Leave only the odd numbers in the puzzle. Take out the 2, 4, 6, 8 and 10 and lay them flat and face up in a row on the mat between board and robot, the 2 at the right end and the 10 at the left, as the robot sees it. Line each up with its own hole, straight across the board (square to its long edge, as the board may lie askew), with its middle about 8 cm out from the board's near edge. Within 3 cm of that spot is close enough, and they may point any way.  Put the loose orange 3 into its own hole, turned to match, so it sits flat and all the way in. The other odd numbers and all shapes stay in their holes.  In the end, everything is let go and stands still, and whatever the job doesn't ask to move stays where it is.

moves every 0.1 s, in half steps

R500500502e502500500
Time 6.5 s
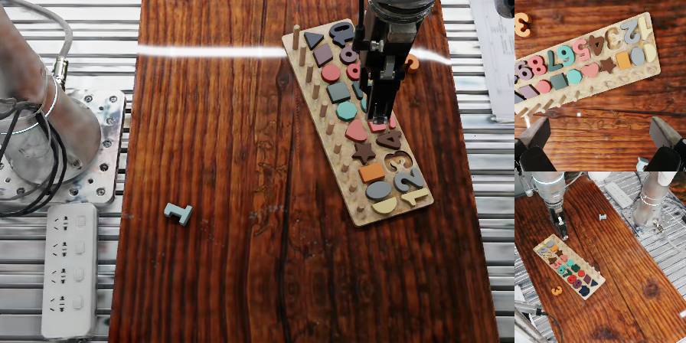C569 R538660341503600500503500600095e427512335

R505504503500504500500e506502501
R509506506500510500500e513502502
R514510510498514502500e521504504
R517514515498516502500e530506507
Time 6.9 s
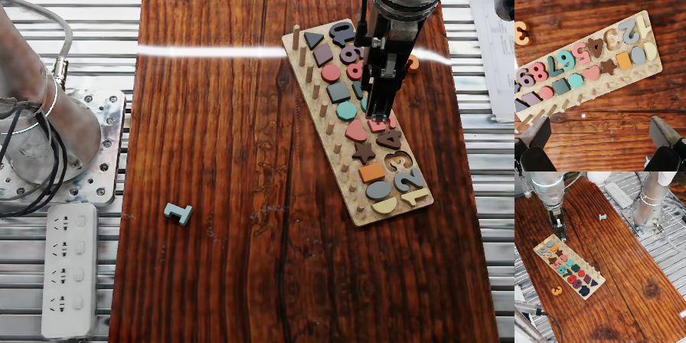C569 R540661342502600500512500599095e429512336

R522516520498520500500e534506508
R526520522498524500500e538508509
R529524525498524502500e545510512
R531526527496528503500e549514514
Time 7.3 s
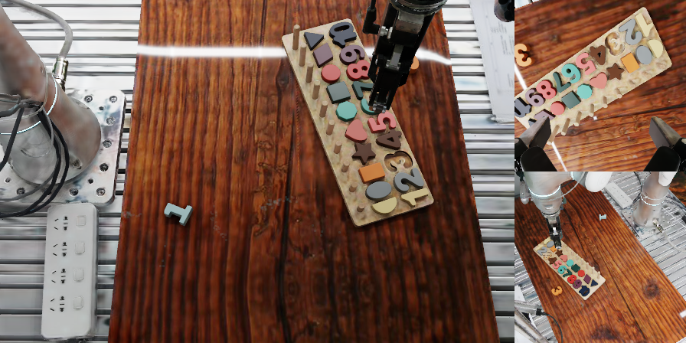C569 R545665346501600498532502595095e436514338

R534528530496532501500e551514515
R533532535496532501500e552516519
R533536539496532501500e555520523
R535538538496534501500e557522524
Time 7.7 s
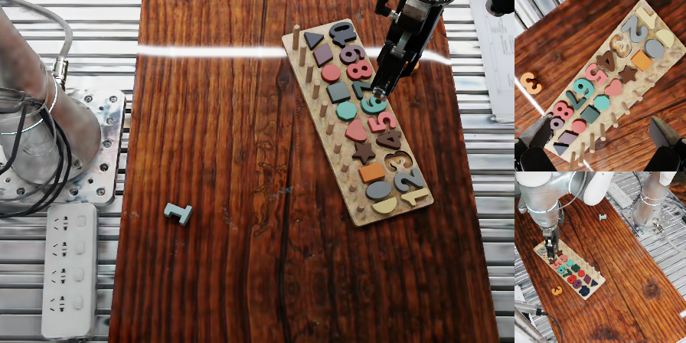C569 R551671353500600495556504583095e446517341

R536540540496536501500e556524527
R534542541496538499500e556526531
R534544543494538499500e555528533
R530546543494536499500e555530533
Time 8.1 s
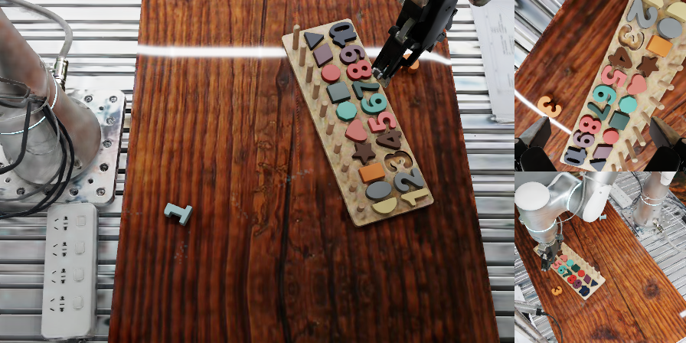C569 R557678360499600492576506565095e455521346

R530546545494536499500e551532536
R528546544495536497500e549532536
R528548544495534497500e545534537
R524548540493532497500e543534537
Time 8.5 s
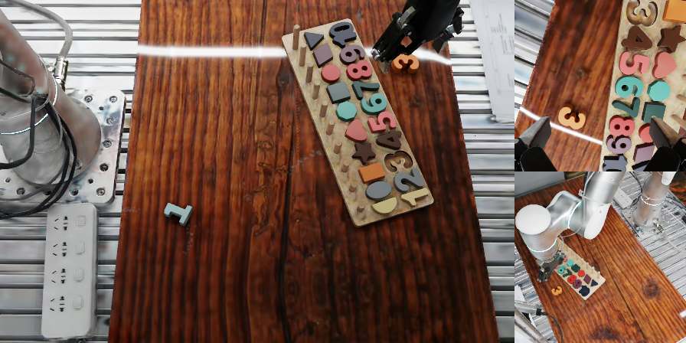C569 R563687369499599488593506537095e465528353

R522546541493532497500e541534535
R520544541495530495500e535534534
R519542537495526495500e531532535
R514542532495524497500e528530534
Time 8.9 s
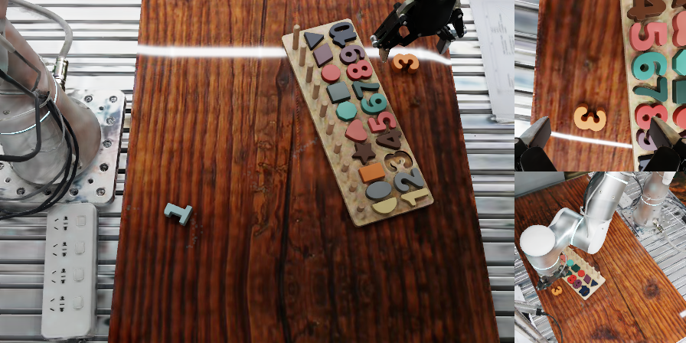C569 R566695377499599485599503514095e472534360

R511538528495522497500e526530530
R511532526495520497500e521526525
R510528523495516497500e518522521
R507522519497512496500e513518518
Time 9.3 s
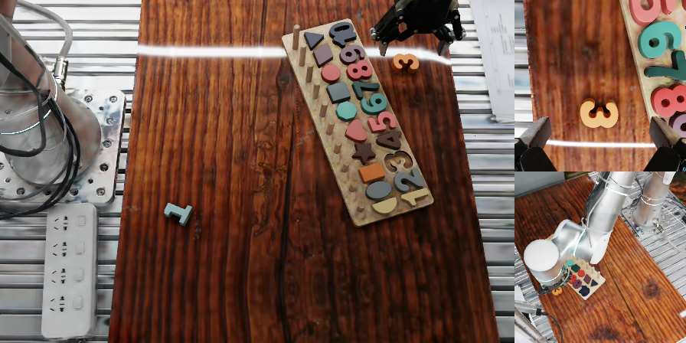C569 R568701381499598482600501500095e475539364

R504518513498508498500e509514515
R501512506498504500500e506508509
R502506502e503504504
hold
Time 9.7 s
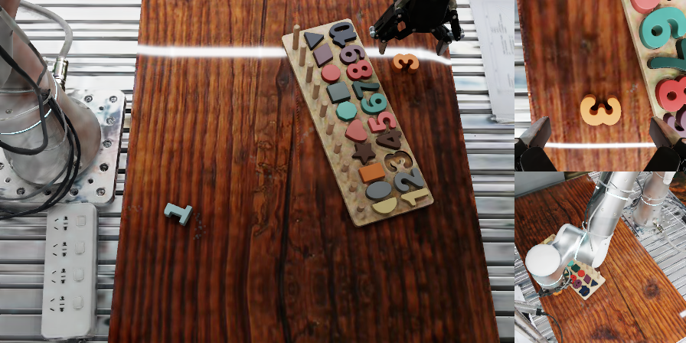C569 R569703383499598482600500497095e477540366

hold
hold
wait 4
R500502500502500500469
R500506500502502500469
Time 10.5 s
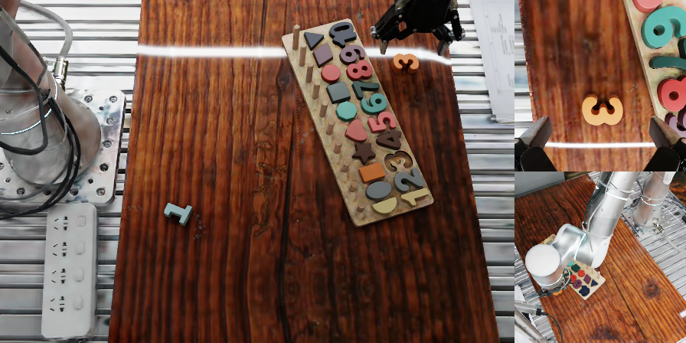C569 R569703383499598482600500497087e477540366

R498508498502502500469
R496508499502500500485
R496506499
R496508499
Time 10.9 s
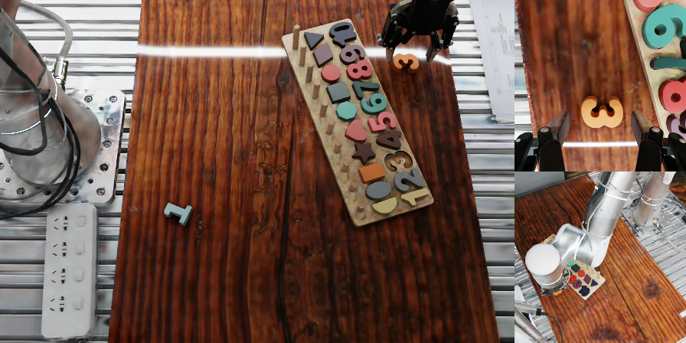C569 R569704383500599483600500496064e477540366

R496508501504500499500
R496508499
R493508495
R498506500
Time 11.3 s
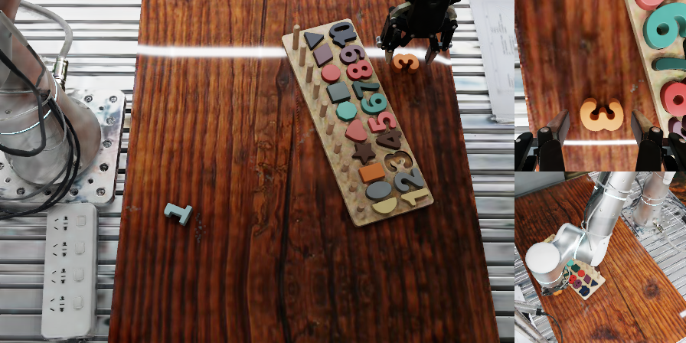C569 R569705382500599484600499496064e477541365

R498508502
R498508502
R498508502
R498504502500500502467
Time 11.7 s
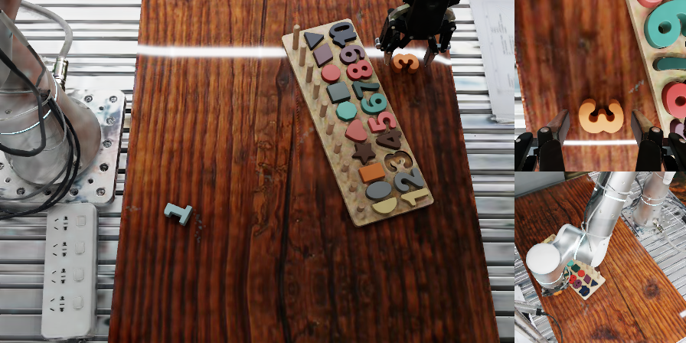C569 R569706382500599484600500496064e478541365

R498502502500500502467
R503500504502500500468
R501500504502500500484
R498500502500500500484
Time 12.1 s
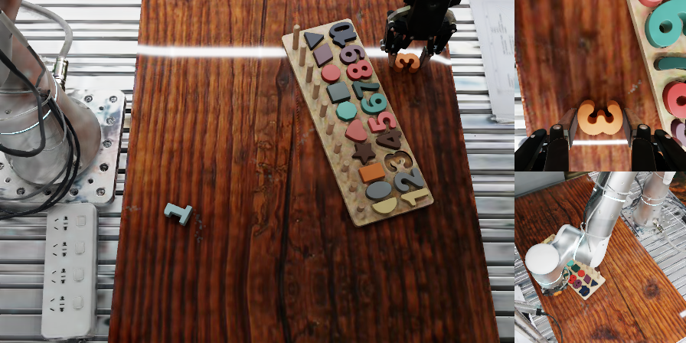C569 R569707382499599484600500496047e478541365

R498500500500500500484
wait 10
R500490500
R500482500
R500474488498494498490
R500470476493490497490
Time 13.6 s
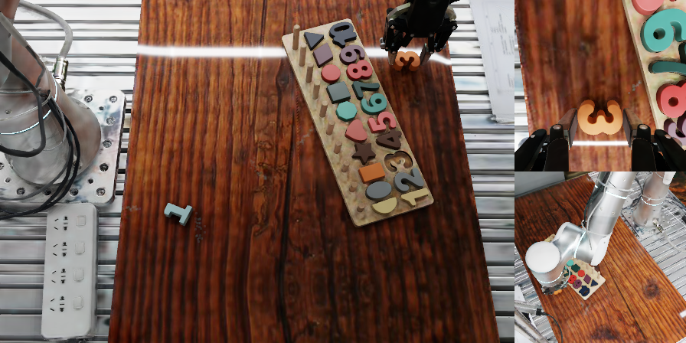C569 R568703381500599483600500498047e476539364

R493462450491490497490
R488456433491490497490
R489454425491492496490
R489458427491492496490
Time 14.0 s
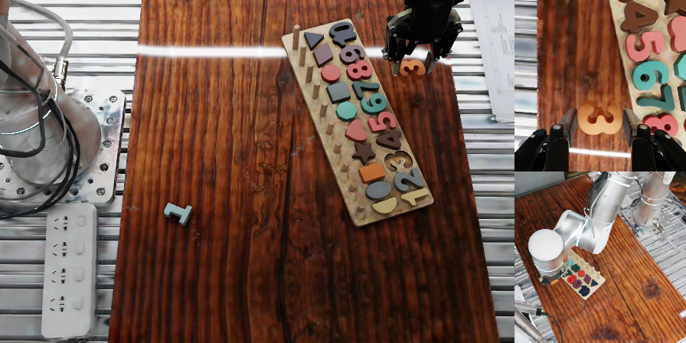C569 R567695370504597477600497507047e470533361

R487468439491492497490
R489474451491492497490
R493486473494494499490
R496494489
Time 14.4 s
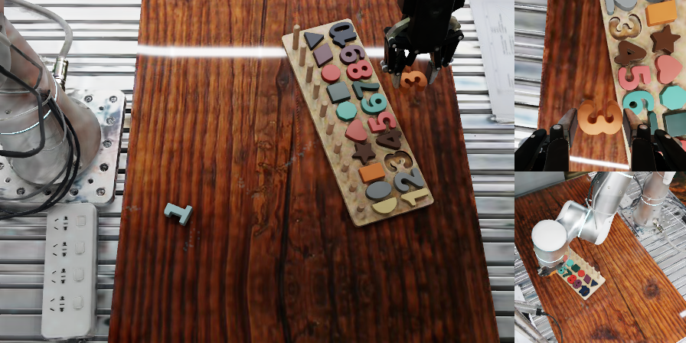C569 R565691362506596473599497512047e466529359

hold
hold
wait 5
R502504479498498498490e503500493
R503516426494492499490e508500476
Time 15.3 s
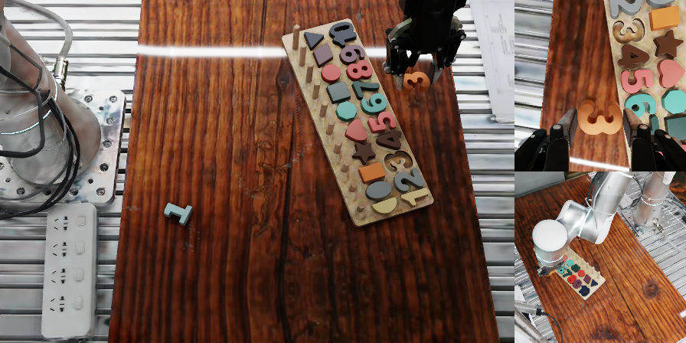C569 R567691360509596472599495515047e466529358

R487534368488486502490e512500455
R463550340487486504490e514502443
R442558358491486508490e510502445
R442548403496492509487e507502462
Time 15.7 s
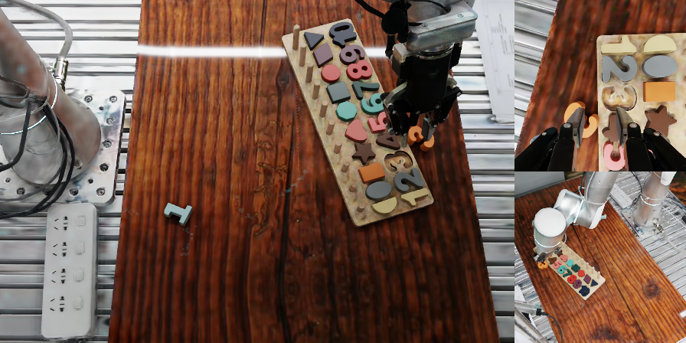C569 R563698336512593466596498527032e468529349

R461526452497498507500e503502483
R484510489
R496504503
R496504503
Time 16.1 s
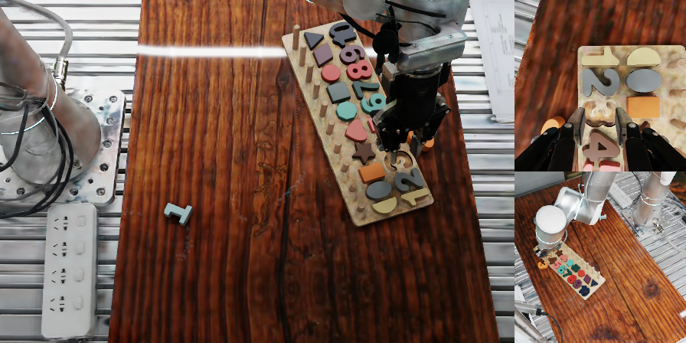C569 R560700332510593466596500528031e468529348

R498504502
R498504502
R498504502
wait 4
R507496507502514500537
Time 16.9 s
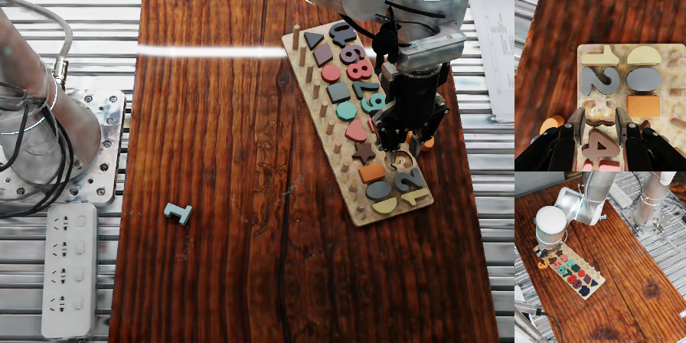C569 R559700332509593466597500526031e469530348

R517492513502526500537
R526490520502520498536
R533490527504512497523
R526494520502512500511
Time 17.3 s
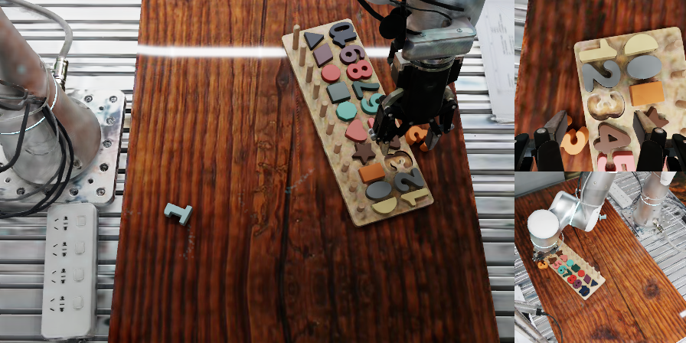C569 R561700334504594466599500513068e470531349

R528494517502514498500
R528494517502512498500
R523496516502510500500
R519496513502508500500
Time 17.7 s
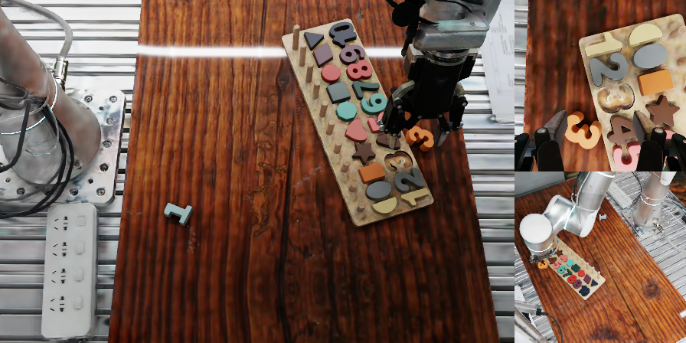C569 R565699337501594467600500503068e473534350

R519496513502508498500
R516496511502510498500
R514498510500508500500
R514498510500508500500
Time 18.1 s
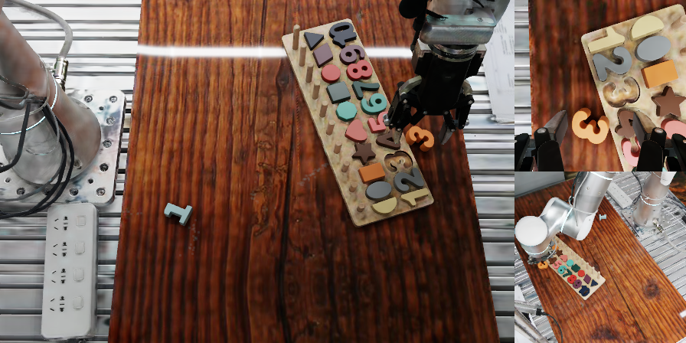C569 R567699338499594467600500497068e475535351

R514498512502508500500
R514496510502506500500
R513496506500506498500
R511498504500506498500
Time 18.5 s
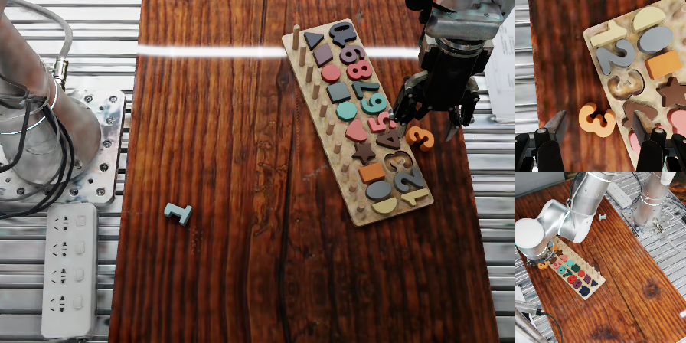C569 R569699340498595468600500492068e476536352

R507500505
R507498503500504500500
R507498503
R509498503502506500500
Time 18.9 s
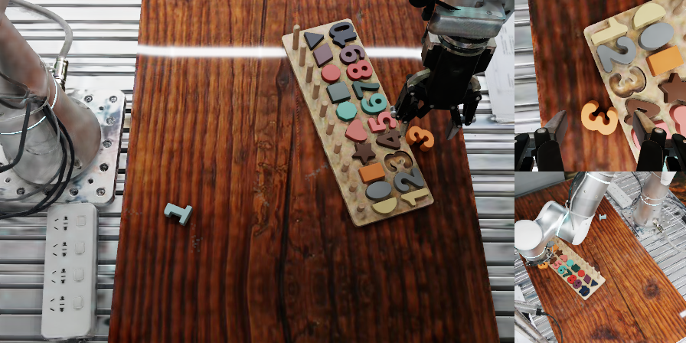C569 R570699341497595468599500490068e477537352

R507498503502510500500
R509498503502510500500
R511498504500510500500
R511498504500510500500
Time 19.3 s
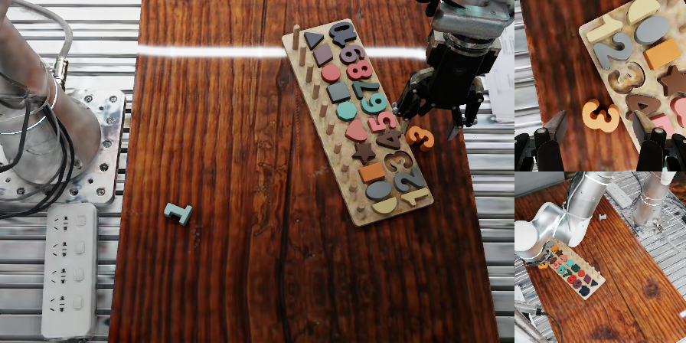C569 R570699341494595469598500482068e478538352

R511498506502508498500
R511496506502510498500
R507496503500508500500
R506498501
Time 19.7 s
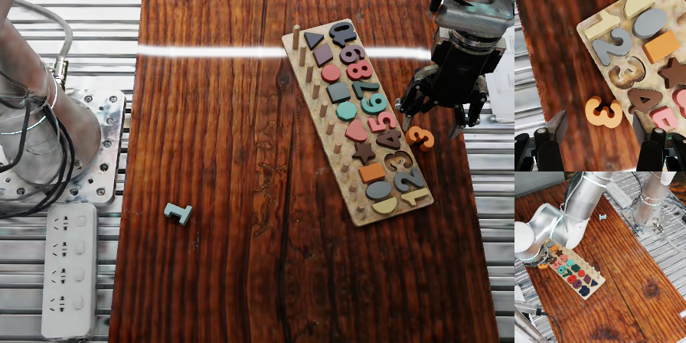C569 R571699342493595470597500477068e479539353

R506498501
hold
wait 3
R500502500504502499491
R498504500508506499491
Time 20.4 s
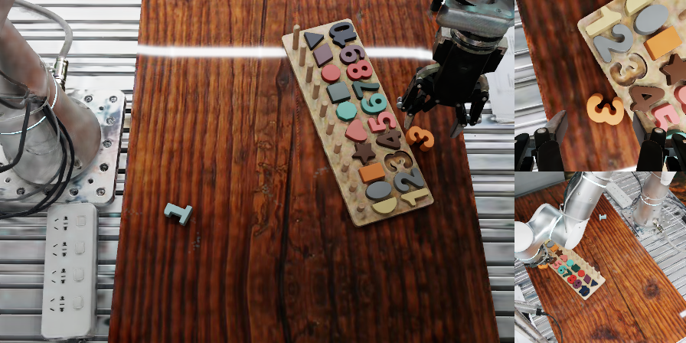C569 R572699343493596471597500476063e479539353

R498506498508508497491
R498506500508506497500
R494504503508506499500
R496504503510506498500
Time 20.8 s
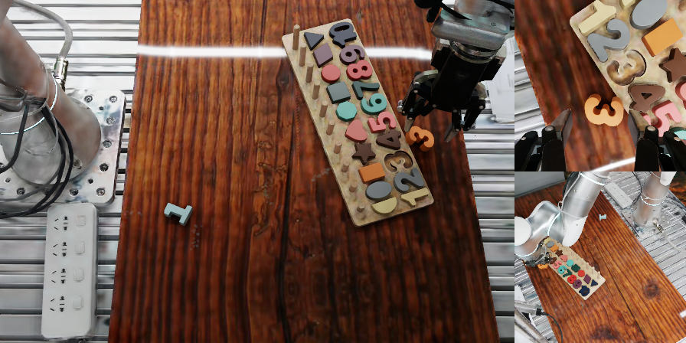C569 R571700343493597476596500472058e479539351

R500504502508506497500
R498504500508506497500
R494504503508504499500
R494504501508504499500
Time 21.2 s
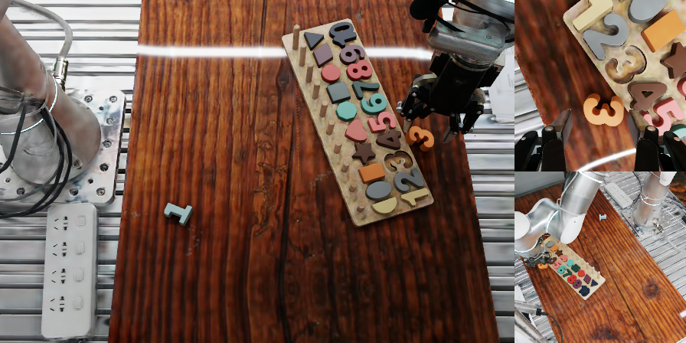C569 R571702343494598482595500468058e479539348

R498504502508506497500
R496504503506506499500
R496504503
R500504502
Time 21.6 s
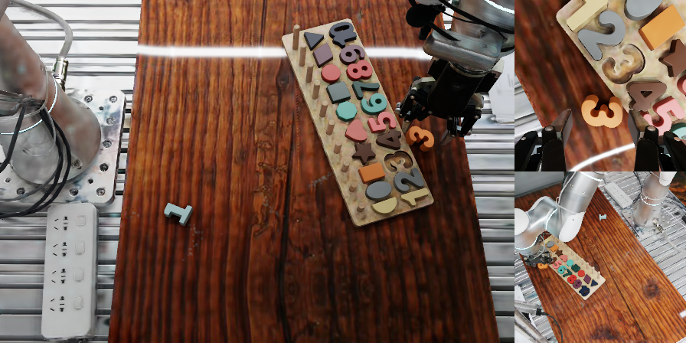C569 R571702343494599485594500465058e479539347

R503506504
R502508502
R502508502
R502506502
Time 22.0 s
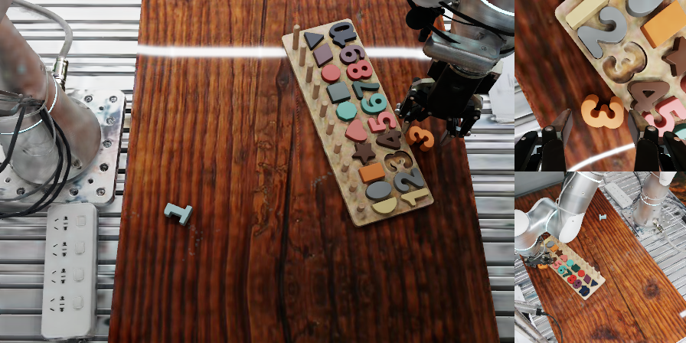C569 R571704343494599485594500465058e480539347

R502506500
R504506499
R502506500
R504504499
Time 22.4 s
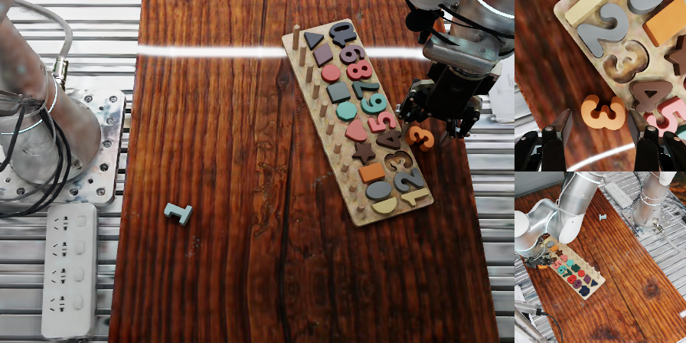C569 R571705343494599485594500465058e480540347

R504504497
R506506497
R506506497
R505504495
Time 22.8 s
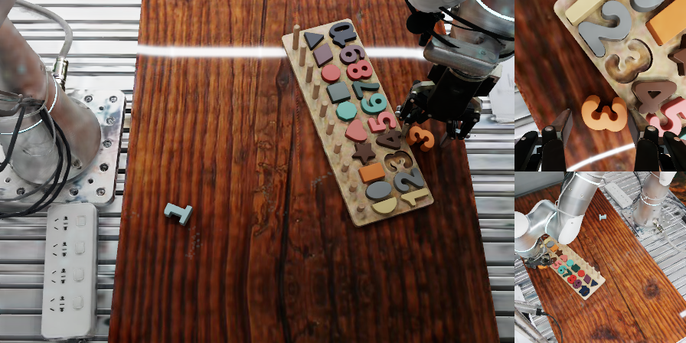C569 R572706343494599485594500465058e481541347

R505504495
R507504495
R505502495
R505502495
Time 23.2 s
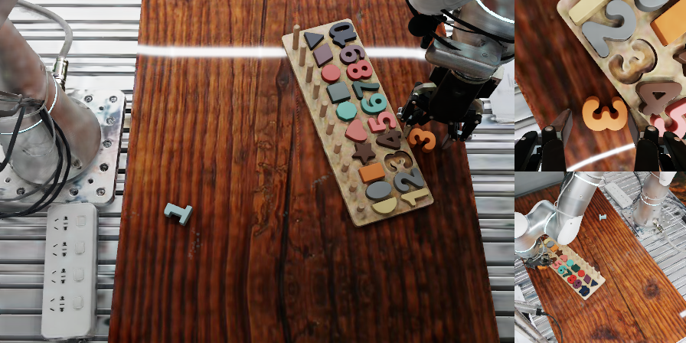C569 R573706343494599485594500465058e482541347

R505502495
R505502495
R503500495
R501500496
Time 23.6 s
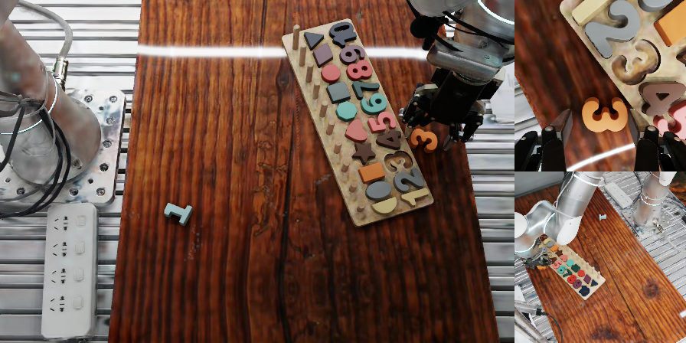C569 R573707342494599485594500465058e482542347

hold
hold
hold
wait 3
R498500500500498500473
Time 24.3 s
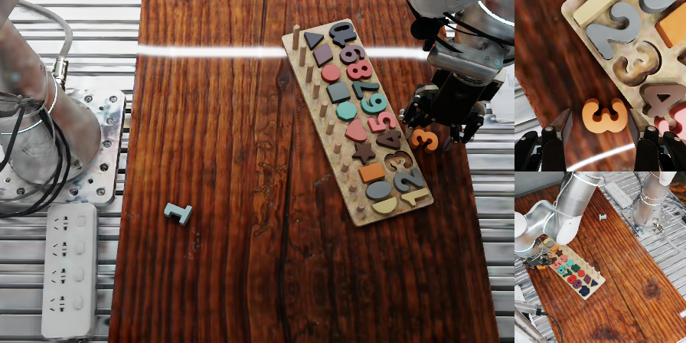C569 R573707342494599485594500465058e482542346

R498500502500494500473
R496500501500496500473
R496500501500500500484
R496500503500500500484
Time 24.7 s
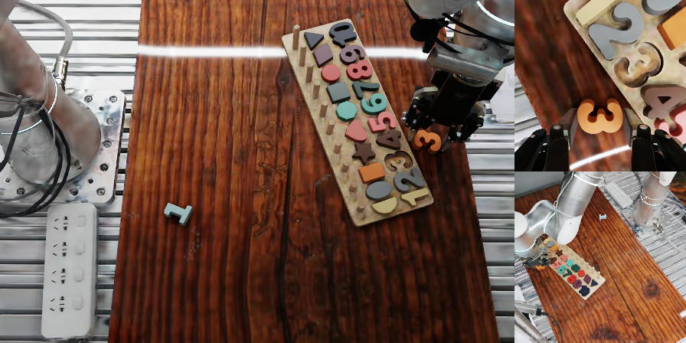C569 R573707342495599485594500467048e482541346

R498500502500500500484
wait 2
R498492502
R498484502
R500474500498492498490
R500468498496486499490
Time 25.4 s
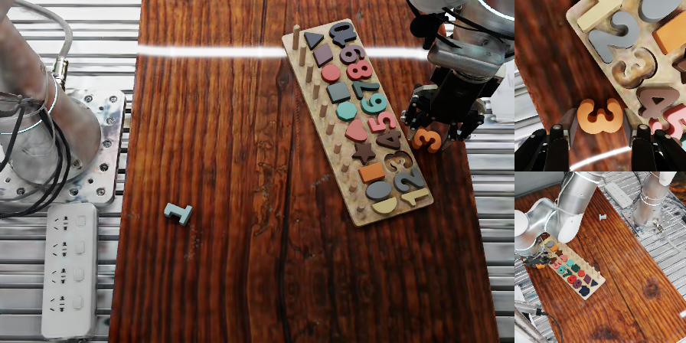C569 R572704341495599484595500470048e480539346

R488470492492478499490
R479474485490472500490
R473486485492476499490
R472496483494482501490
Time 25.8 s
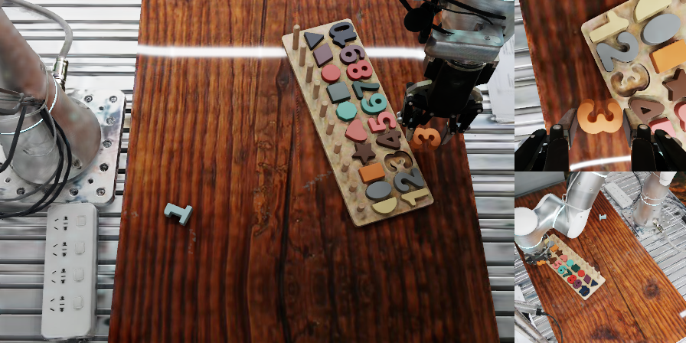C569 R570699339499597477599498487048e475535347

R474500480494484501490
R479498483494486501490
R484498489496492501490
R488500492496492501490
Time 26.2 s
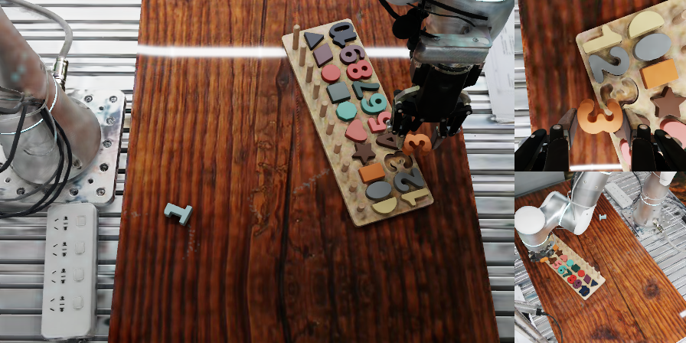C569 R566699337501597474600498496048e473533347

R490500490496490499490
R488500490496490499490
R486500488496490501490
R488500490496492501490
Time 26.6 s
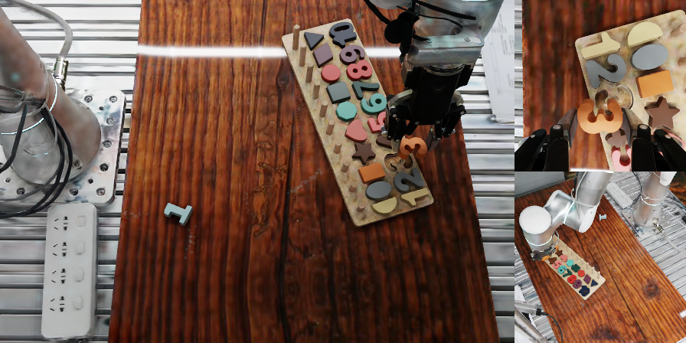C569 R564700335503596472600498503048e472532347

R492498491496494501490
R493498493498494500490
R497498496
R497498494498494498490
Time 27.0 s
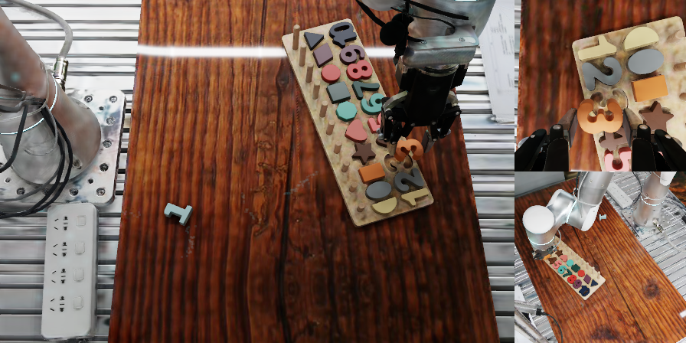C569 R563700334504595470600498507048e471531347

R499500492496492499490
R493500493496494501490
R493500493498494500490
R497498494498492500490
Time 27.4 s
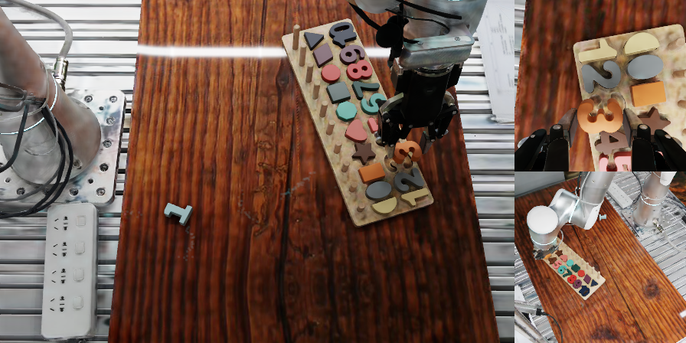C569 R561700333505595469599498512048e470531348

R497500494498494500490
R497500494498494498490
R497498494496492499490
R495500495
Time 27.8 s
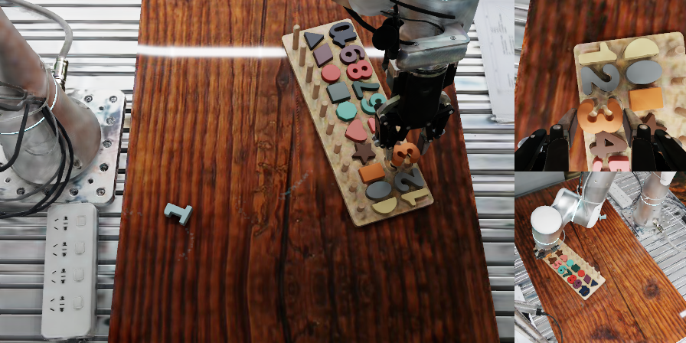C569 R560700333507594467599499517048e469530348

R497500496498494500490
R499500496498492500490
R497500494496490499490
R497500494496492499490
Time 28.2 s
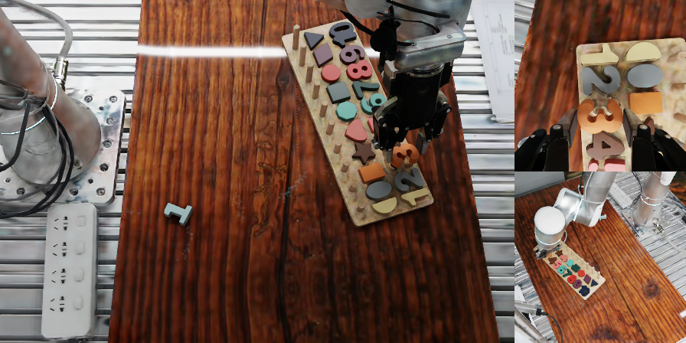C569 R560700332509593466597499523048e469530349

R495502495
hold
hold
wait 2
R500500502
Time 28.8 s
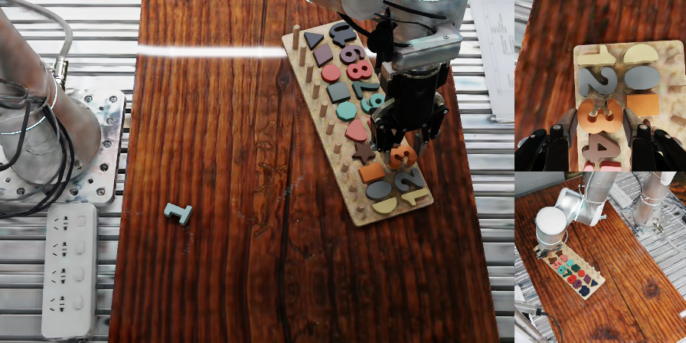C569 R560700332510593465597499524048e469530349

R498502502
R498506502
R500506500
R500508498
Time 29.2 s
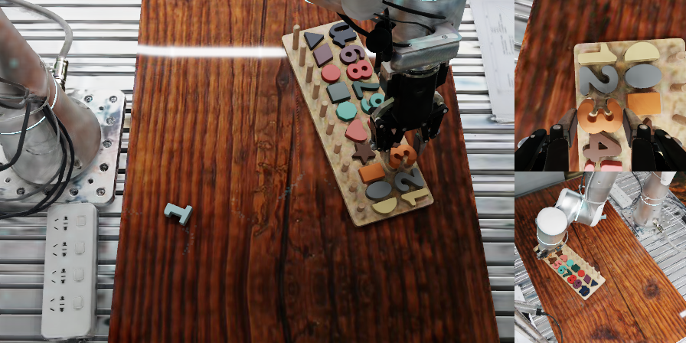C569 R560701332510593465597499524048e469530349

R500508498
R498508498
R498508500
R498510500
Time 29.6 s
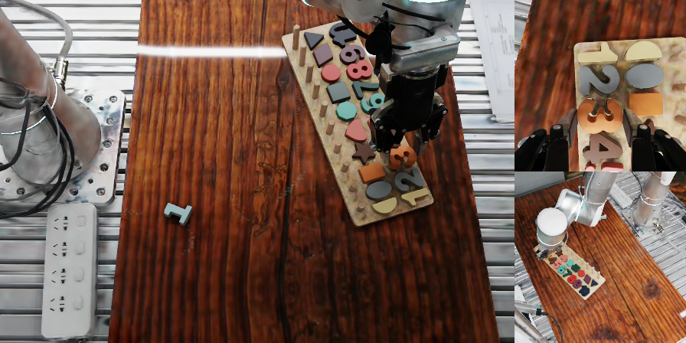C569 R560702332510593465597498524048e470531350

R498510498
R498508498
R498508498
R498508500
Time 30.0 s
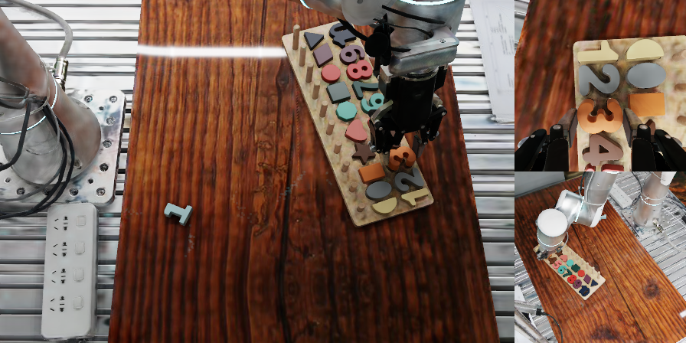C569 R560703332510593465597498524048e470531350

R496508501
R496506503
R496506503505498503490
R498504502509498504490
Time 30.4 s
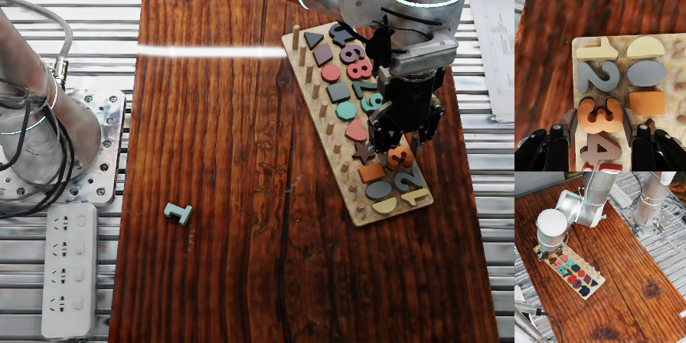C569 R559704333509594467597499525048e471531349

R500504500513502504490
R500504502515500503490
R501504504515500503490
R501506504513502504490
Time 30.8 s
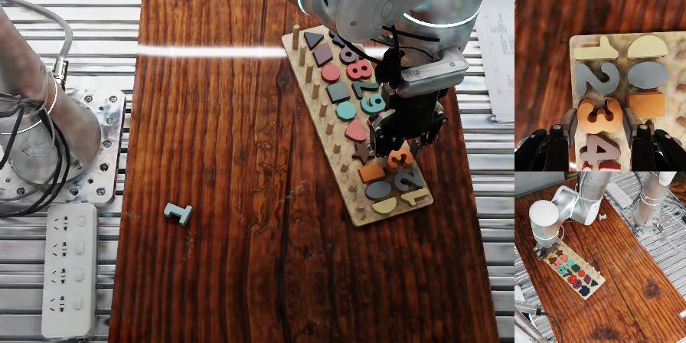C569 R559704332507597476597500525048e471531343

R501506506511502504490
R500500500500500500490
R500500500500500500490
R494502503
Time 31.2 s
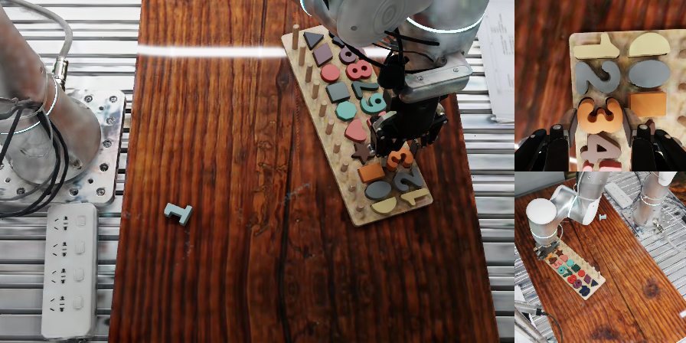C569 R559704333506597478597500525048e471531341

hold
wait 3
R498500500
R498500500502500500490
R498500500504500501490
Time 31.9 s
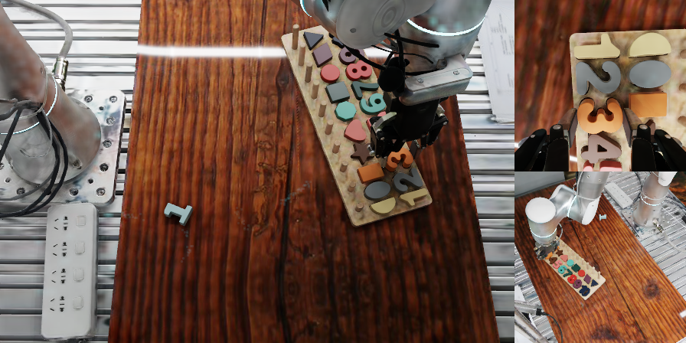C569 R559704333505598479597500525048e471531340

R498502500506500501490
R500504502508500501490
R500506502509500503490
R500506502507500503490
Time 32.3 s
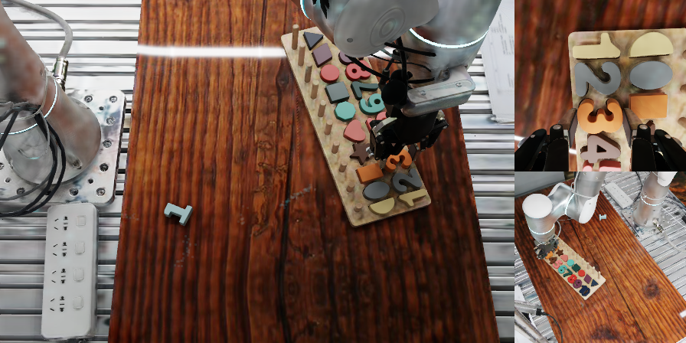C569 R558705332504599484597500524048e471531337

R503506504
R502506502
R500508502
R500500500
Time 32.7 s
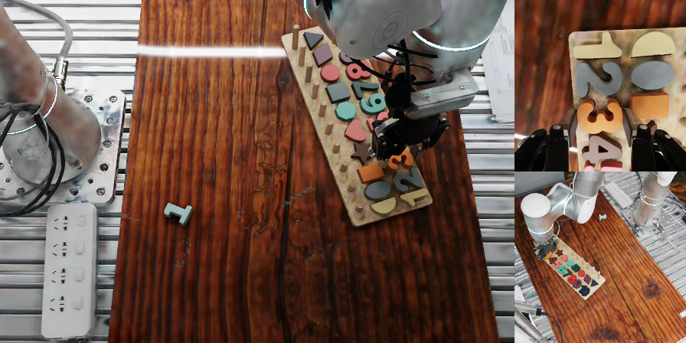C569 R559705332504599484597500525048e471532336

R500500500
hold
hold
hold
hold
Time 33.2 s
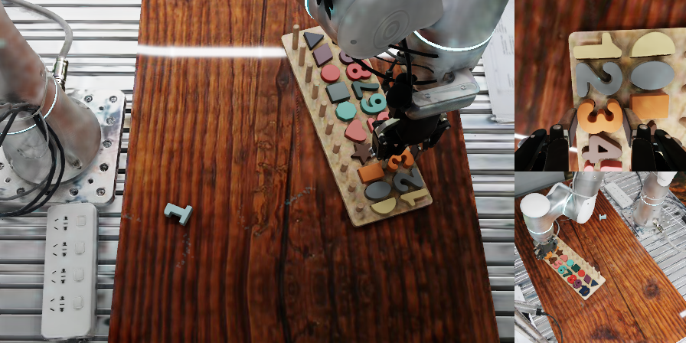C569 R559705332504599485597500525048e471532336

hold
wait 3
R500502500500502498490
hold
R496504499
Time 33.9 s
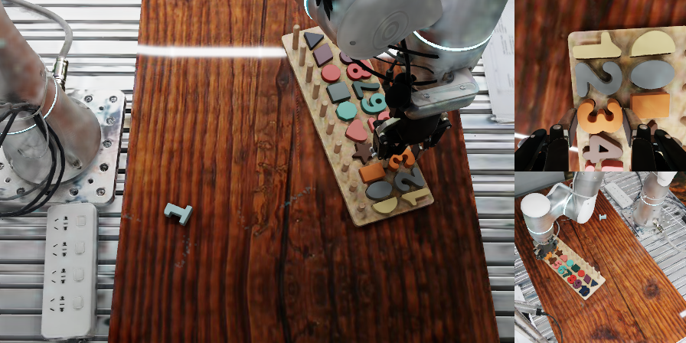C569 R560705333505599485597499524048e471532336

R500500500
hold
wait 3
R500500500500500500514
hold
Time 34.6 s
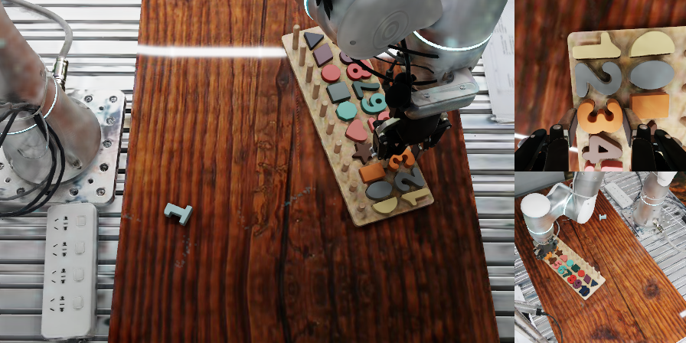C569 R560705333504599485597499524050e471532336

hold
R500500500500500500496
R500492500500500500490
R500486500500500500490
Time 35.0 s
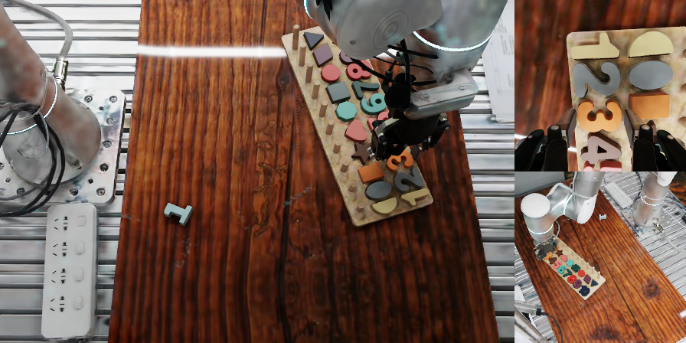C569 R559705332504599484597500524051e471532336

R505476495500496500500
R510470486502494500500
R516468475502494498500
R518468466502494498500
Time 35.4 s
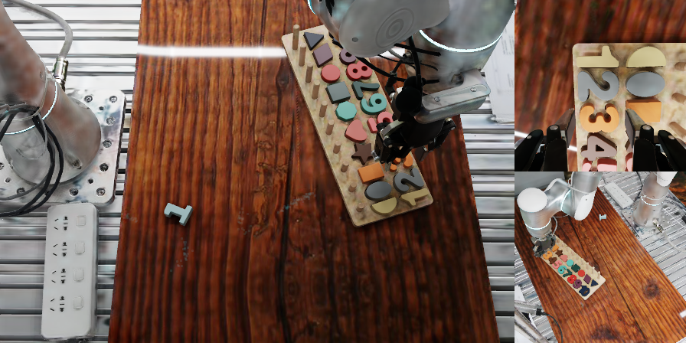C569 R560701330504599485596501528052e469530334

R512478477
R509488492
R505494503
R503496504
R502496502
R502496502
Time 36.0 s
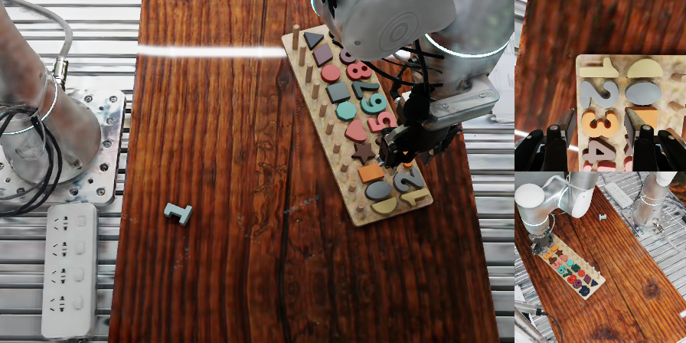C569 R561699327504599486596500529052e468530333

R502496500
hold
hold
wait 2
R503508491e507504503
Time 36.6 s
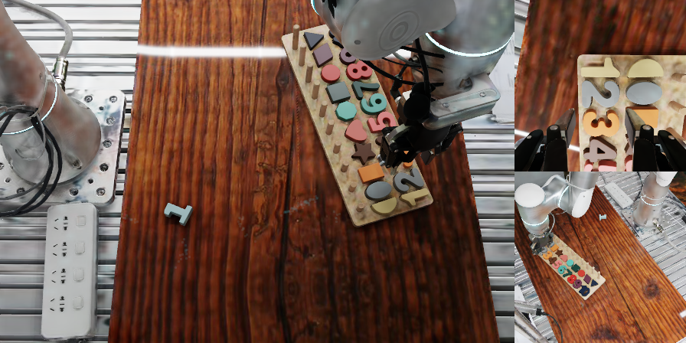C569 R561699327505599486596499530052e468530333

R508522474e519514505
R506530466e523518506
R499522474e517512503
R500510488
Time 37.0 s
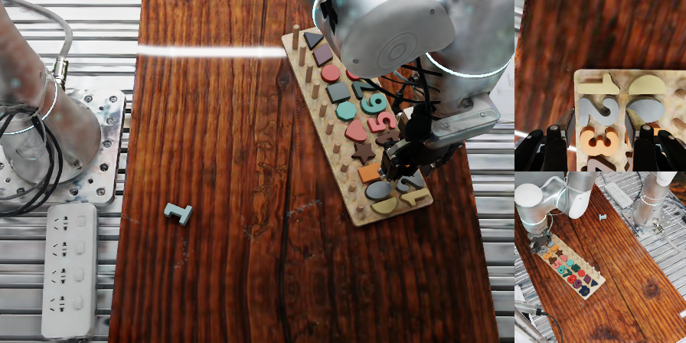C569 R562702323505599486596500529052e470531333

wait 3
R500504500
R500506500
R500508500
R500508500
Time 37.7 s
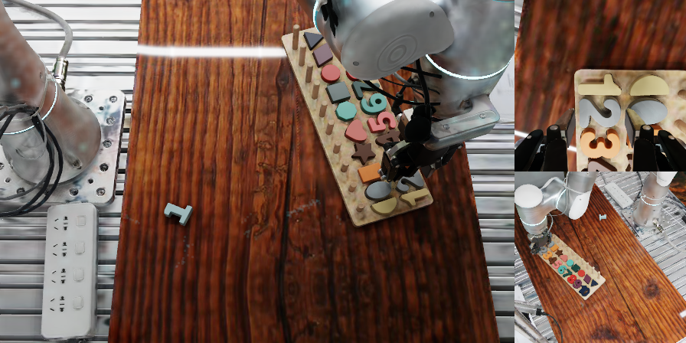C569 R562703323505599486596500530052e471532333

R500508500
R500506500
R500506498
R500506498
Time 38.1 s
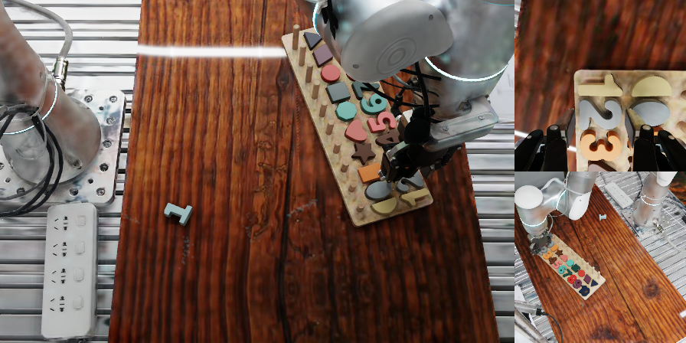C569 R562704323505599486596500530052e472533333

R498508498
R498506500
R498506500
R498506500
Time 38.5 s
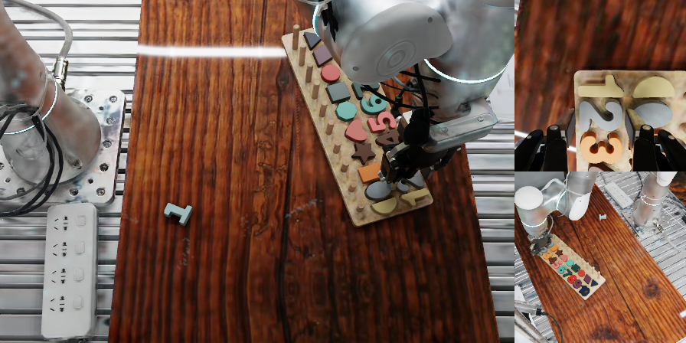C569 R563705323505599486596499530052e472533334

R498506500498502500479
R500500500500500500479
R500500500500500500480
R498502498500502500485
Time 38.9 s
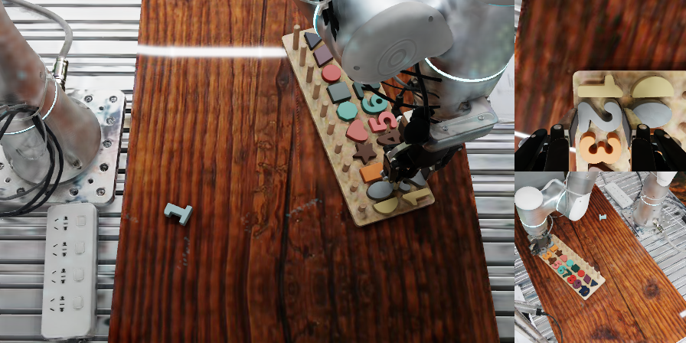C569 R563705323505599485596499529047e472533334

R498502500500500500485
R498502500500500500485
R498498500
R498494500
R498490500
R502484502
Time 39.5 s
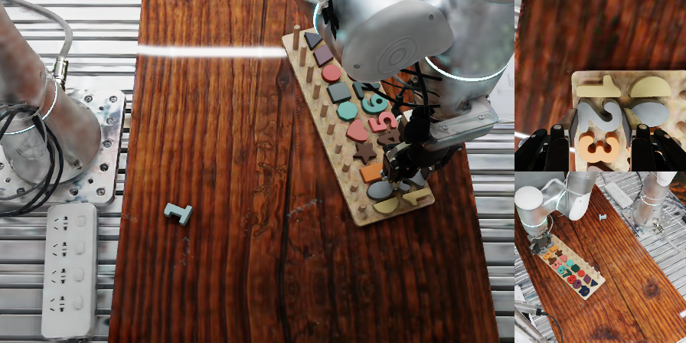C569 R563704323505599485596500529047e472533334

R502478502
R504474501
R493472497
R481472495500500500490
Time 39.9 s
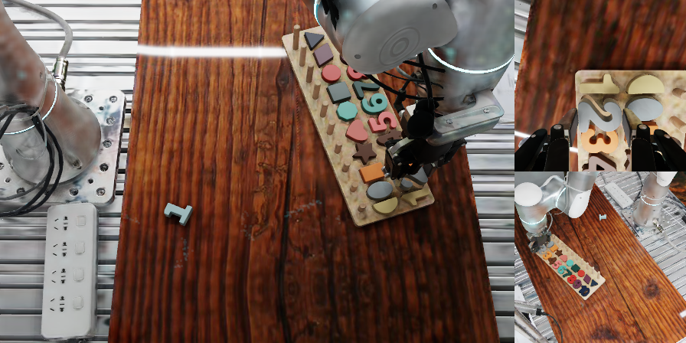C569 R562700323505599485596499529047e468530333

R457466487
R442462484500500502490
R429454480498502502490
R423450477
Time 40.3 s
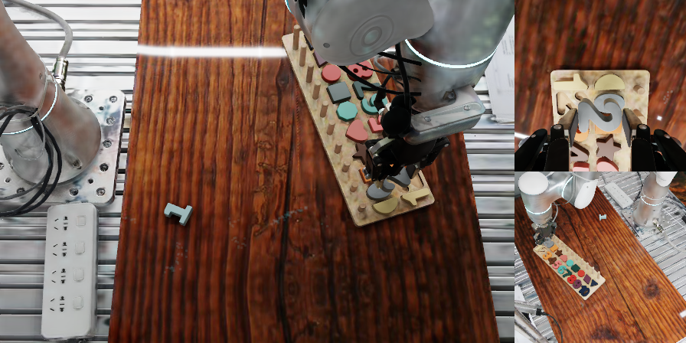C569 R551692319504599485596501529047e458524332

R427452481500500502490
R431458480
R447466485498500502490
R455472490
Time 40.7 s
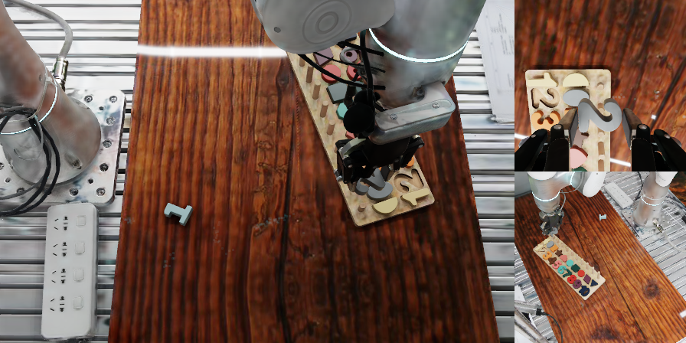C569 R540685316502599484596502529047e446518331

R477484496
R489494498
R496500501
hold
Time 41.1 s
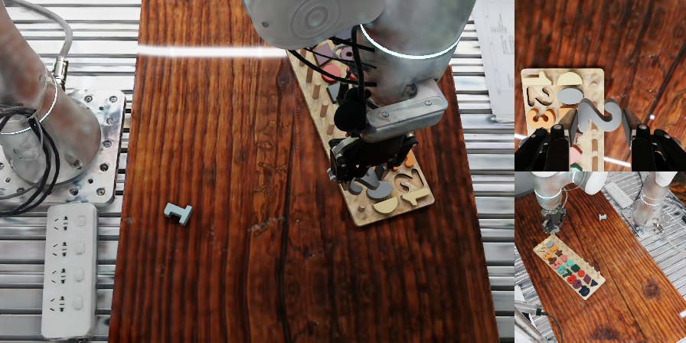C569 R538684315502599484596503529047e444517331

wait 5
R492510491e504502499
R475536472498502500490e514506498
R445568453494502501490e528510495
R408596451e537516493
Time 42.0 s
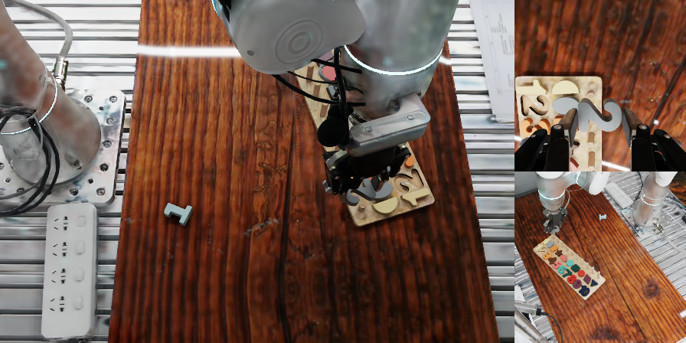C569 R536690311506598482596500529047e446518331

R378606467501502506490e540518495
R375594482503502508490e536516496
R399564490504502509490e526512497
R442532494501502508490e514506498
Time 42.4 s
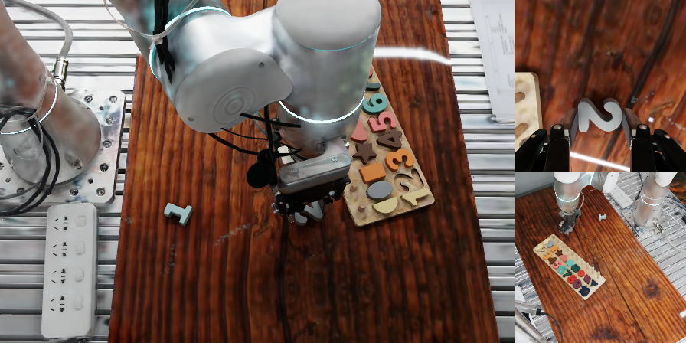C569 R518704309503599484596502529047e451520330

R483510497
hold
hold
hold
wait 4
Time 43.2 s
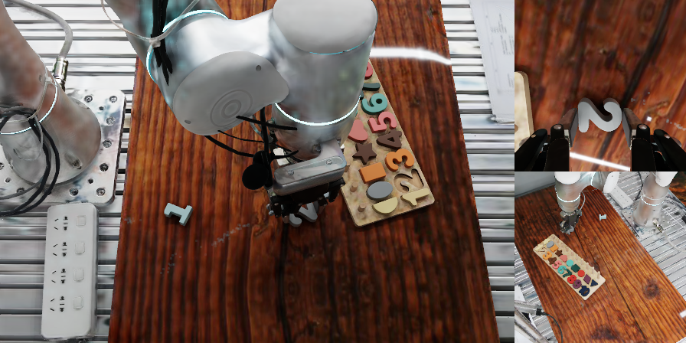C569 R516705309502599484596503529047e452520330

R500500500500500500514
R500502500500500500507
R500502500500500500507
hold
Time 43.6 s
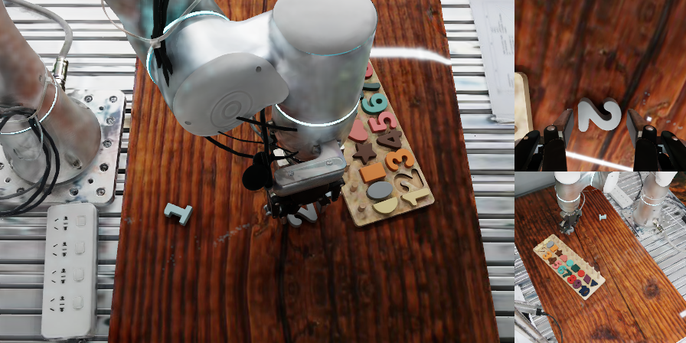C569 R516705308502599484596503529055e452520330

R500490500
R500480500
R517470513
R531468525503498495500
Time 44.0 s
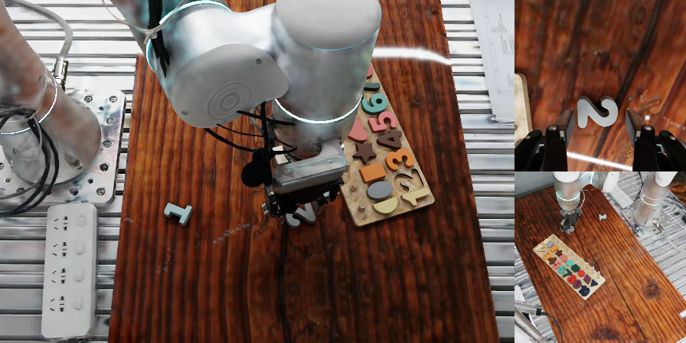C569 R516702309501599484596504528053e449519330

R552458541503496495500
R561450548
R580442561501496494500
R585438566503496493500
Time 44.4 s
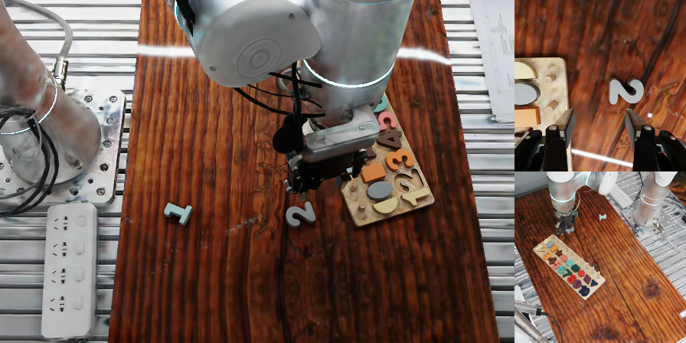C569 R525694316501599485596503528053e445517330

R576444560503496495500
R573448556503496493500
R559456546501498494500
R545466537
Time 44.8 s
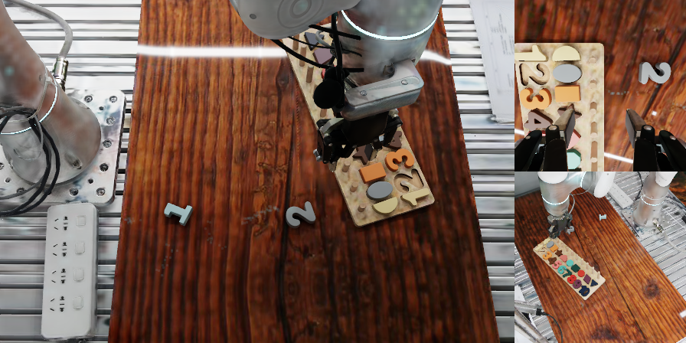C569 R536686325503599486596501529053e443517332

R528480521
R516490511
R503496504
hold
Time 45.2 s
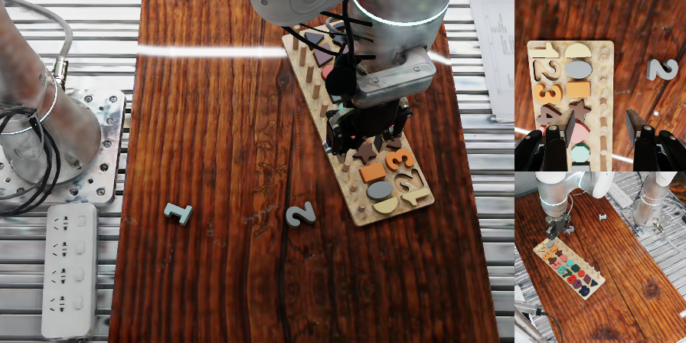C569 R538684327504599486596500529053e445518333

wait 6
R526520520502500500500e535512504
R580568563e607546519
R617614597e664582540
R597614586e644582545
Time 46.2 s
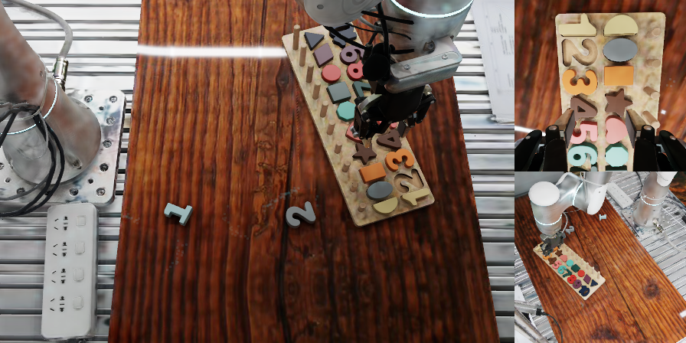C569 R551694338505599487596499528053e459524336

R548564542e574548527
R515520503
R507502493
R503502495
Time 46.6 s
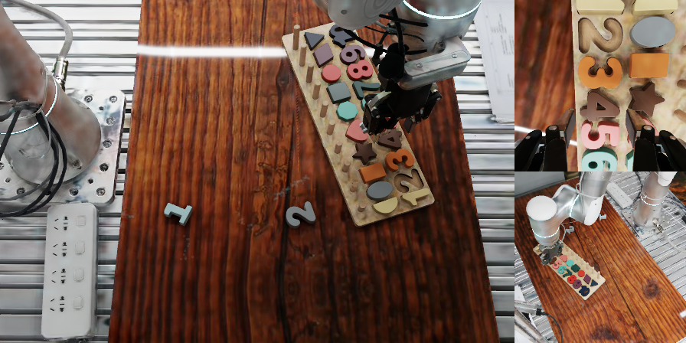C569 R557702343504599487596500529053e468530339

R503502495
R501502496
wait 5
R500502500
R500506500
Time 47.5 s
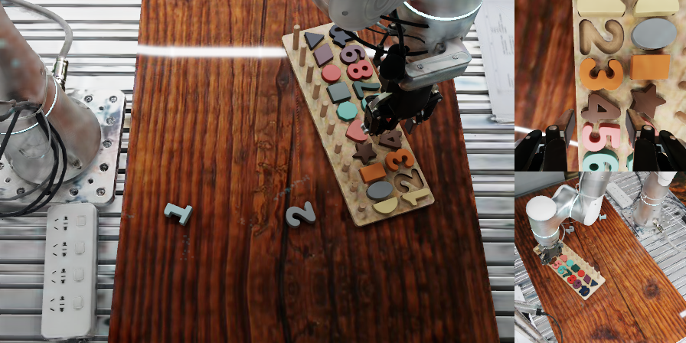C569 R557703343504599487596500529053e469530339

R500508500
R500508500
R500504500
R500504502
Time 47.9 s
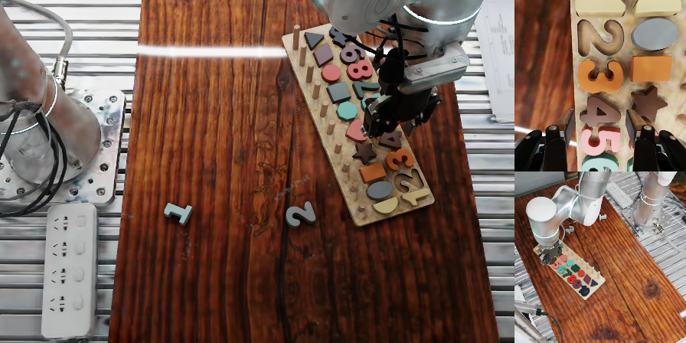C569 R557704343504599487596500529053e470530339

R500506502
R498508502
R498506502
R498506502
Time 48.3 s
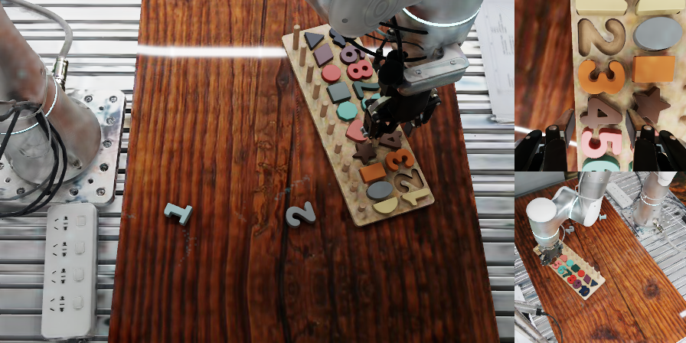C569 R557705343504599487596500529053e470531339

R498506502
R498506502
R498504502
R498504502
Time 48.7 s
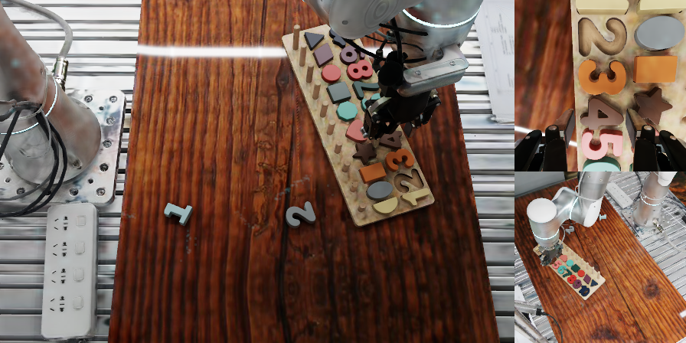C569 R557705343505599487596499529054e471531339

R498502502500500500478
R498502502500500500478
R500500500500500500478
R500500500500500500485
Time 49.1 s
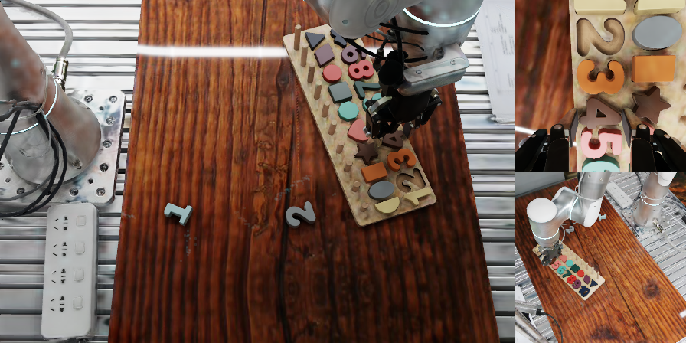C569 R558705343505599487596499529046e470531340

R500500500500500500485
R500500500500500500485
R500496500
R502492502
R502486502
R505482503
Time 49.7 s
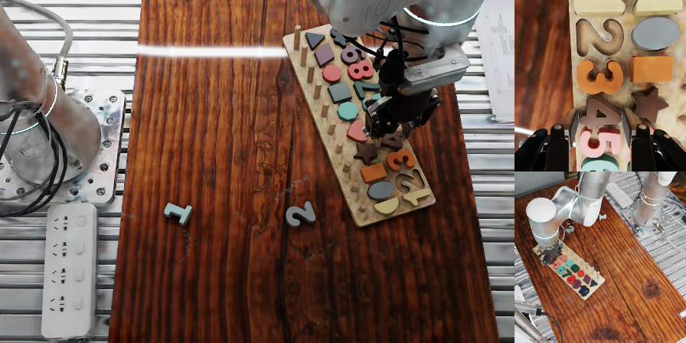C569 R557704342504599487596500529046e470531339

R505476503
R505472503
R494470501
R484470499500500502490
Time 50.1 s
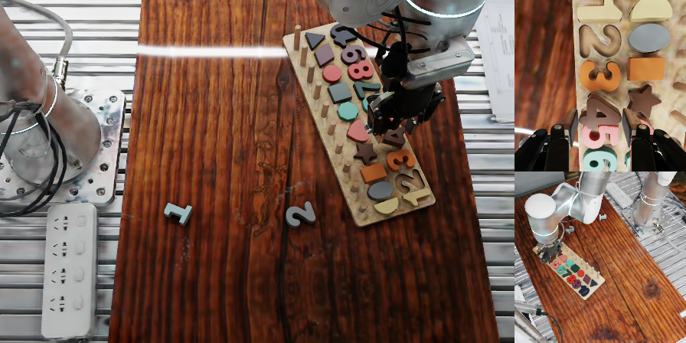C569 R557700342505599487596499529046e467529339

R455464490
R443454486498500502490
R423444481499498504490
R415442481
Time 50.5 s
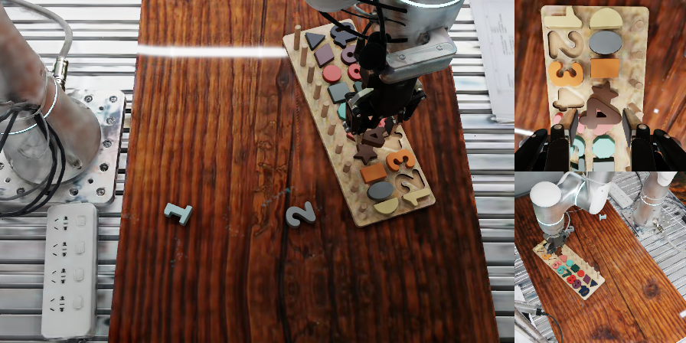C569 R545691338501599486596503529046e455522336

R421444480500500502490
R425450481499500504490
R443458486
R458464491498498502490
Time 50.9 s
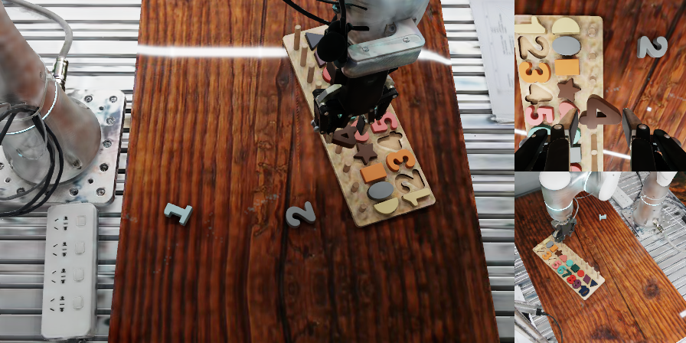C569 R533684335499599485596505528046e441516334

R475480496
R492492501
R498498502
hold
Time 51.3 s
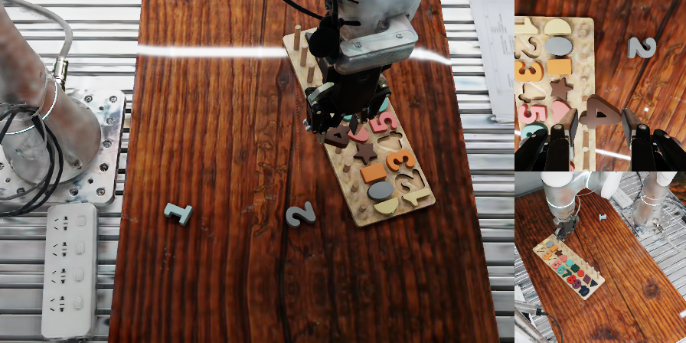C569 R529681334498599485595506529046e438515334

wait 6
R495512493e504500499
R482540477498502498490e516506501
R454578459494502499490e535510502
R415608456e549516503
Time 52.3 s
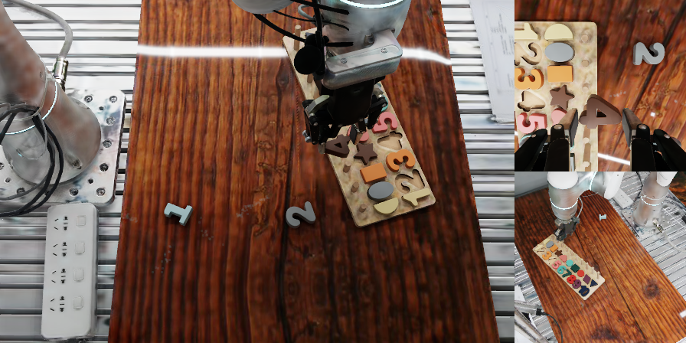C569 R530686332503599484596502529046e440515334

R385616468499502508490e553518503
R381598481504502509490e545518502
R404566487504500509490e531512503
R445534490499500508490e516506501
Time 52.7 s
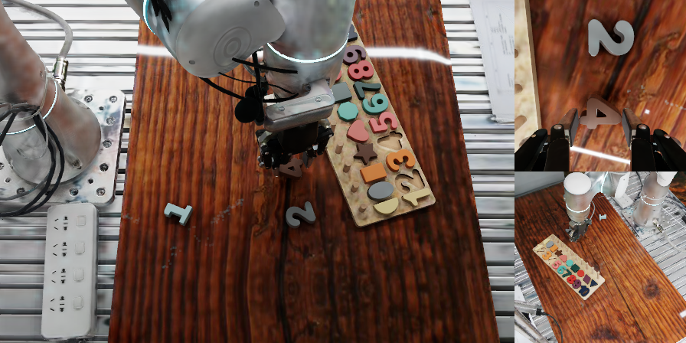C569 R511704328499599485596505529046e448518335

R481512493
hold
hold
hold
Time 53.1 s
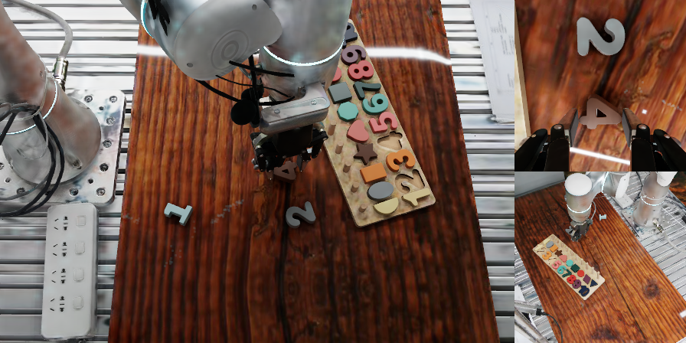C569 R510705328498599485595506529046e449518335

R502502500500502500514
R502502500500500500506
R500502500500500500506
hold
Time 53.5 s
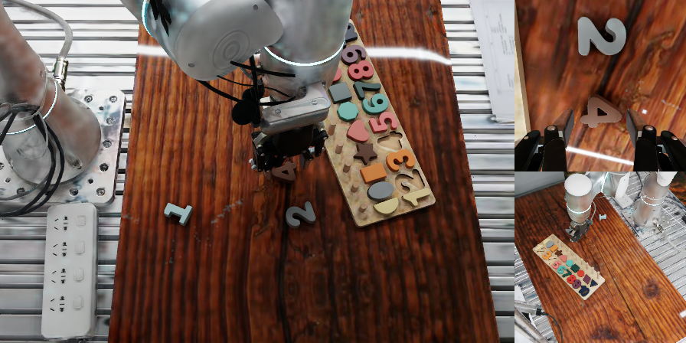C569 R510705328498599485595506529054e449518335

R500492500
R500482500
R514470512502500498500
R530464521503498495500
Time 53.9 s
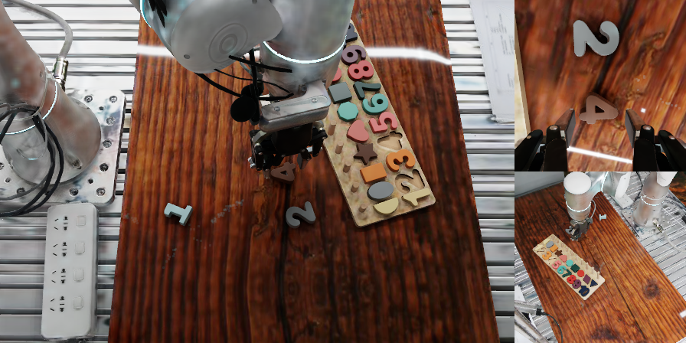C569 R510702328497599485596507528052e445517334

R551454536505498493500
R563446546505500495500
R577440555505498493500
R586436562504498491500
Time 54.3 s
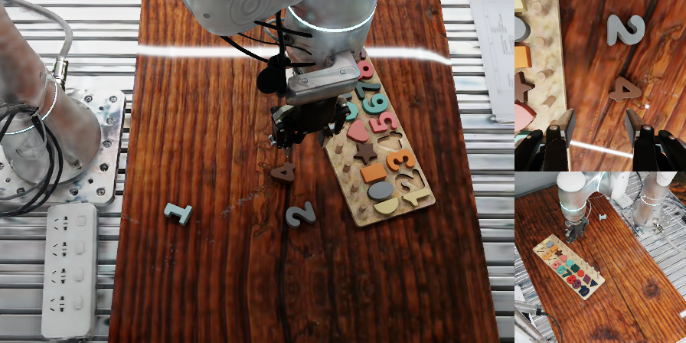C569 R518695334498599487596505528052e441516334

R577442557505498493500
R573448554505496493500
R561456544505498493500
R547464534505498495500
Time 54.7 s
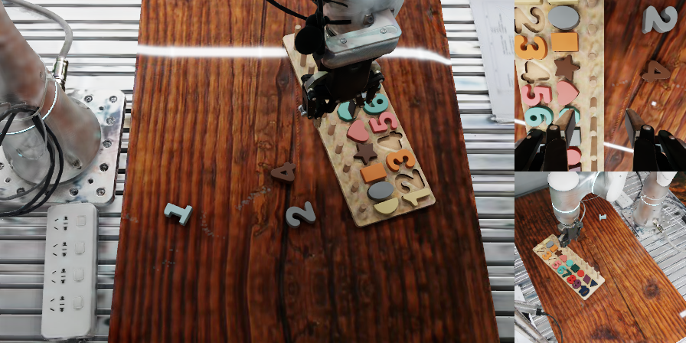C569 R530685344501600491596501529052e440515335

R528478519
R516490509
R505496503
hold
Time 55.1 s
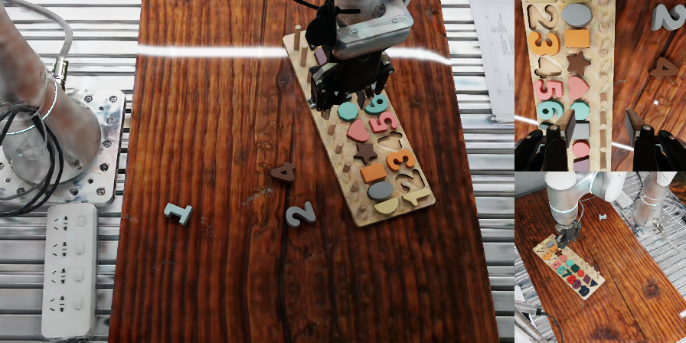C569 R533683345502600492596500529052e440515335

hold
R526518520e536512508
R582566560e613544529
R618616593e672580554
R598616580e650582556
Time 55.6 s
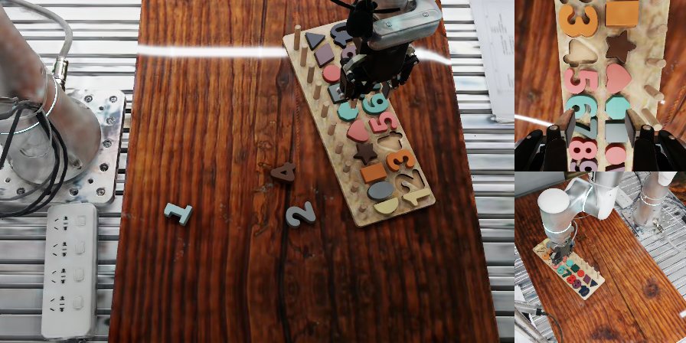C569 R546693356504600492596499529052e457522339

R547566536e577548533
R517520505
R509500496
R504500499
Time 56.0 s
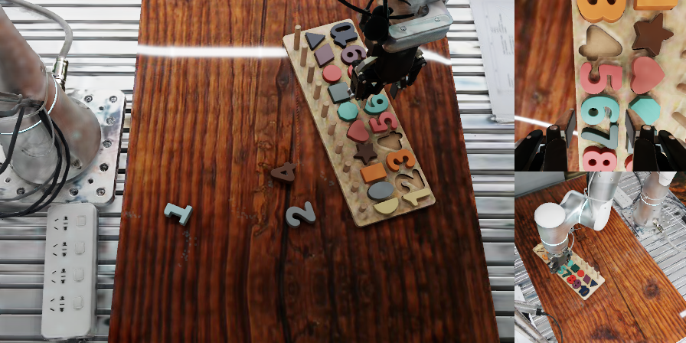C569 R552702360503600492596500529052e467529343

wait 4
R500502500
R500506500
R500506500
R498506498
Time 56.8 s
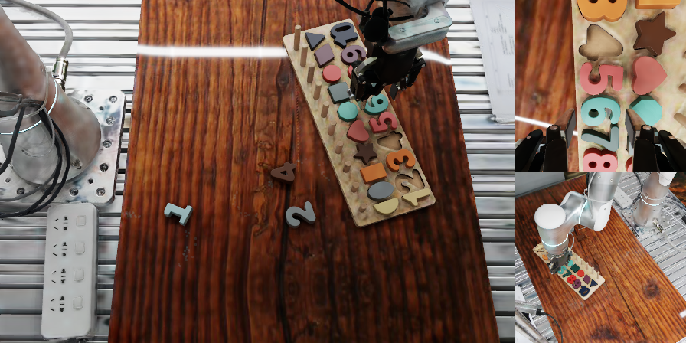C569 R552702360503600492596500530052e468529344

R500506498
R498508498
R498510498
R496508501
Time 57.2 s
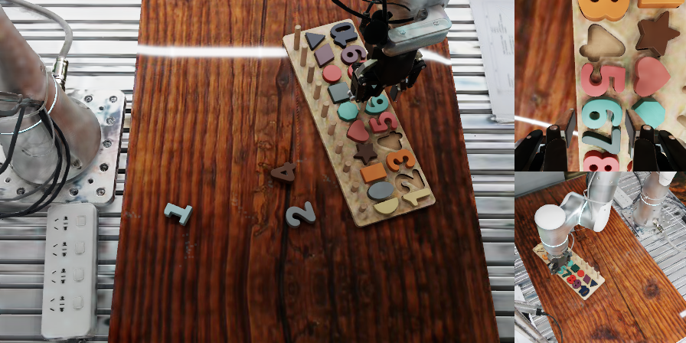C569 R552704360503600492596500529052e468530344

R496508501
R498506500
R498506498
R498504498500500500479
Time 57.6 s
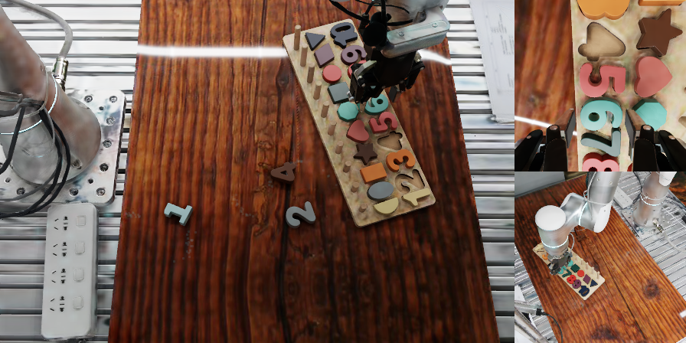C569 R552705360503600492596500529052e469530344

R498502500500500500479
R498502500500500500479
R498502500500500500486
R498502500500500500486
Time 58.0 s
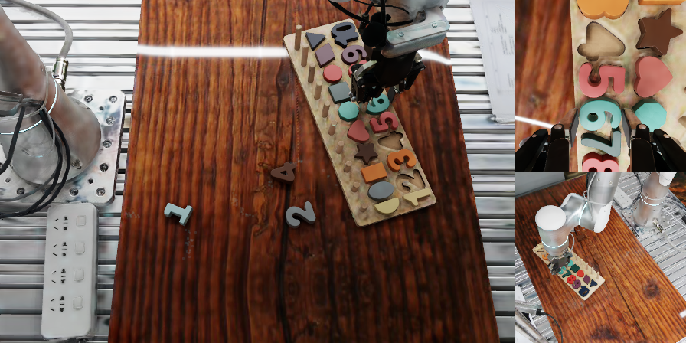C569 R553705360503600492596500529046e469530344

R500500500500500500486
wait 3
R500496500
R502492500
R502488502
R505482503
R505476503
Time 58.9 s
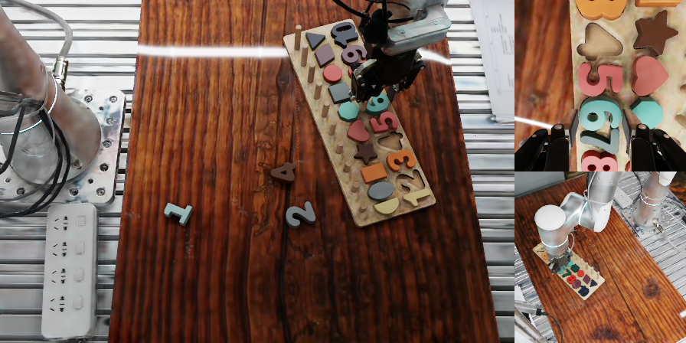C569 R552703360502600491596500529046e468529344

R505472503
R494470499
R483470495500500502490
R453462486
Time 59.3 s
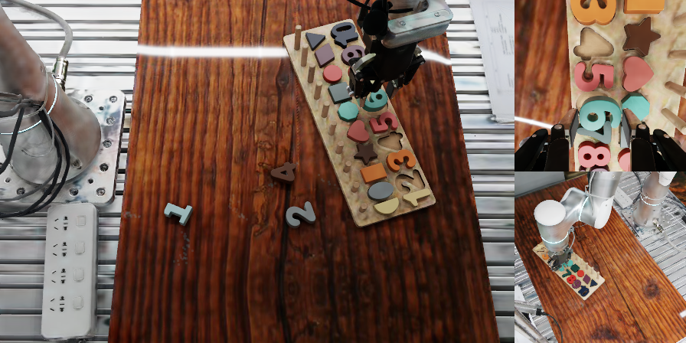C569 R549698359501600491596501529046e463526342

R436450483498500502490
R417440476499500504490
R408436474
R414438475500500502490
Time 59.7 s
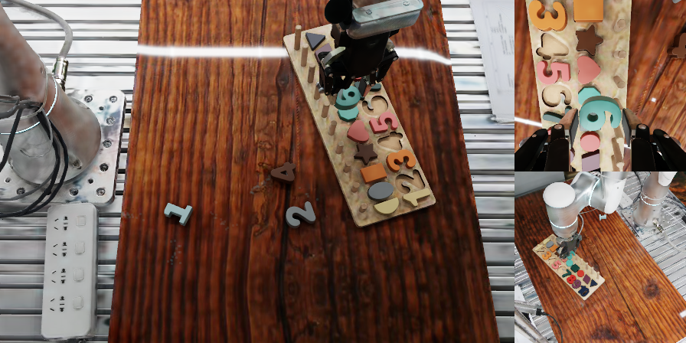C569 R534688354498600491596504529046e447518339

R418444476498498502490
R436454483498498502490
R449462487
R474478492
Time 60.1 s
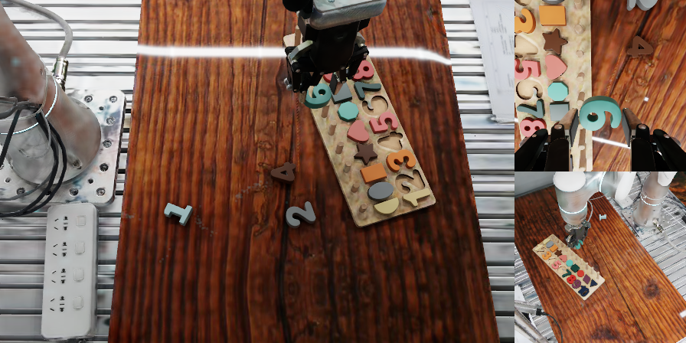C569 R522680351497599490595506529046e433513336

R491490497
hold
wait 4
R497514494498500502490e511502502
R485546484498502500490e529506505
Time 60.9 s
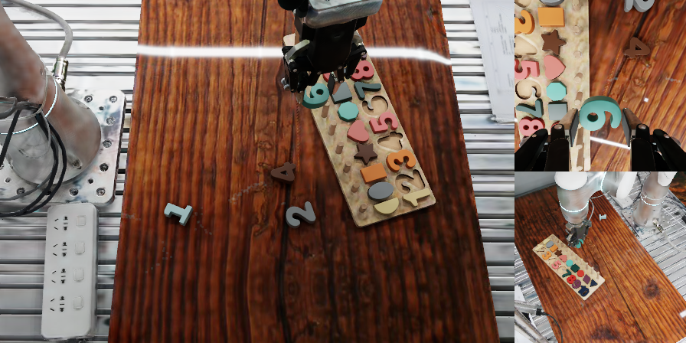C569 R522680351498599490595505530046e433513336

R465586474e548512510
R427616464e564518515
R403620467497500507490e568520518
R398602474497500509490e560520518
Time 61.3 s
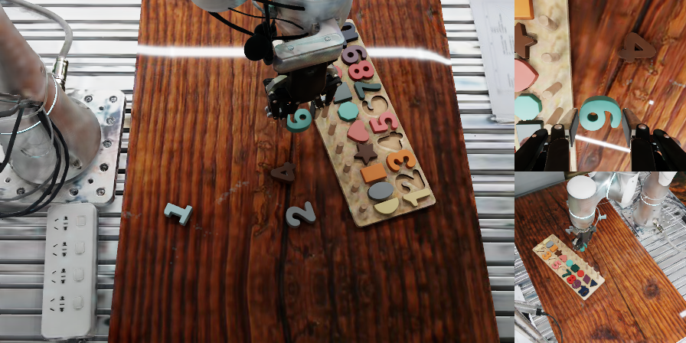C569 R514698348500600490596503529046e442516339

R415570481500500510490e541514513
R451534486499500506490e521508506
R485510495
R498502498
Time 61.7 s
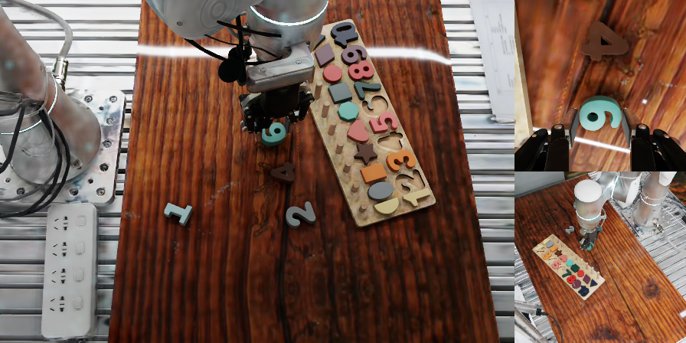C569 R505704346497599490595506530046e447517340

hold
hold
R500502500500500500514
R500502500500500500507
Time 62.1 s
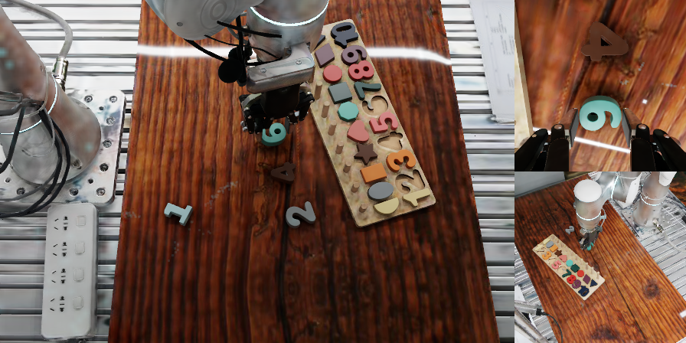C569 R505704346497599490595506529049e447517340

R500502500500500500507
hold
R500492500
R500482500
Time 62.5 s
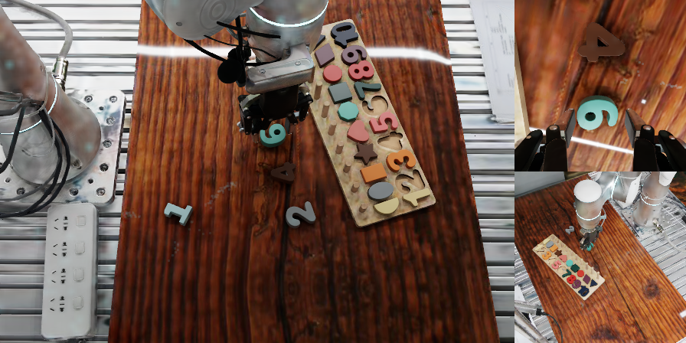C569 R504704345496599490595507529052e446517340

R512466508
R526456518503500495500
R549444536505500493500
R563438548505500495500
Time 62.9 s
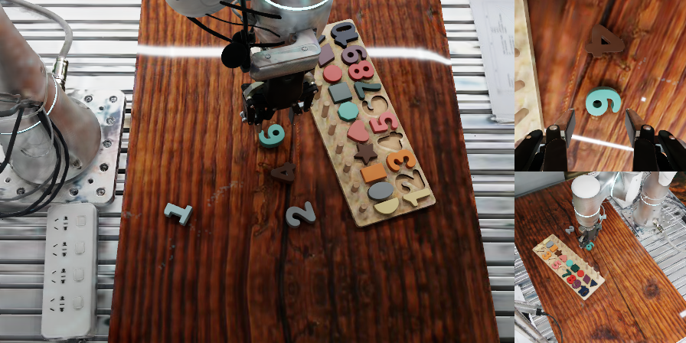C569 R507697348495599491596507528052e439515338

R582432558507498493500
R591430563506498491500
R582436558507500493500
R575444556507500493500
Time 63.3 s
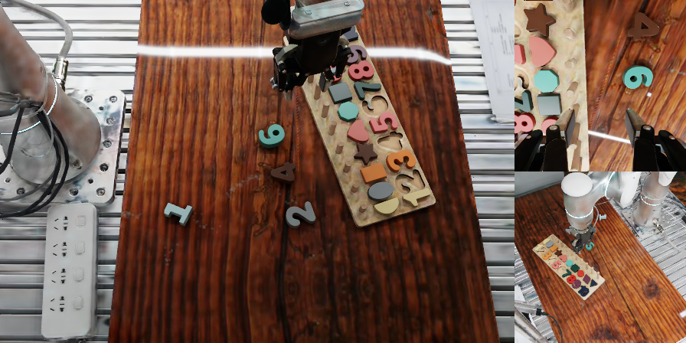C569 R520686357498600494596504528052e436514338

R563454546505500493500
R549462536505498493500
R528478521
R512490510
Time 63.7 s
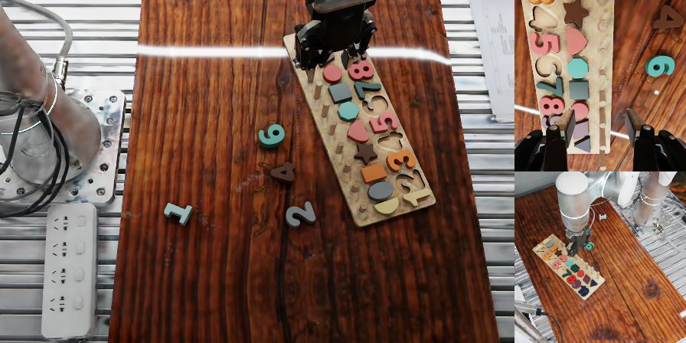C569 R527681362501600497596500529052e437514338

R503496504
R502496502
R502498502
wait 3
R514510510e521506504
R544536533e569522520
R573574558500500502500e619544542
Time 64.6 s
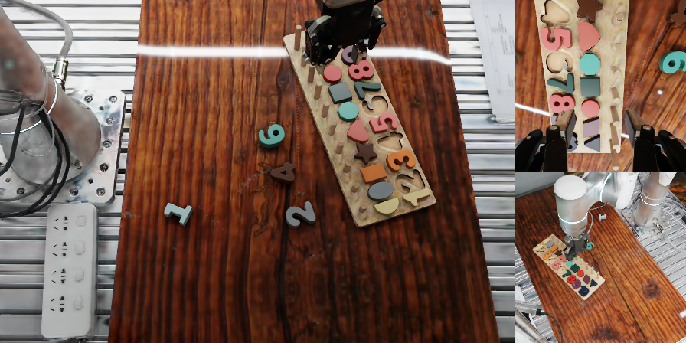C569 R534684367502600497596498529052e443517341

R585606568e647566559
R580612559e635574563
R553586537e594558548
R524544512e543530525
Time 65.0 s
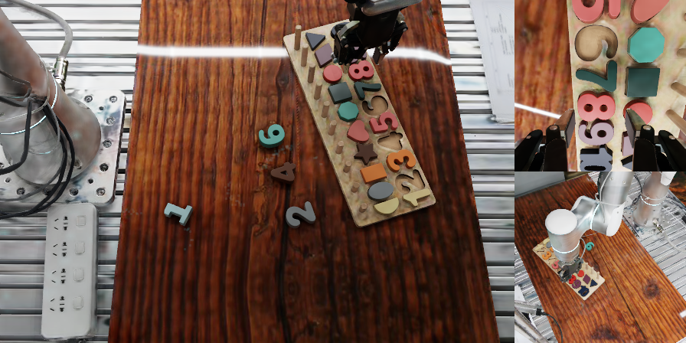C569 R546701378501600497596500529052e464527350

R508512501
R504502497
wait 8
R500502500
R500506500
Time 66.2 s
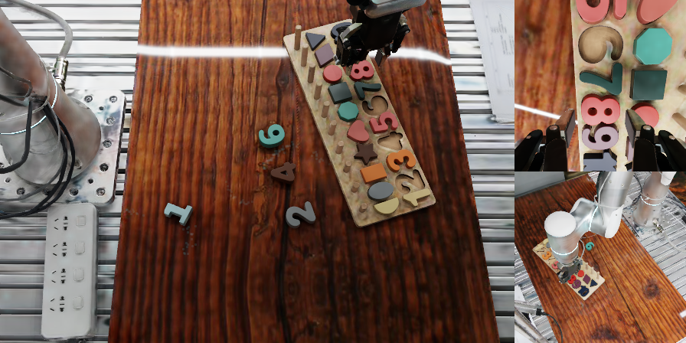C569 R547702378501600497596500529052e466528351

R500508500
R498508498
R498506498
R498506498
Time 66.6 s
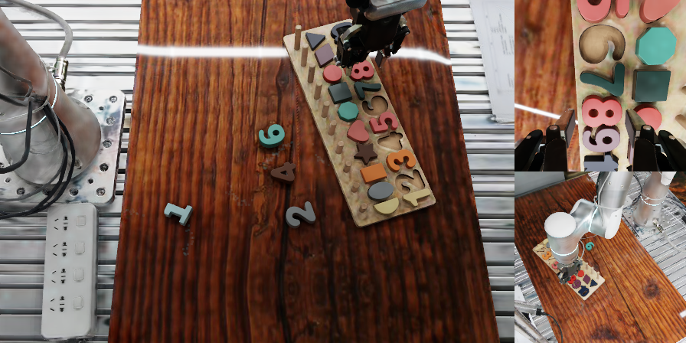C569 R547703378501600497596499529052e467529351

R498508498
R498508498
R498508498
R498508498
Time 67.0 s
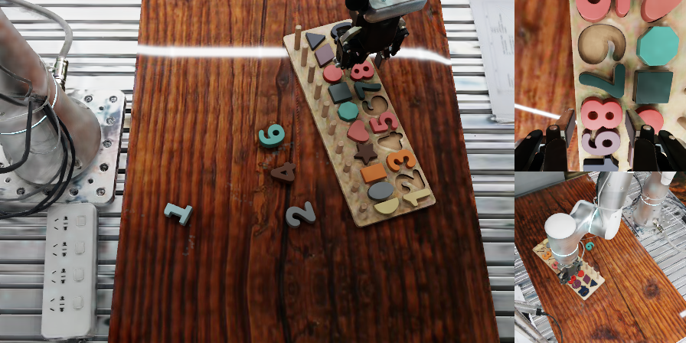C569 R547704378501600497596500529052e467529351

R498506498
R498504498498500500479
R498502500498500500479
R496502503500500500479
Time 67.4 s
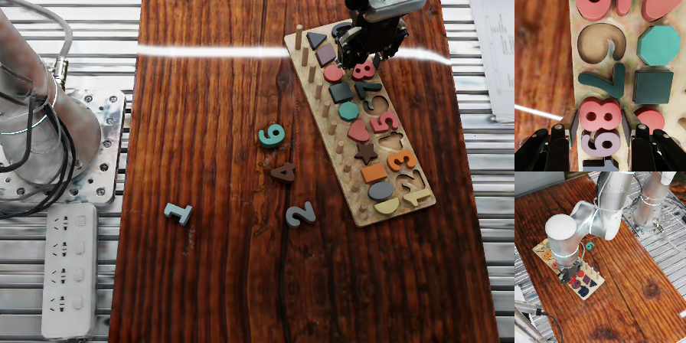C569 R547705378502600497596499529046e468530352

R496502501500500500486
R496502501500500500486
R496502499500500502486
R500500500500500500490
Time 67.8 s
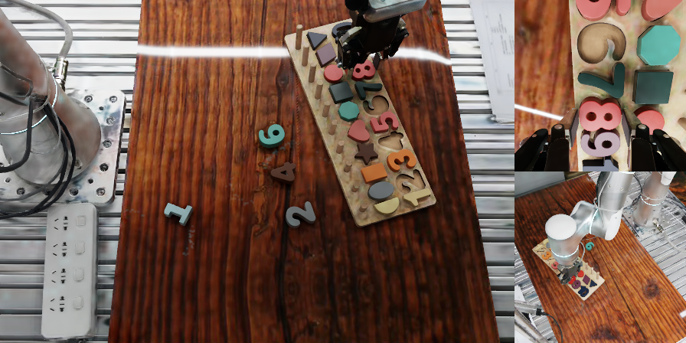C569 R548705378502600497596499529046e468530352

hold
hold
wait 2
R500496498
R500492500
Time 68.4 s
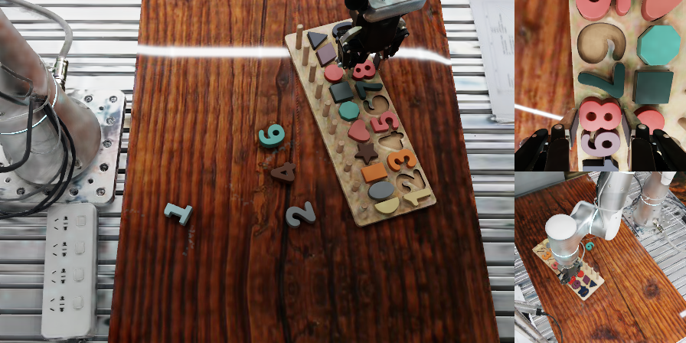C569 R547705378502600497596499529046e468529352

R500488500
R504482501
R504476501
R505472503
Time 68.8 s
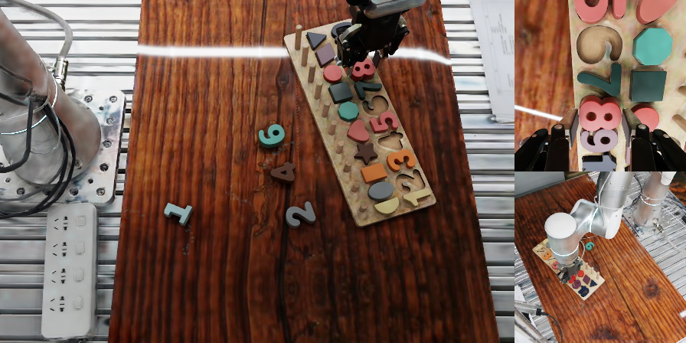C569 R547702378501600496596500529046e466528351

R498468502
R492464499500500502490
R468454490
R455444488500500502490
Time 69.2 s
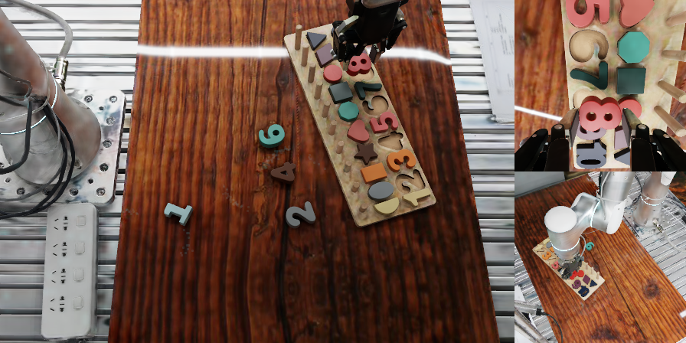C569 R543695376499600496596502529046e459524348

R434436483
R423434479500498502490
R416436474
R418436474498500502490
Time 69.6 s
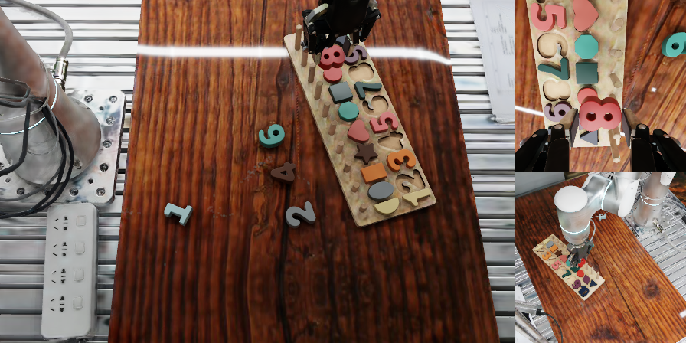C569 R528684372497600496596504529046e443516343

R423444477
R434448481500498502490
R446458483
R459464487498500500490
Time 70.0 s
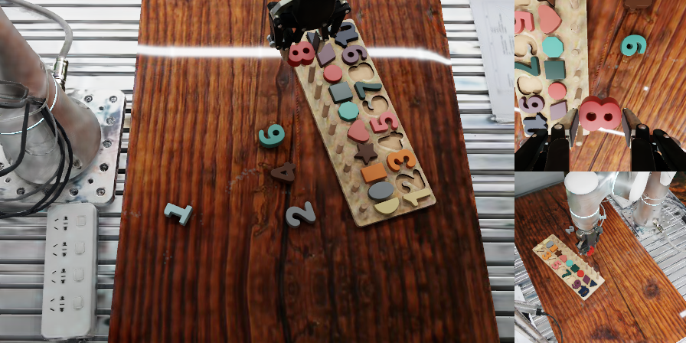C569 R515675368495600495595506529046e428512338

R479480494
R494492501
hold
hold
R498514498e509502503
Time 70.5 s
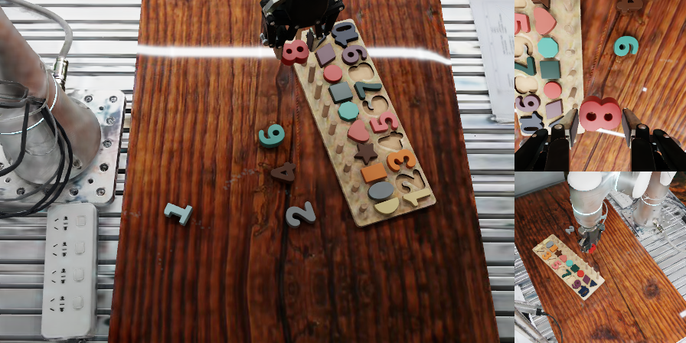C569 R514674367495600495595506529046e426512338

R490554492e534506510
R471604483498502500490e567512523
R438638472e589520533
R411644467497500509490e595526540
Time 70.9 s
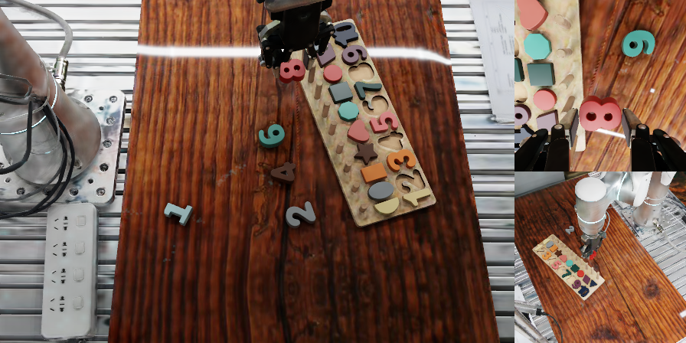C569 R511691367499600496596502528046e436514342

R405622468497500509490e582526538
R424580471497500509490e556520527
R452538480497498507490e525510514
R484512491
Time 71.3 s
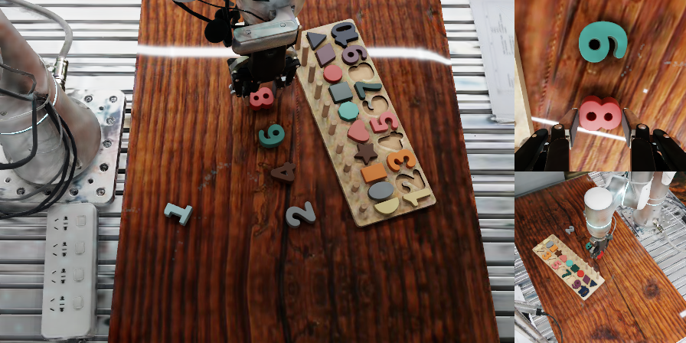C569 R500704364495600495596506529046e446517346

hold
hold
hold
hold
R500500500500500500514
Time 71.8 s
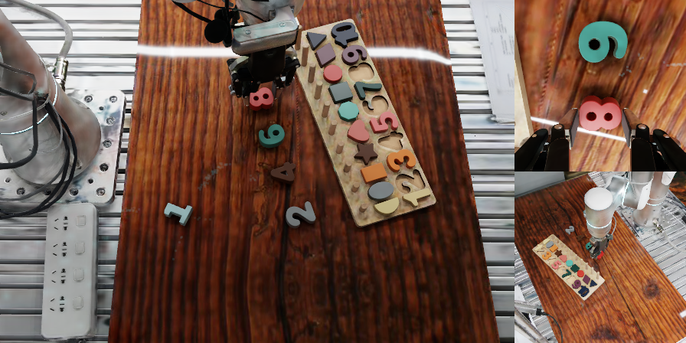C569 R500705364495600495596506529046e446517347

R500502500500500500509
R500500500500500500509
hold
R500490500
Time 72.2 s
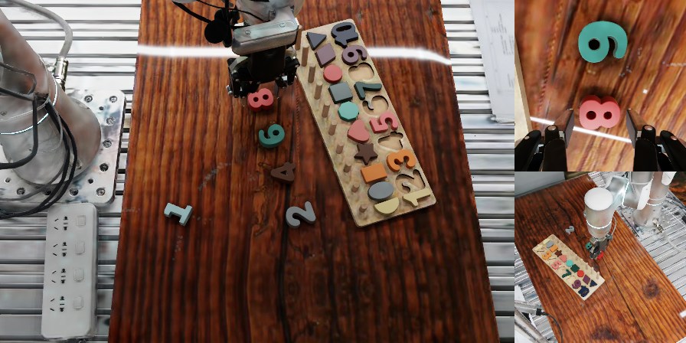C569 R499705363495600495596506529054e445517346

R500480500
R512464508
R523454516503500495500
R547438538505500493500
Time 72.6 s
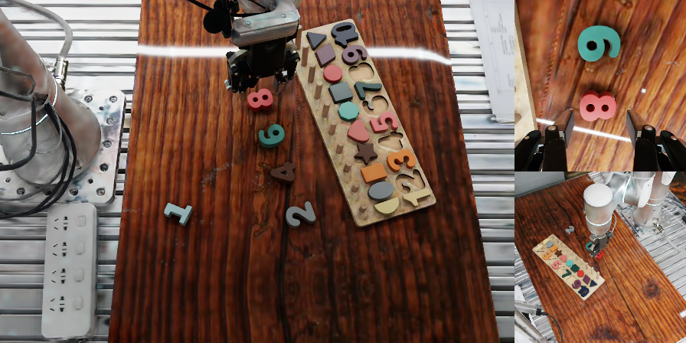C569 R500699364494600494596507528054e439515344

R560428550505500493500
R581422565507498493500
R588422570507498493500
R585430568507500493500
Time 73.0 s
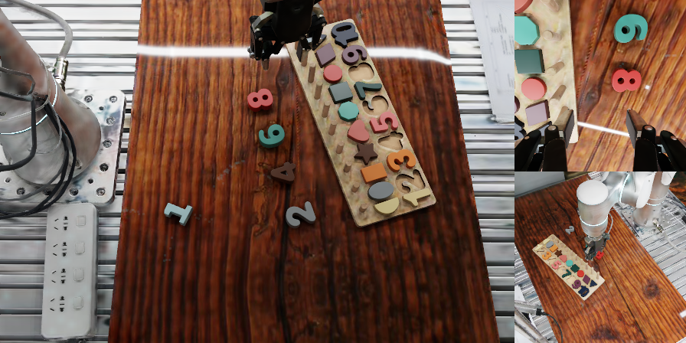C569 R511687373496600497596505528054e434513342

R576438563507500493500
R560450552505500493500
R550460542505500493500
R529478525
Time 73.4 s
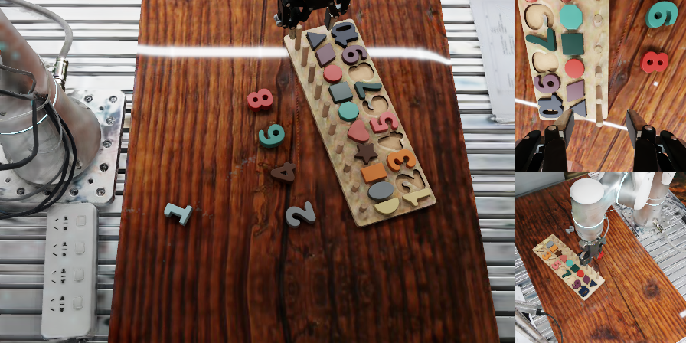C569 R521678381500600500596500528054e434513342

R512490512
R501498506
R501498504
R501498504
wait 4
R512512512e520506509
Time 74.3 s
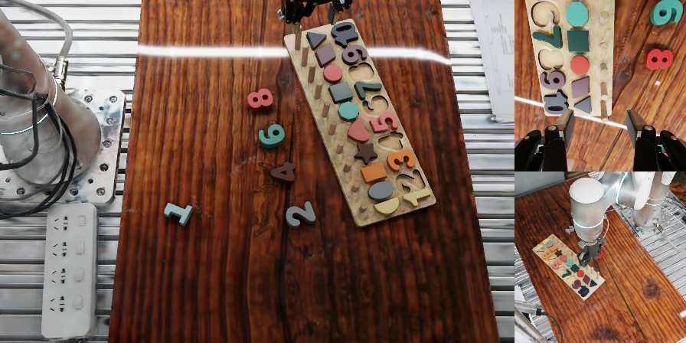C569 R523678383500600500596500528054e436514344

R543542537e569522532
R574582562e621546562
R588616572e647570583
R578624563e635580585
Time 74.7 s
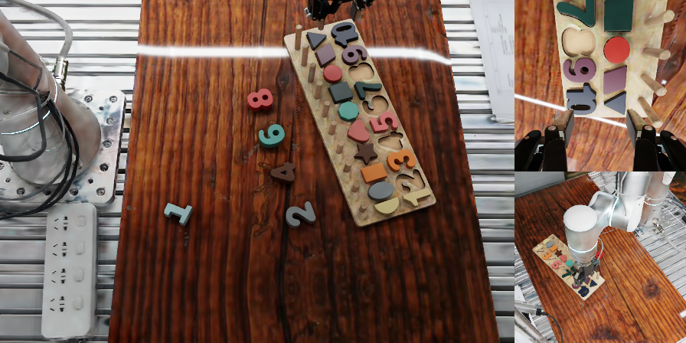C569 R536693395501600501596499529054e454521353

R553596537e593564565
R524546512e542532531
R512512500
R508500499
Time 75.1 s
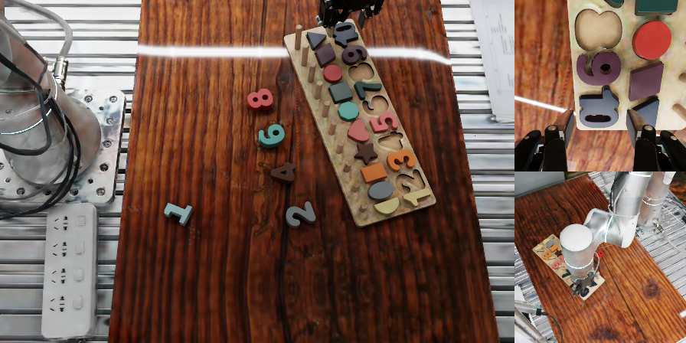C569 R541702399500600500596500529054e464528360

R504500499
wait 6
R500502500
R500506500
R500508498
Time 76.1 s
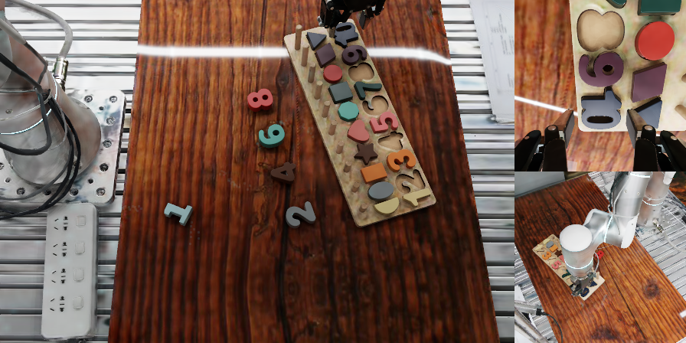C569 R541702399500600500596500528054e464529360

R500508498
R500506498
R498506498
R498508500
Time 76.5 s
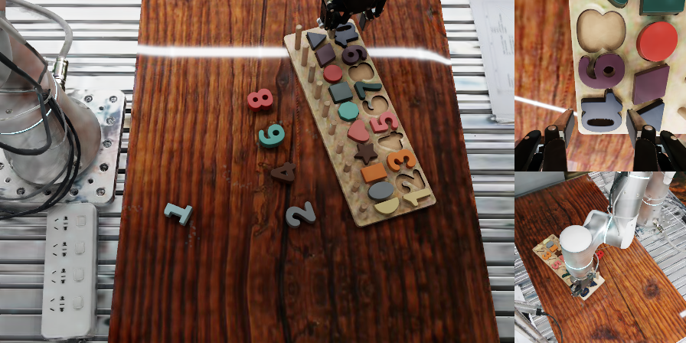C569 R541703399500600500596499528054e465529361

R498508500
R498508498
R498506498
R498506498
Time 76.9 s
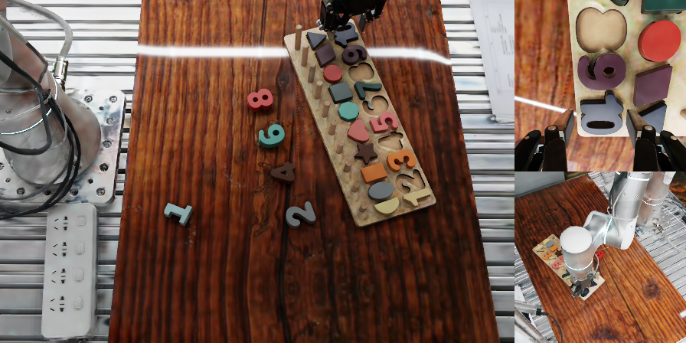C569 R541705399500600500596499528054e466530361

R498504500500498500476
R498504500498498500476
R498502500498500500477
R496502501500500502484
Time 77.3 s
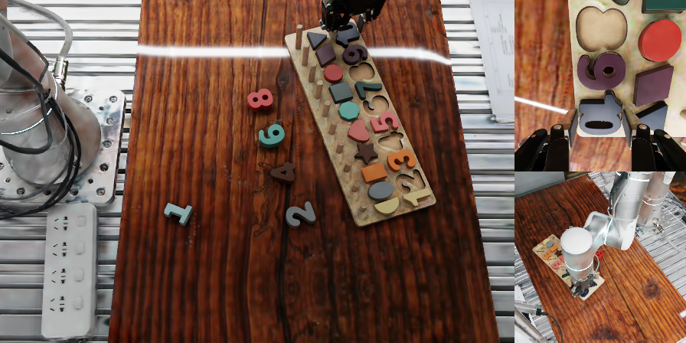C569 R542705399501600500596499529047e466530362

R496502499500500502484
R498502498500500500484
hold
R496502499
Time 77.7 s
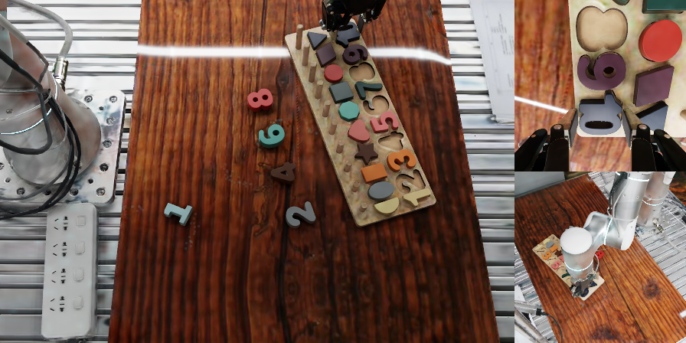C569 R542705399501600500596499529047e466530362

R500500500
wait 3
R500496500
R500492500
R502486502
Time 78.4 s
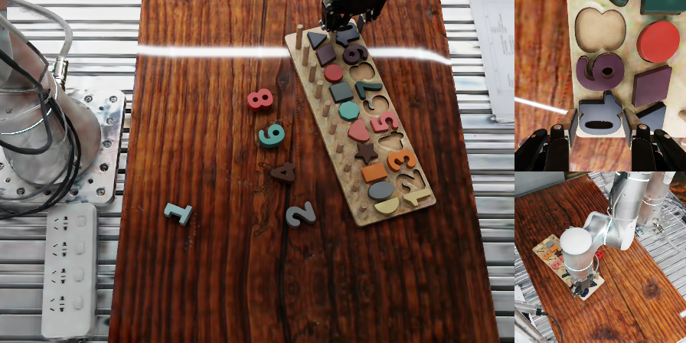C569 R541705398500600499596500529047e466530361

R505482503
R507476503
R507472503
R500466502
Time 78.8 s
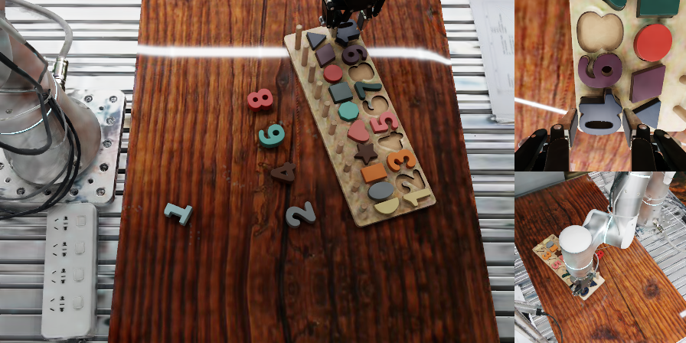C569 R541701398500600499596501529047e463528360

R494460501
R468446493
R447434485500500502490
R425426479
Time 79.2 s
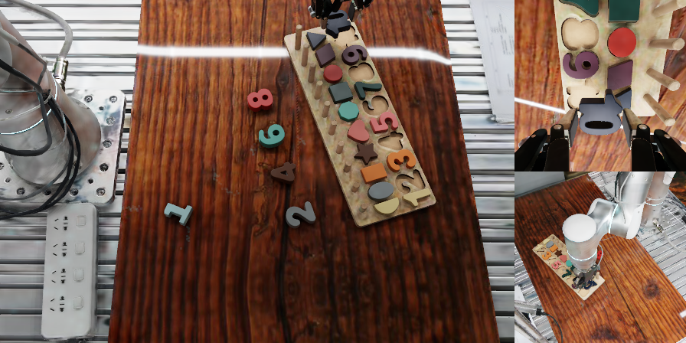C569 R534691396499600499596502529047e454522355

R419424478
R410426474
R405430470
R412436473500500500490
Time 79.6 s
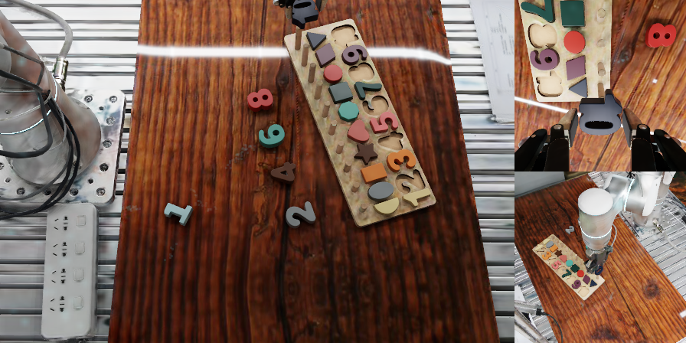C569 R516678391498600499596502528047e434514345

R420442476
R440452482500498500490
R453462486
R477478494
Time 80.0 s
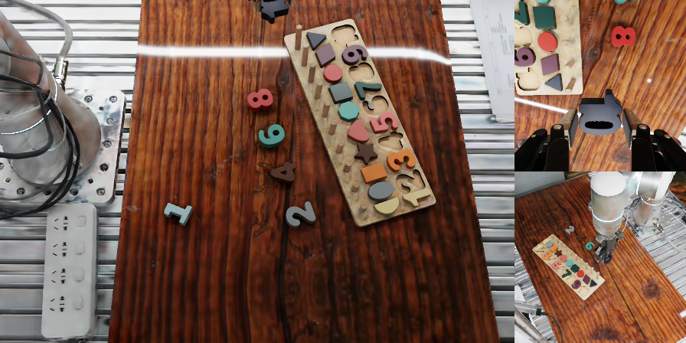C569 R505670388497600499596503529047e420511338

R493490497
R500496498
hold
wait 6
R498512500e509500504
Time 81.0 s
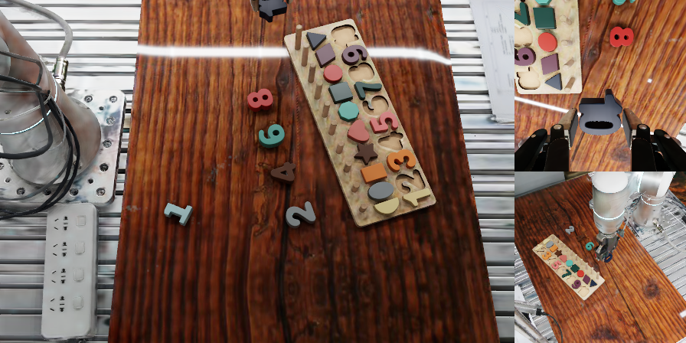C569 R504669387498600499596502529047e418511337

R498542498e531502515
R491580494e561506532
R473616485497502505490e581512546
R457632477495502505490e594518558
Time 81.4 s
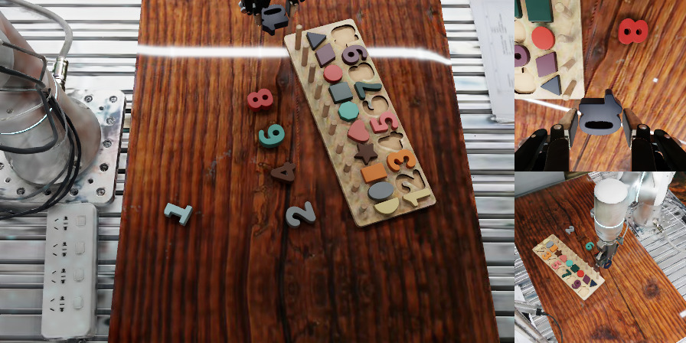C569 R505683389500600501596499528047e428512344

R442632472495500505490e593524563
R433618467495498507490e582528562
R435594465496498509490e566526553
R454560472495500507490e543518537
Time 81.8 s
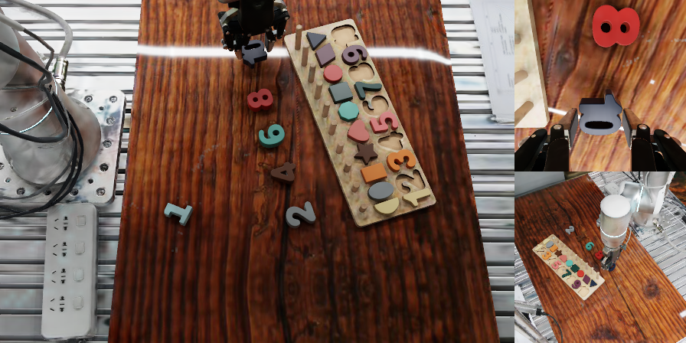C569 R496703386498600500596502529047e442516353

R477528484e519510517
R493510493
hold
hold
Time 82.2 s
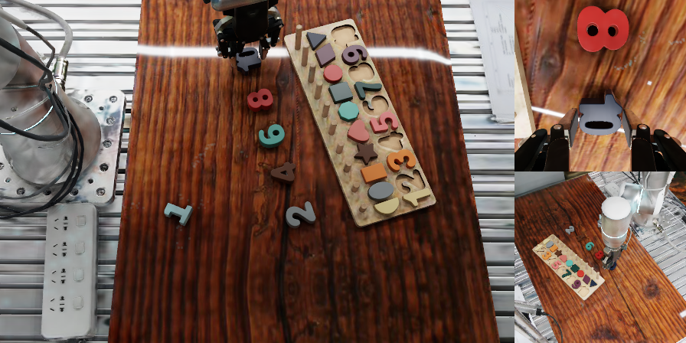C569 R494705384497600499596503529047e444517355

hold
R500502500500500500514
R500500500500500500506
R500500500500500500507
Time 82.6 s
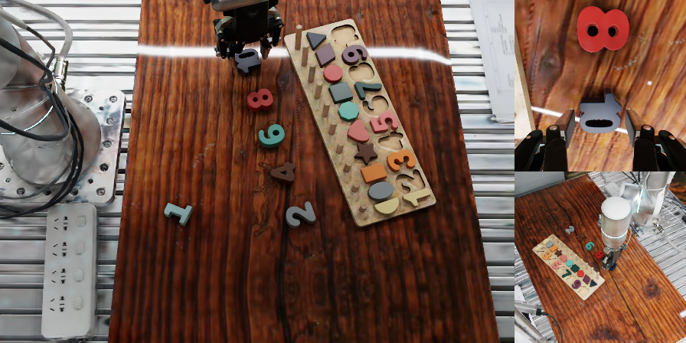C569 R494705384497600499596503529054e444517355

hold
R500492500
R500484500
R503468504
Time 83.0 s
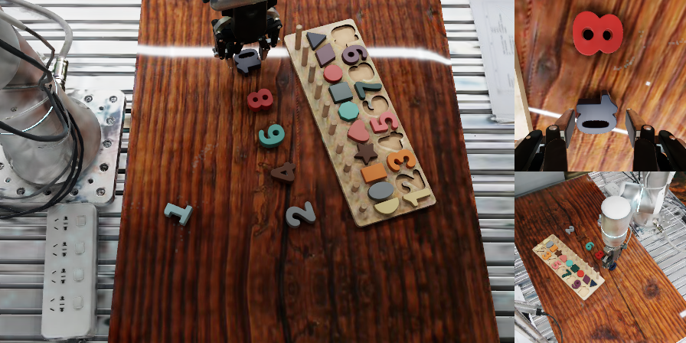C569 R493704383496600498596504529053e442516353

R505456507
R510430510504500497540
R510408512503500495540
R517396517503500493540
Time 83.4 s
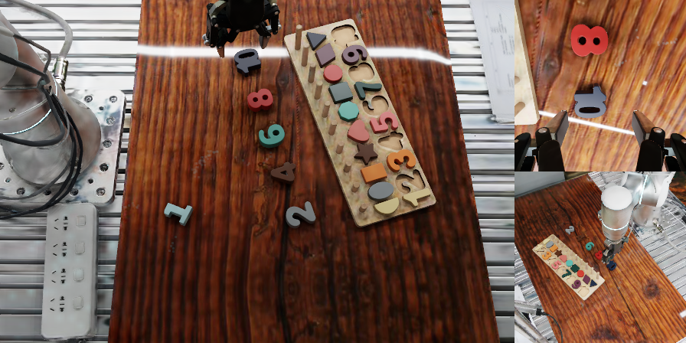C569 R492691382495600497596506528073e429512345

R518396519503498495528
R518414519505498495516
R520428519505500495500
R512452510
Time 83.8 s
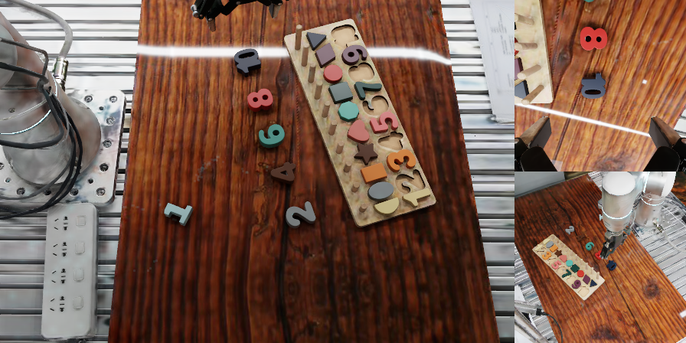C569 R493677383496600498596505529095e415511336

R512464510
R507480507
R505490507
R503496506
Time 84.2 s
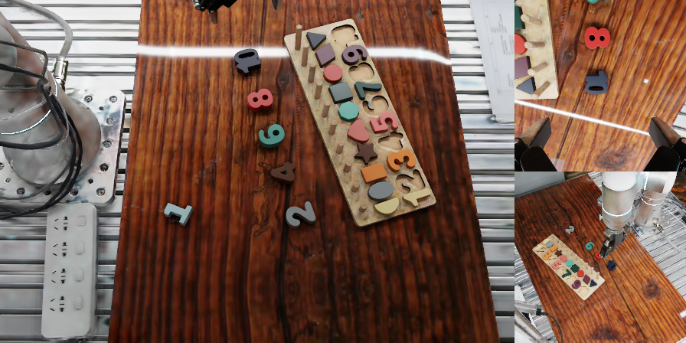C569 R494674384496600499596504529095e413511335

R503496504
R503496504
R503496504
R501496504
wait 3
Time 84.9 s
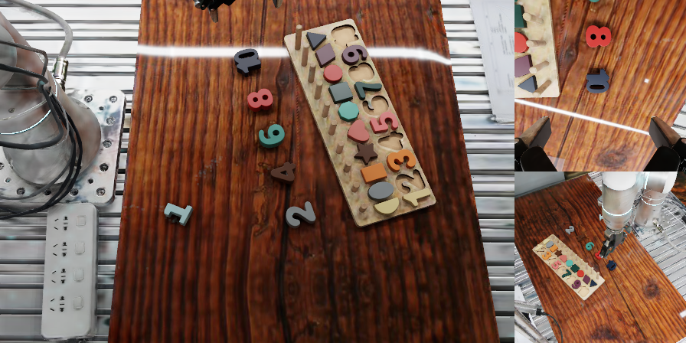C569 R494674384497600499596503529095e412511335

hold
hold
hold
hold
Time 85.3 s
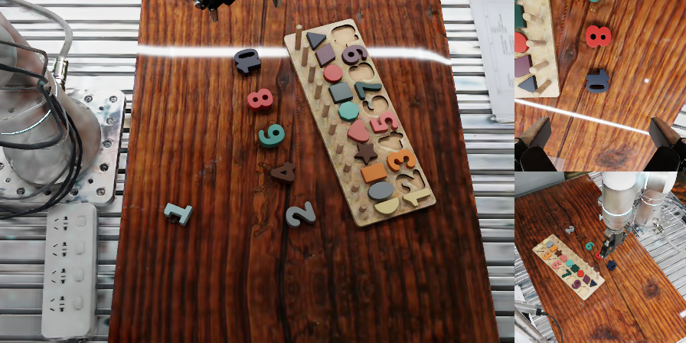C569 R494674384497600499596503529095e412511335

hold
hold
hold
hold
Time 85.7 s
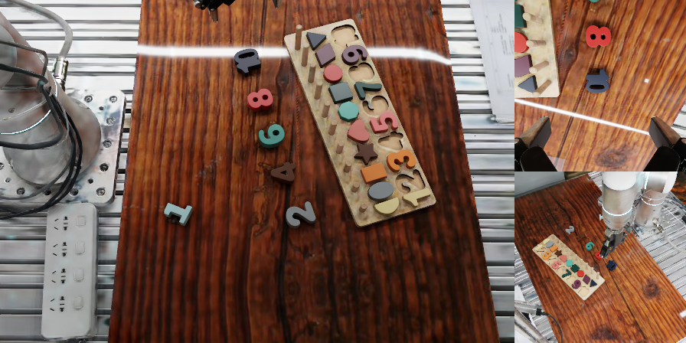C569 R494674384497600499596503529095e412511335

hold
hold
hold
hold
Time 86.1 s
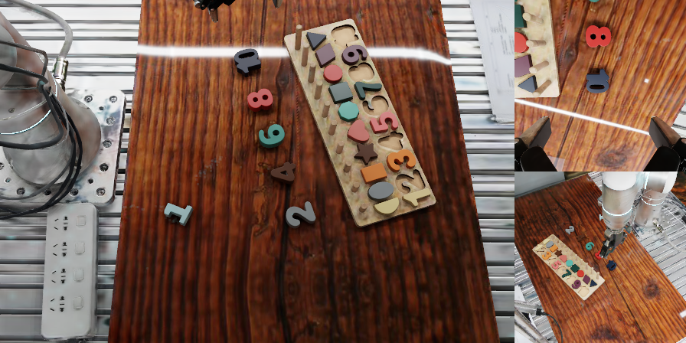C569 R494674384497600499596503529095e412511335

done
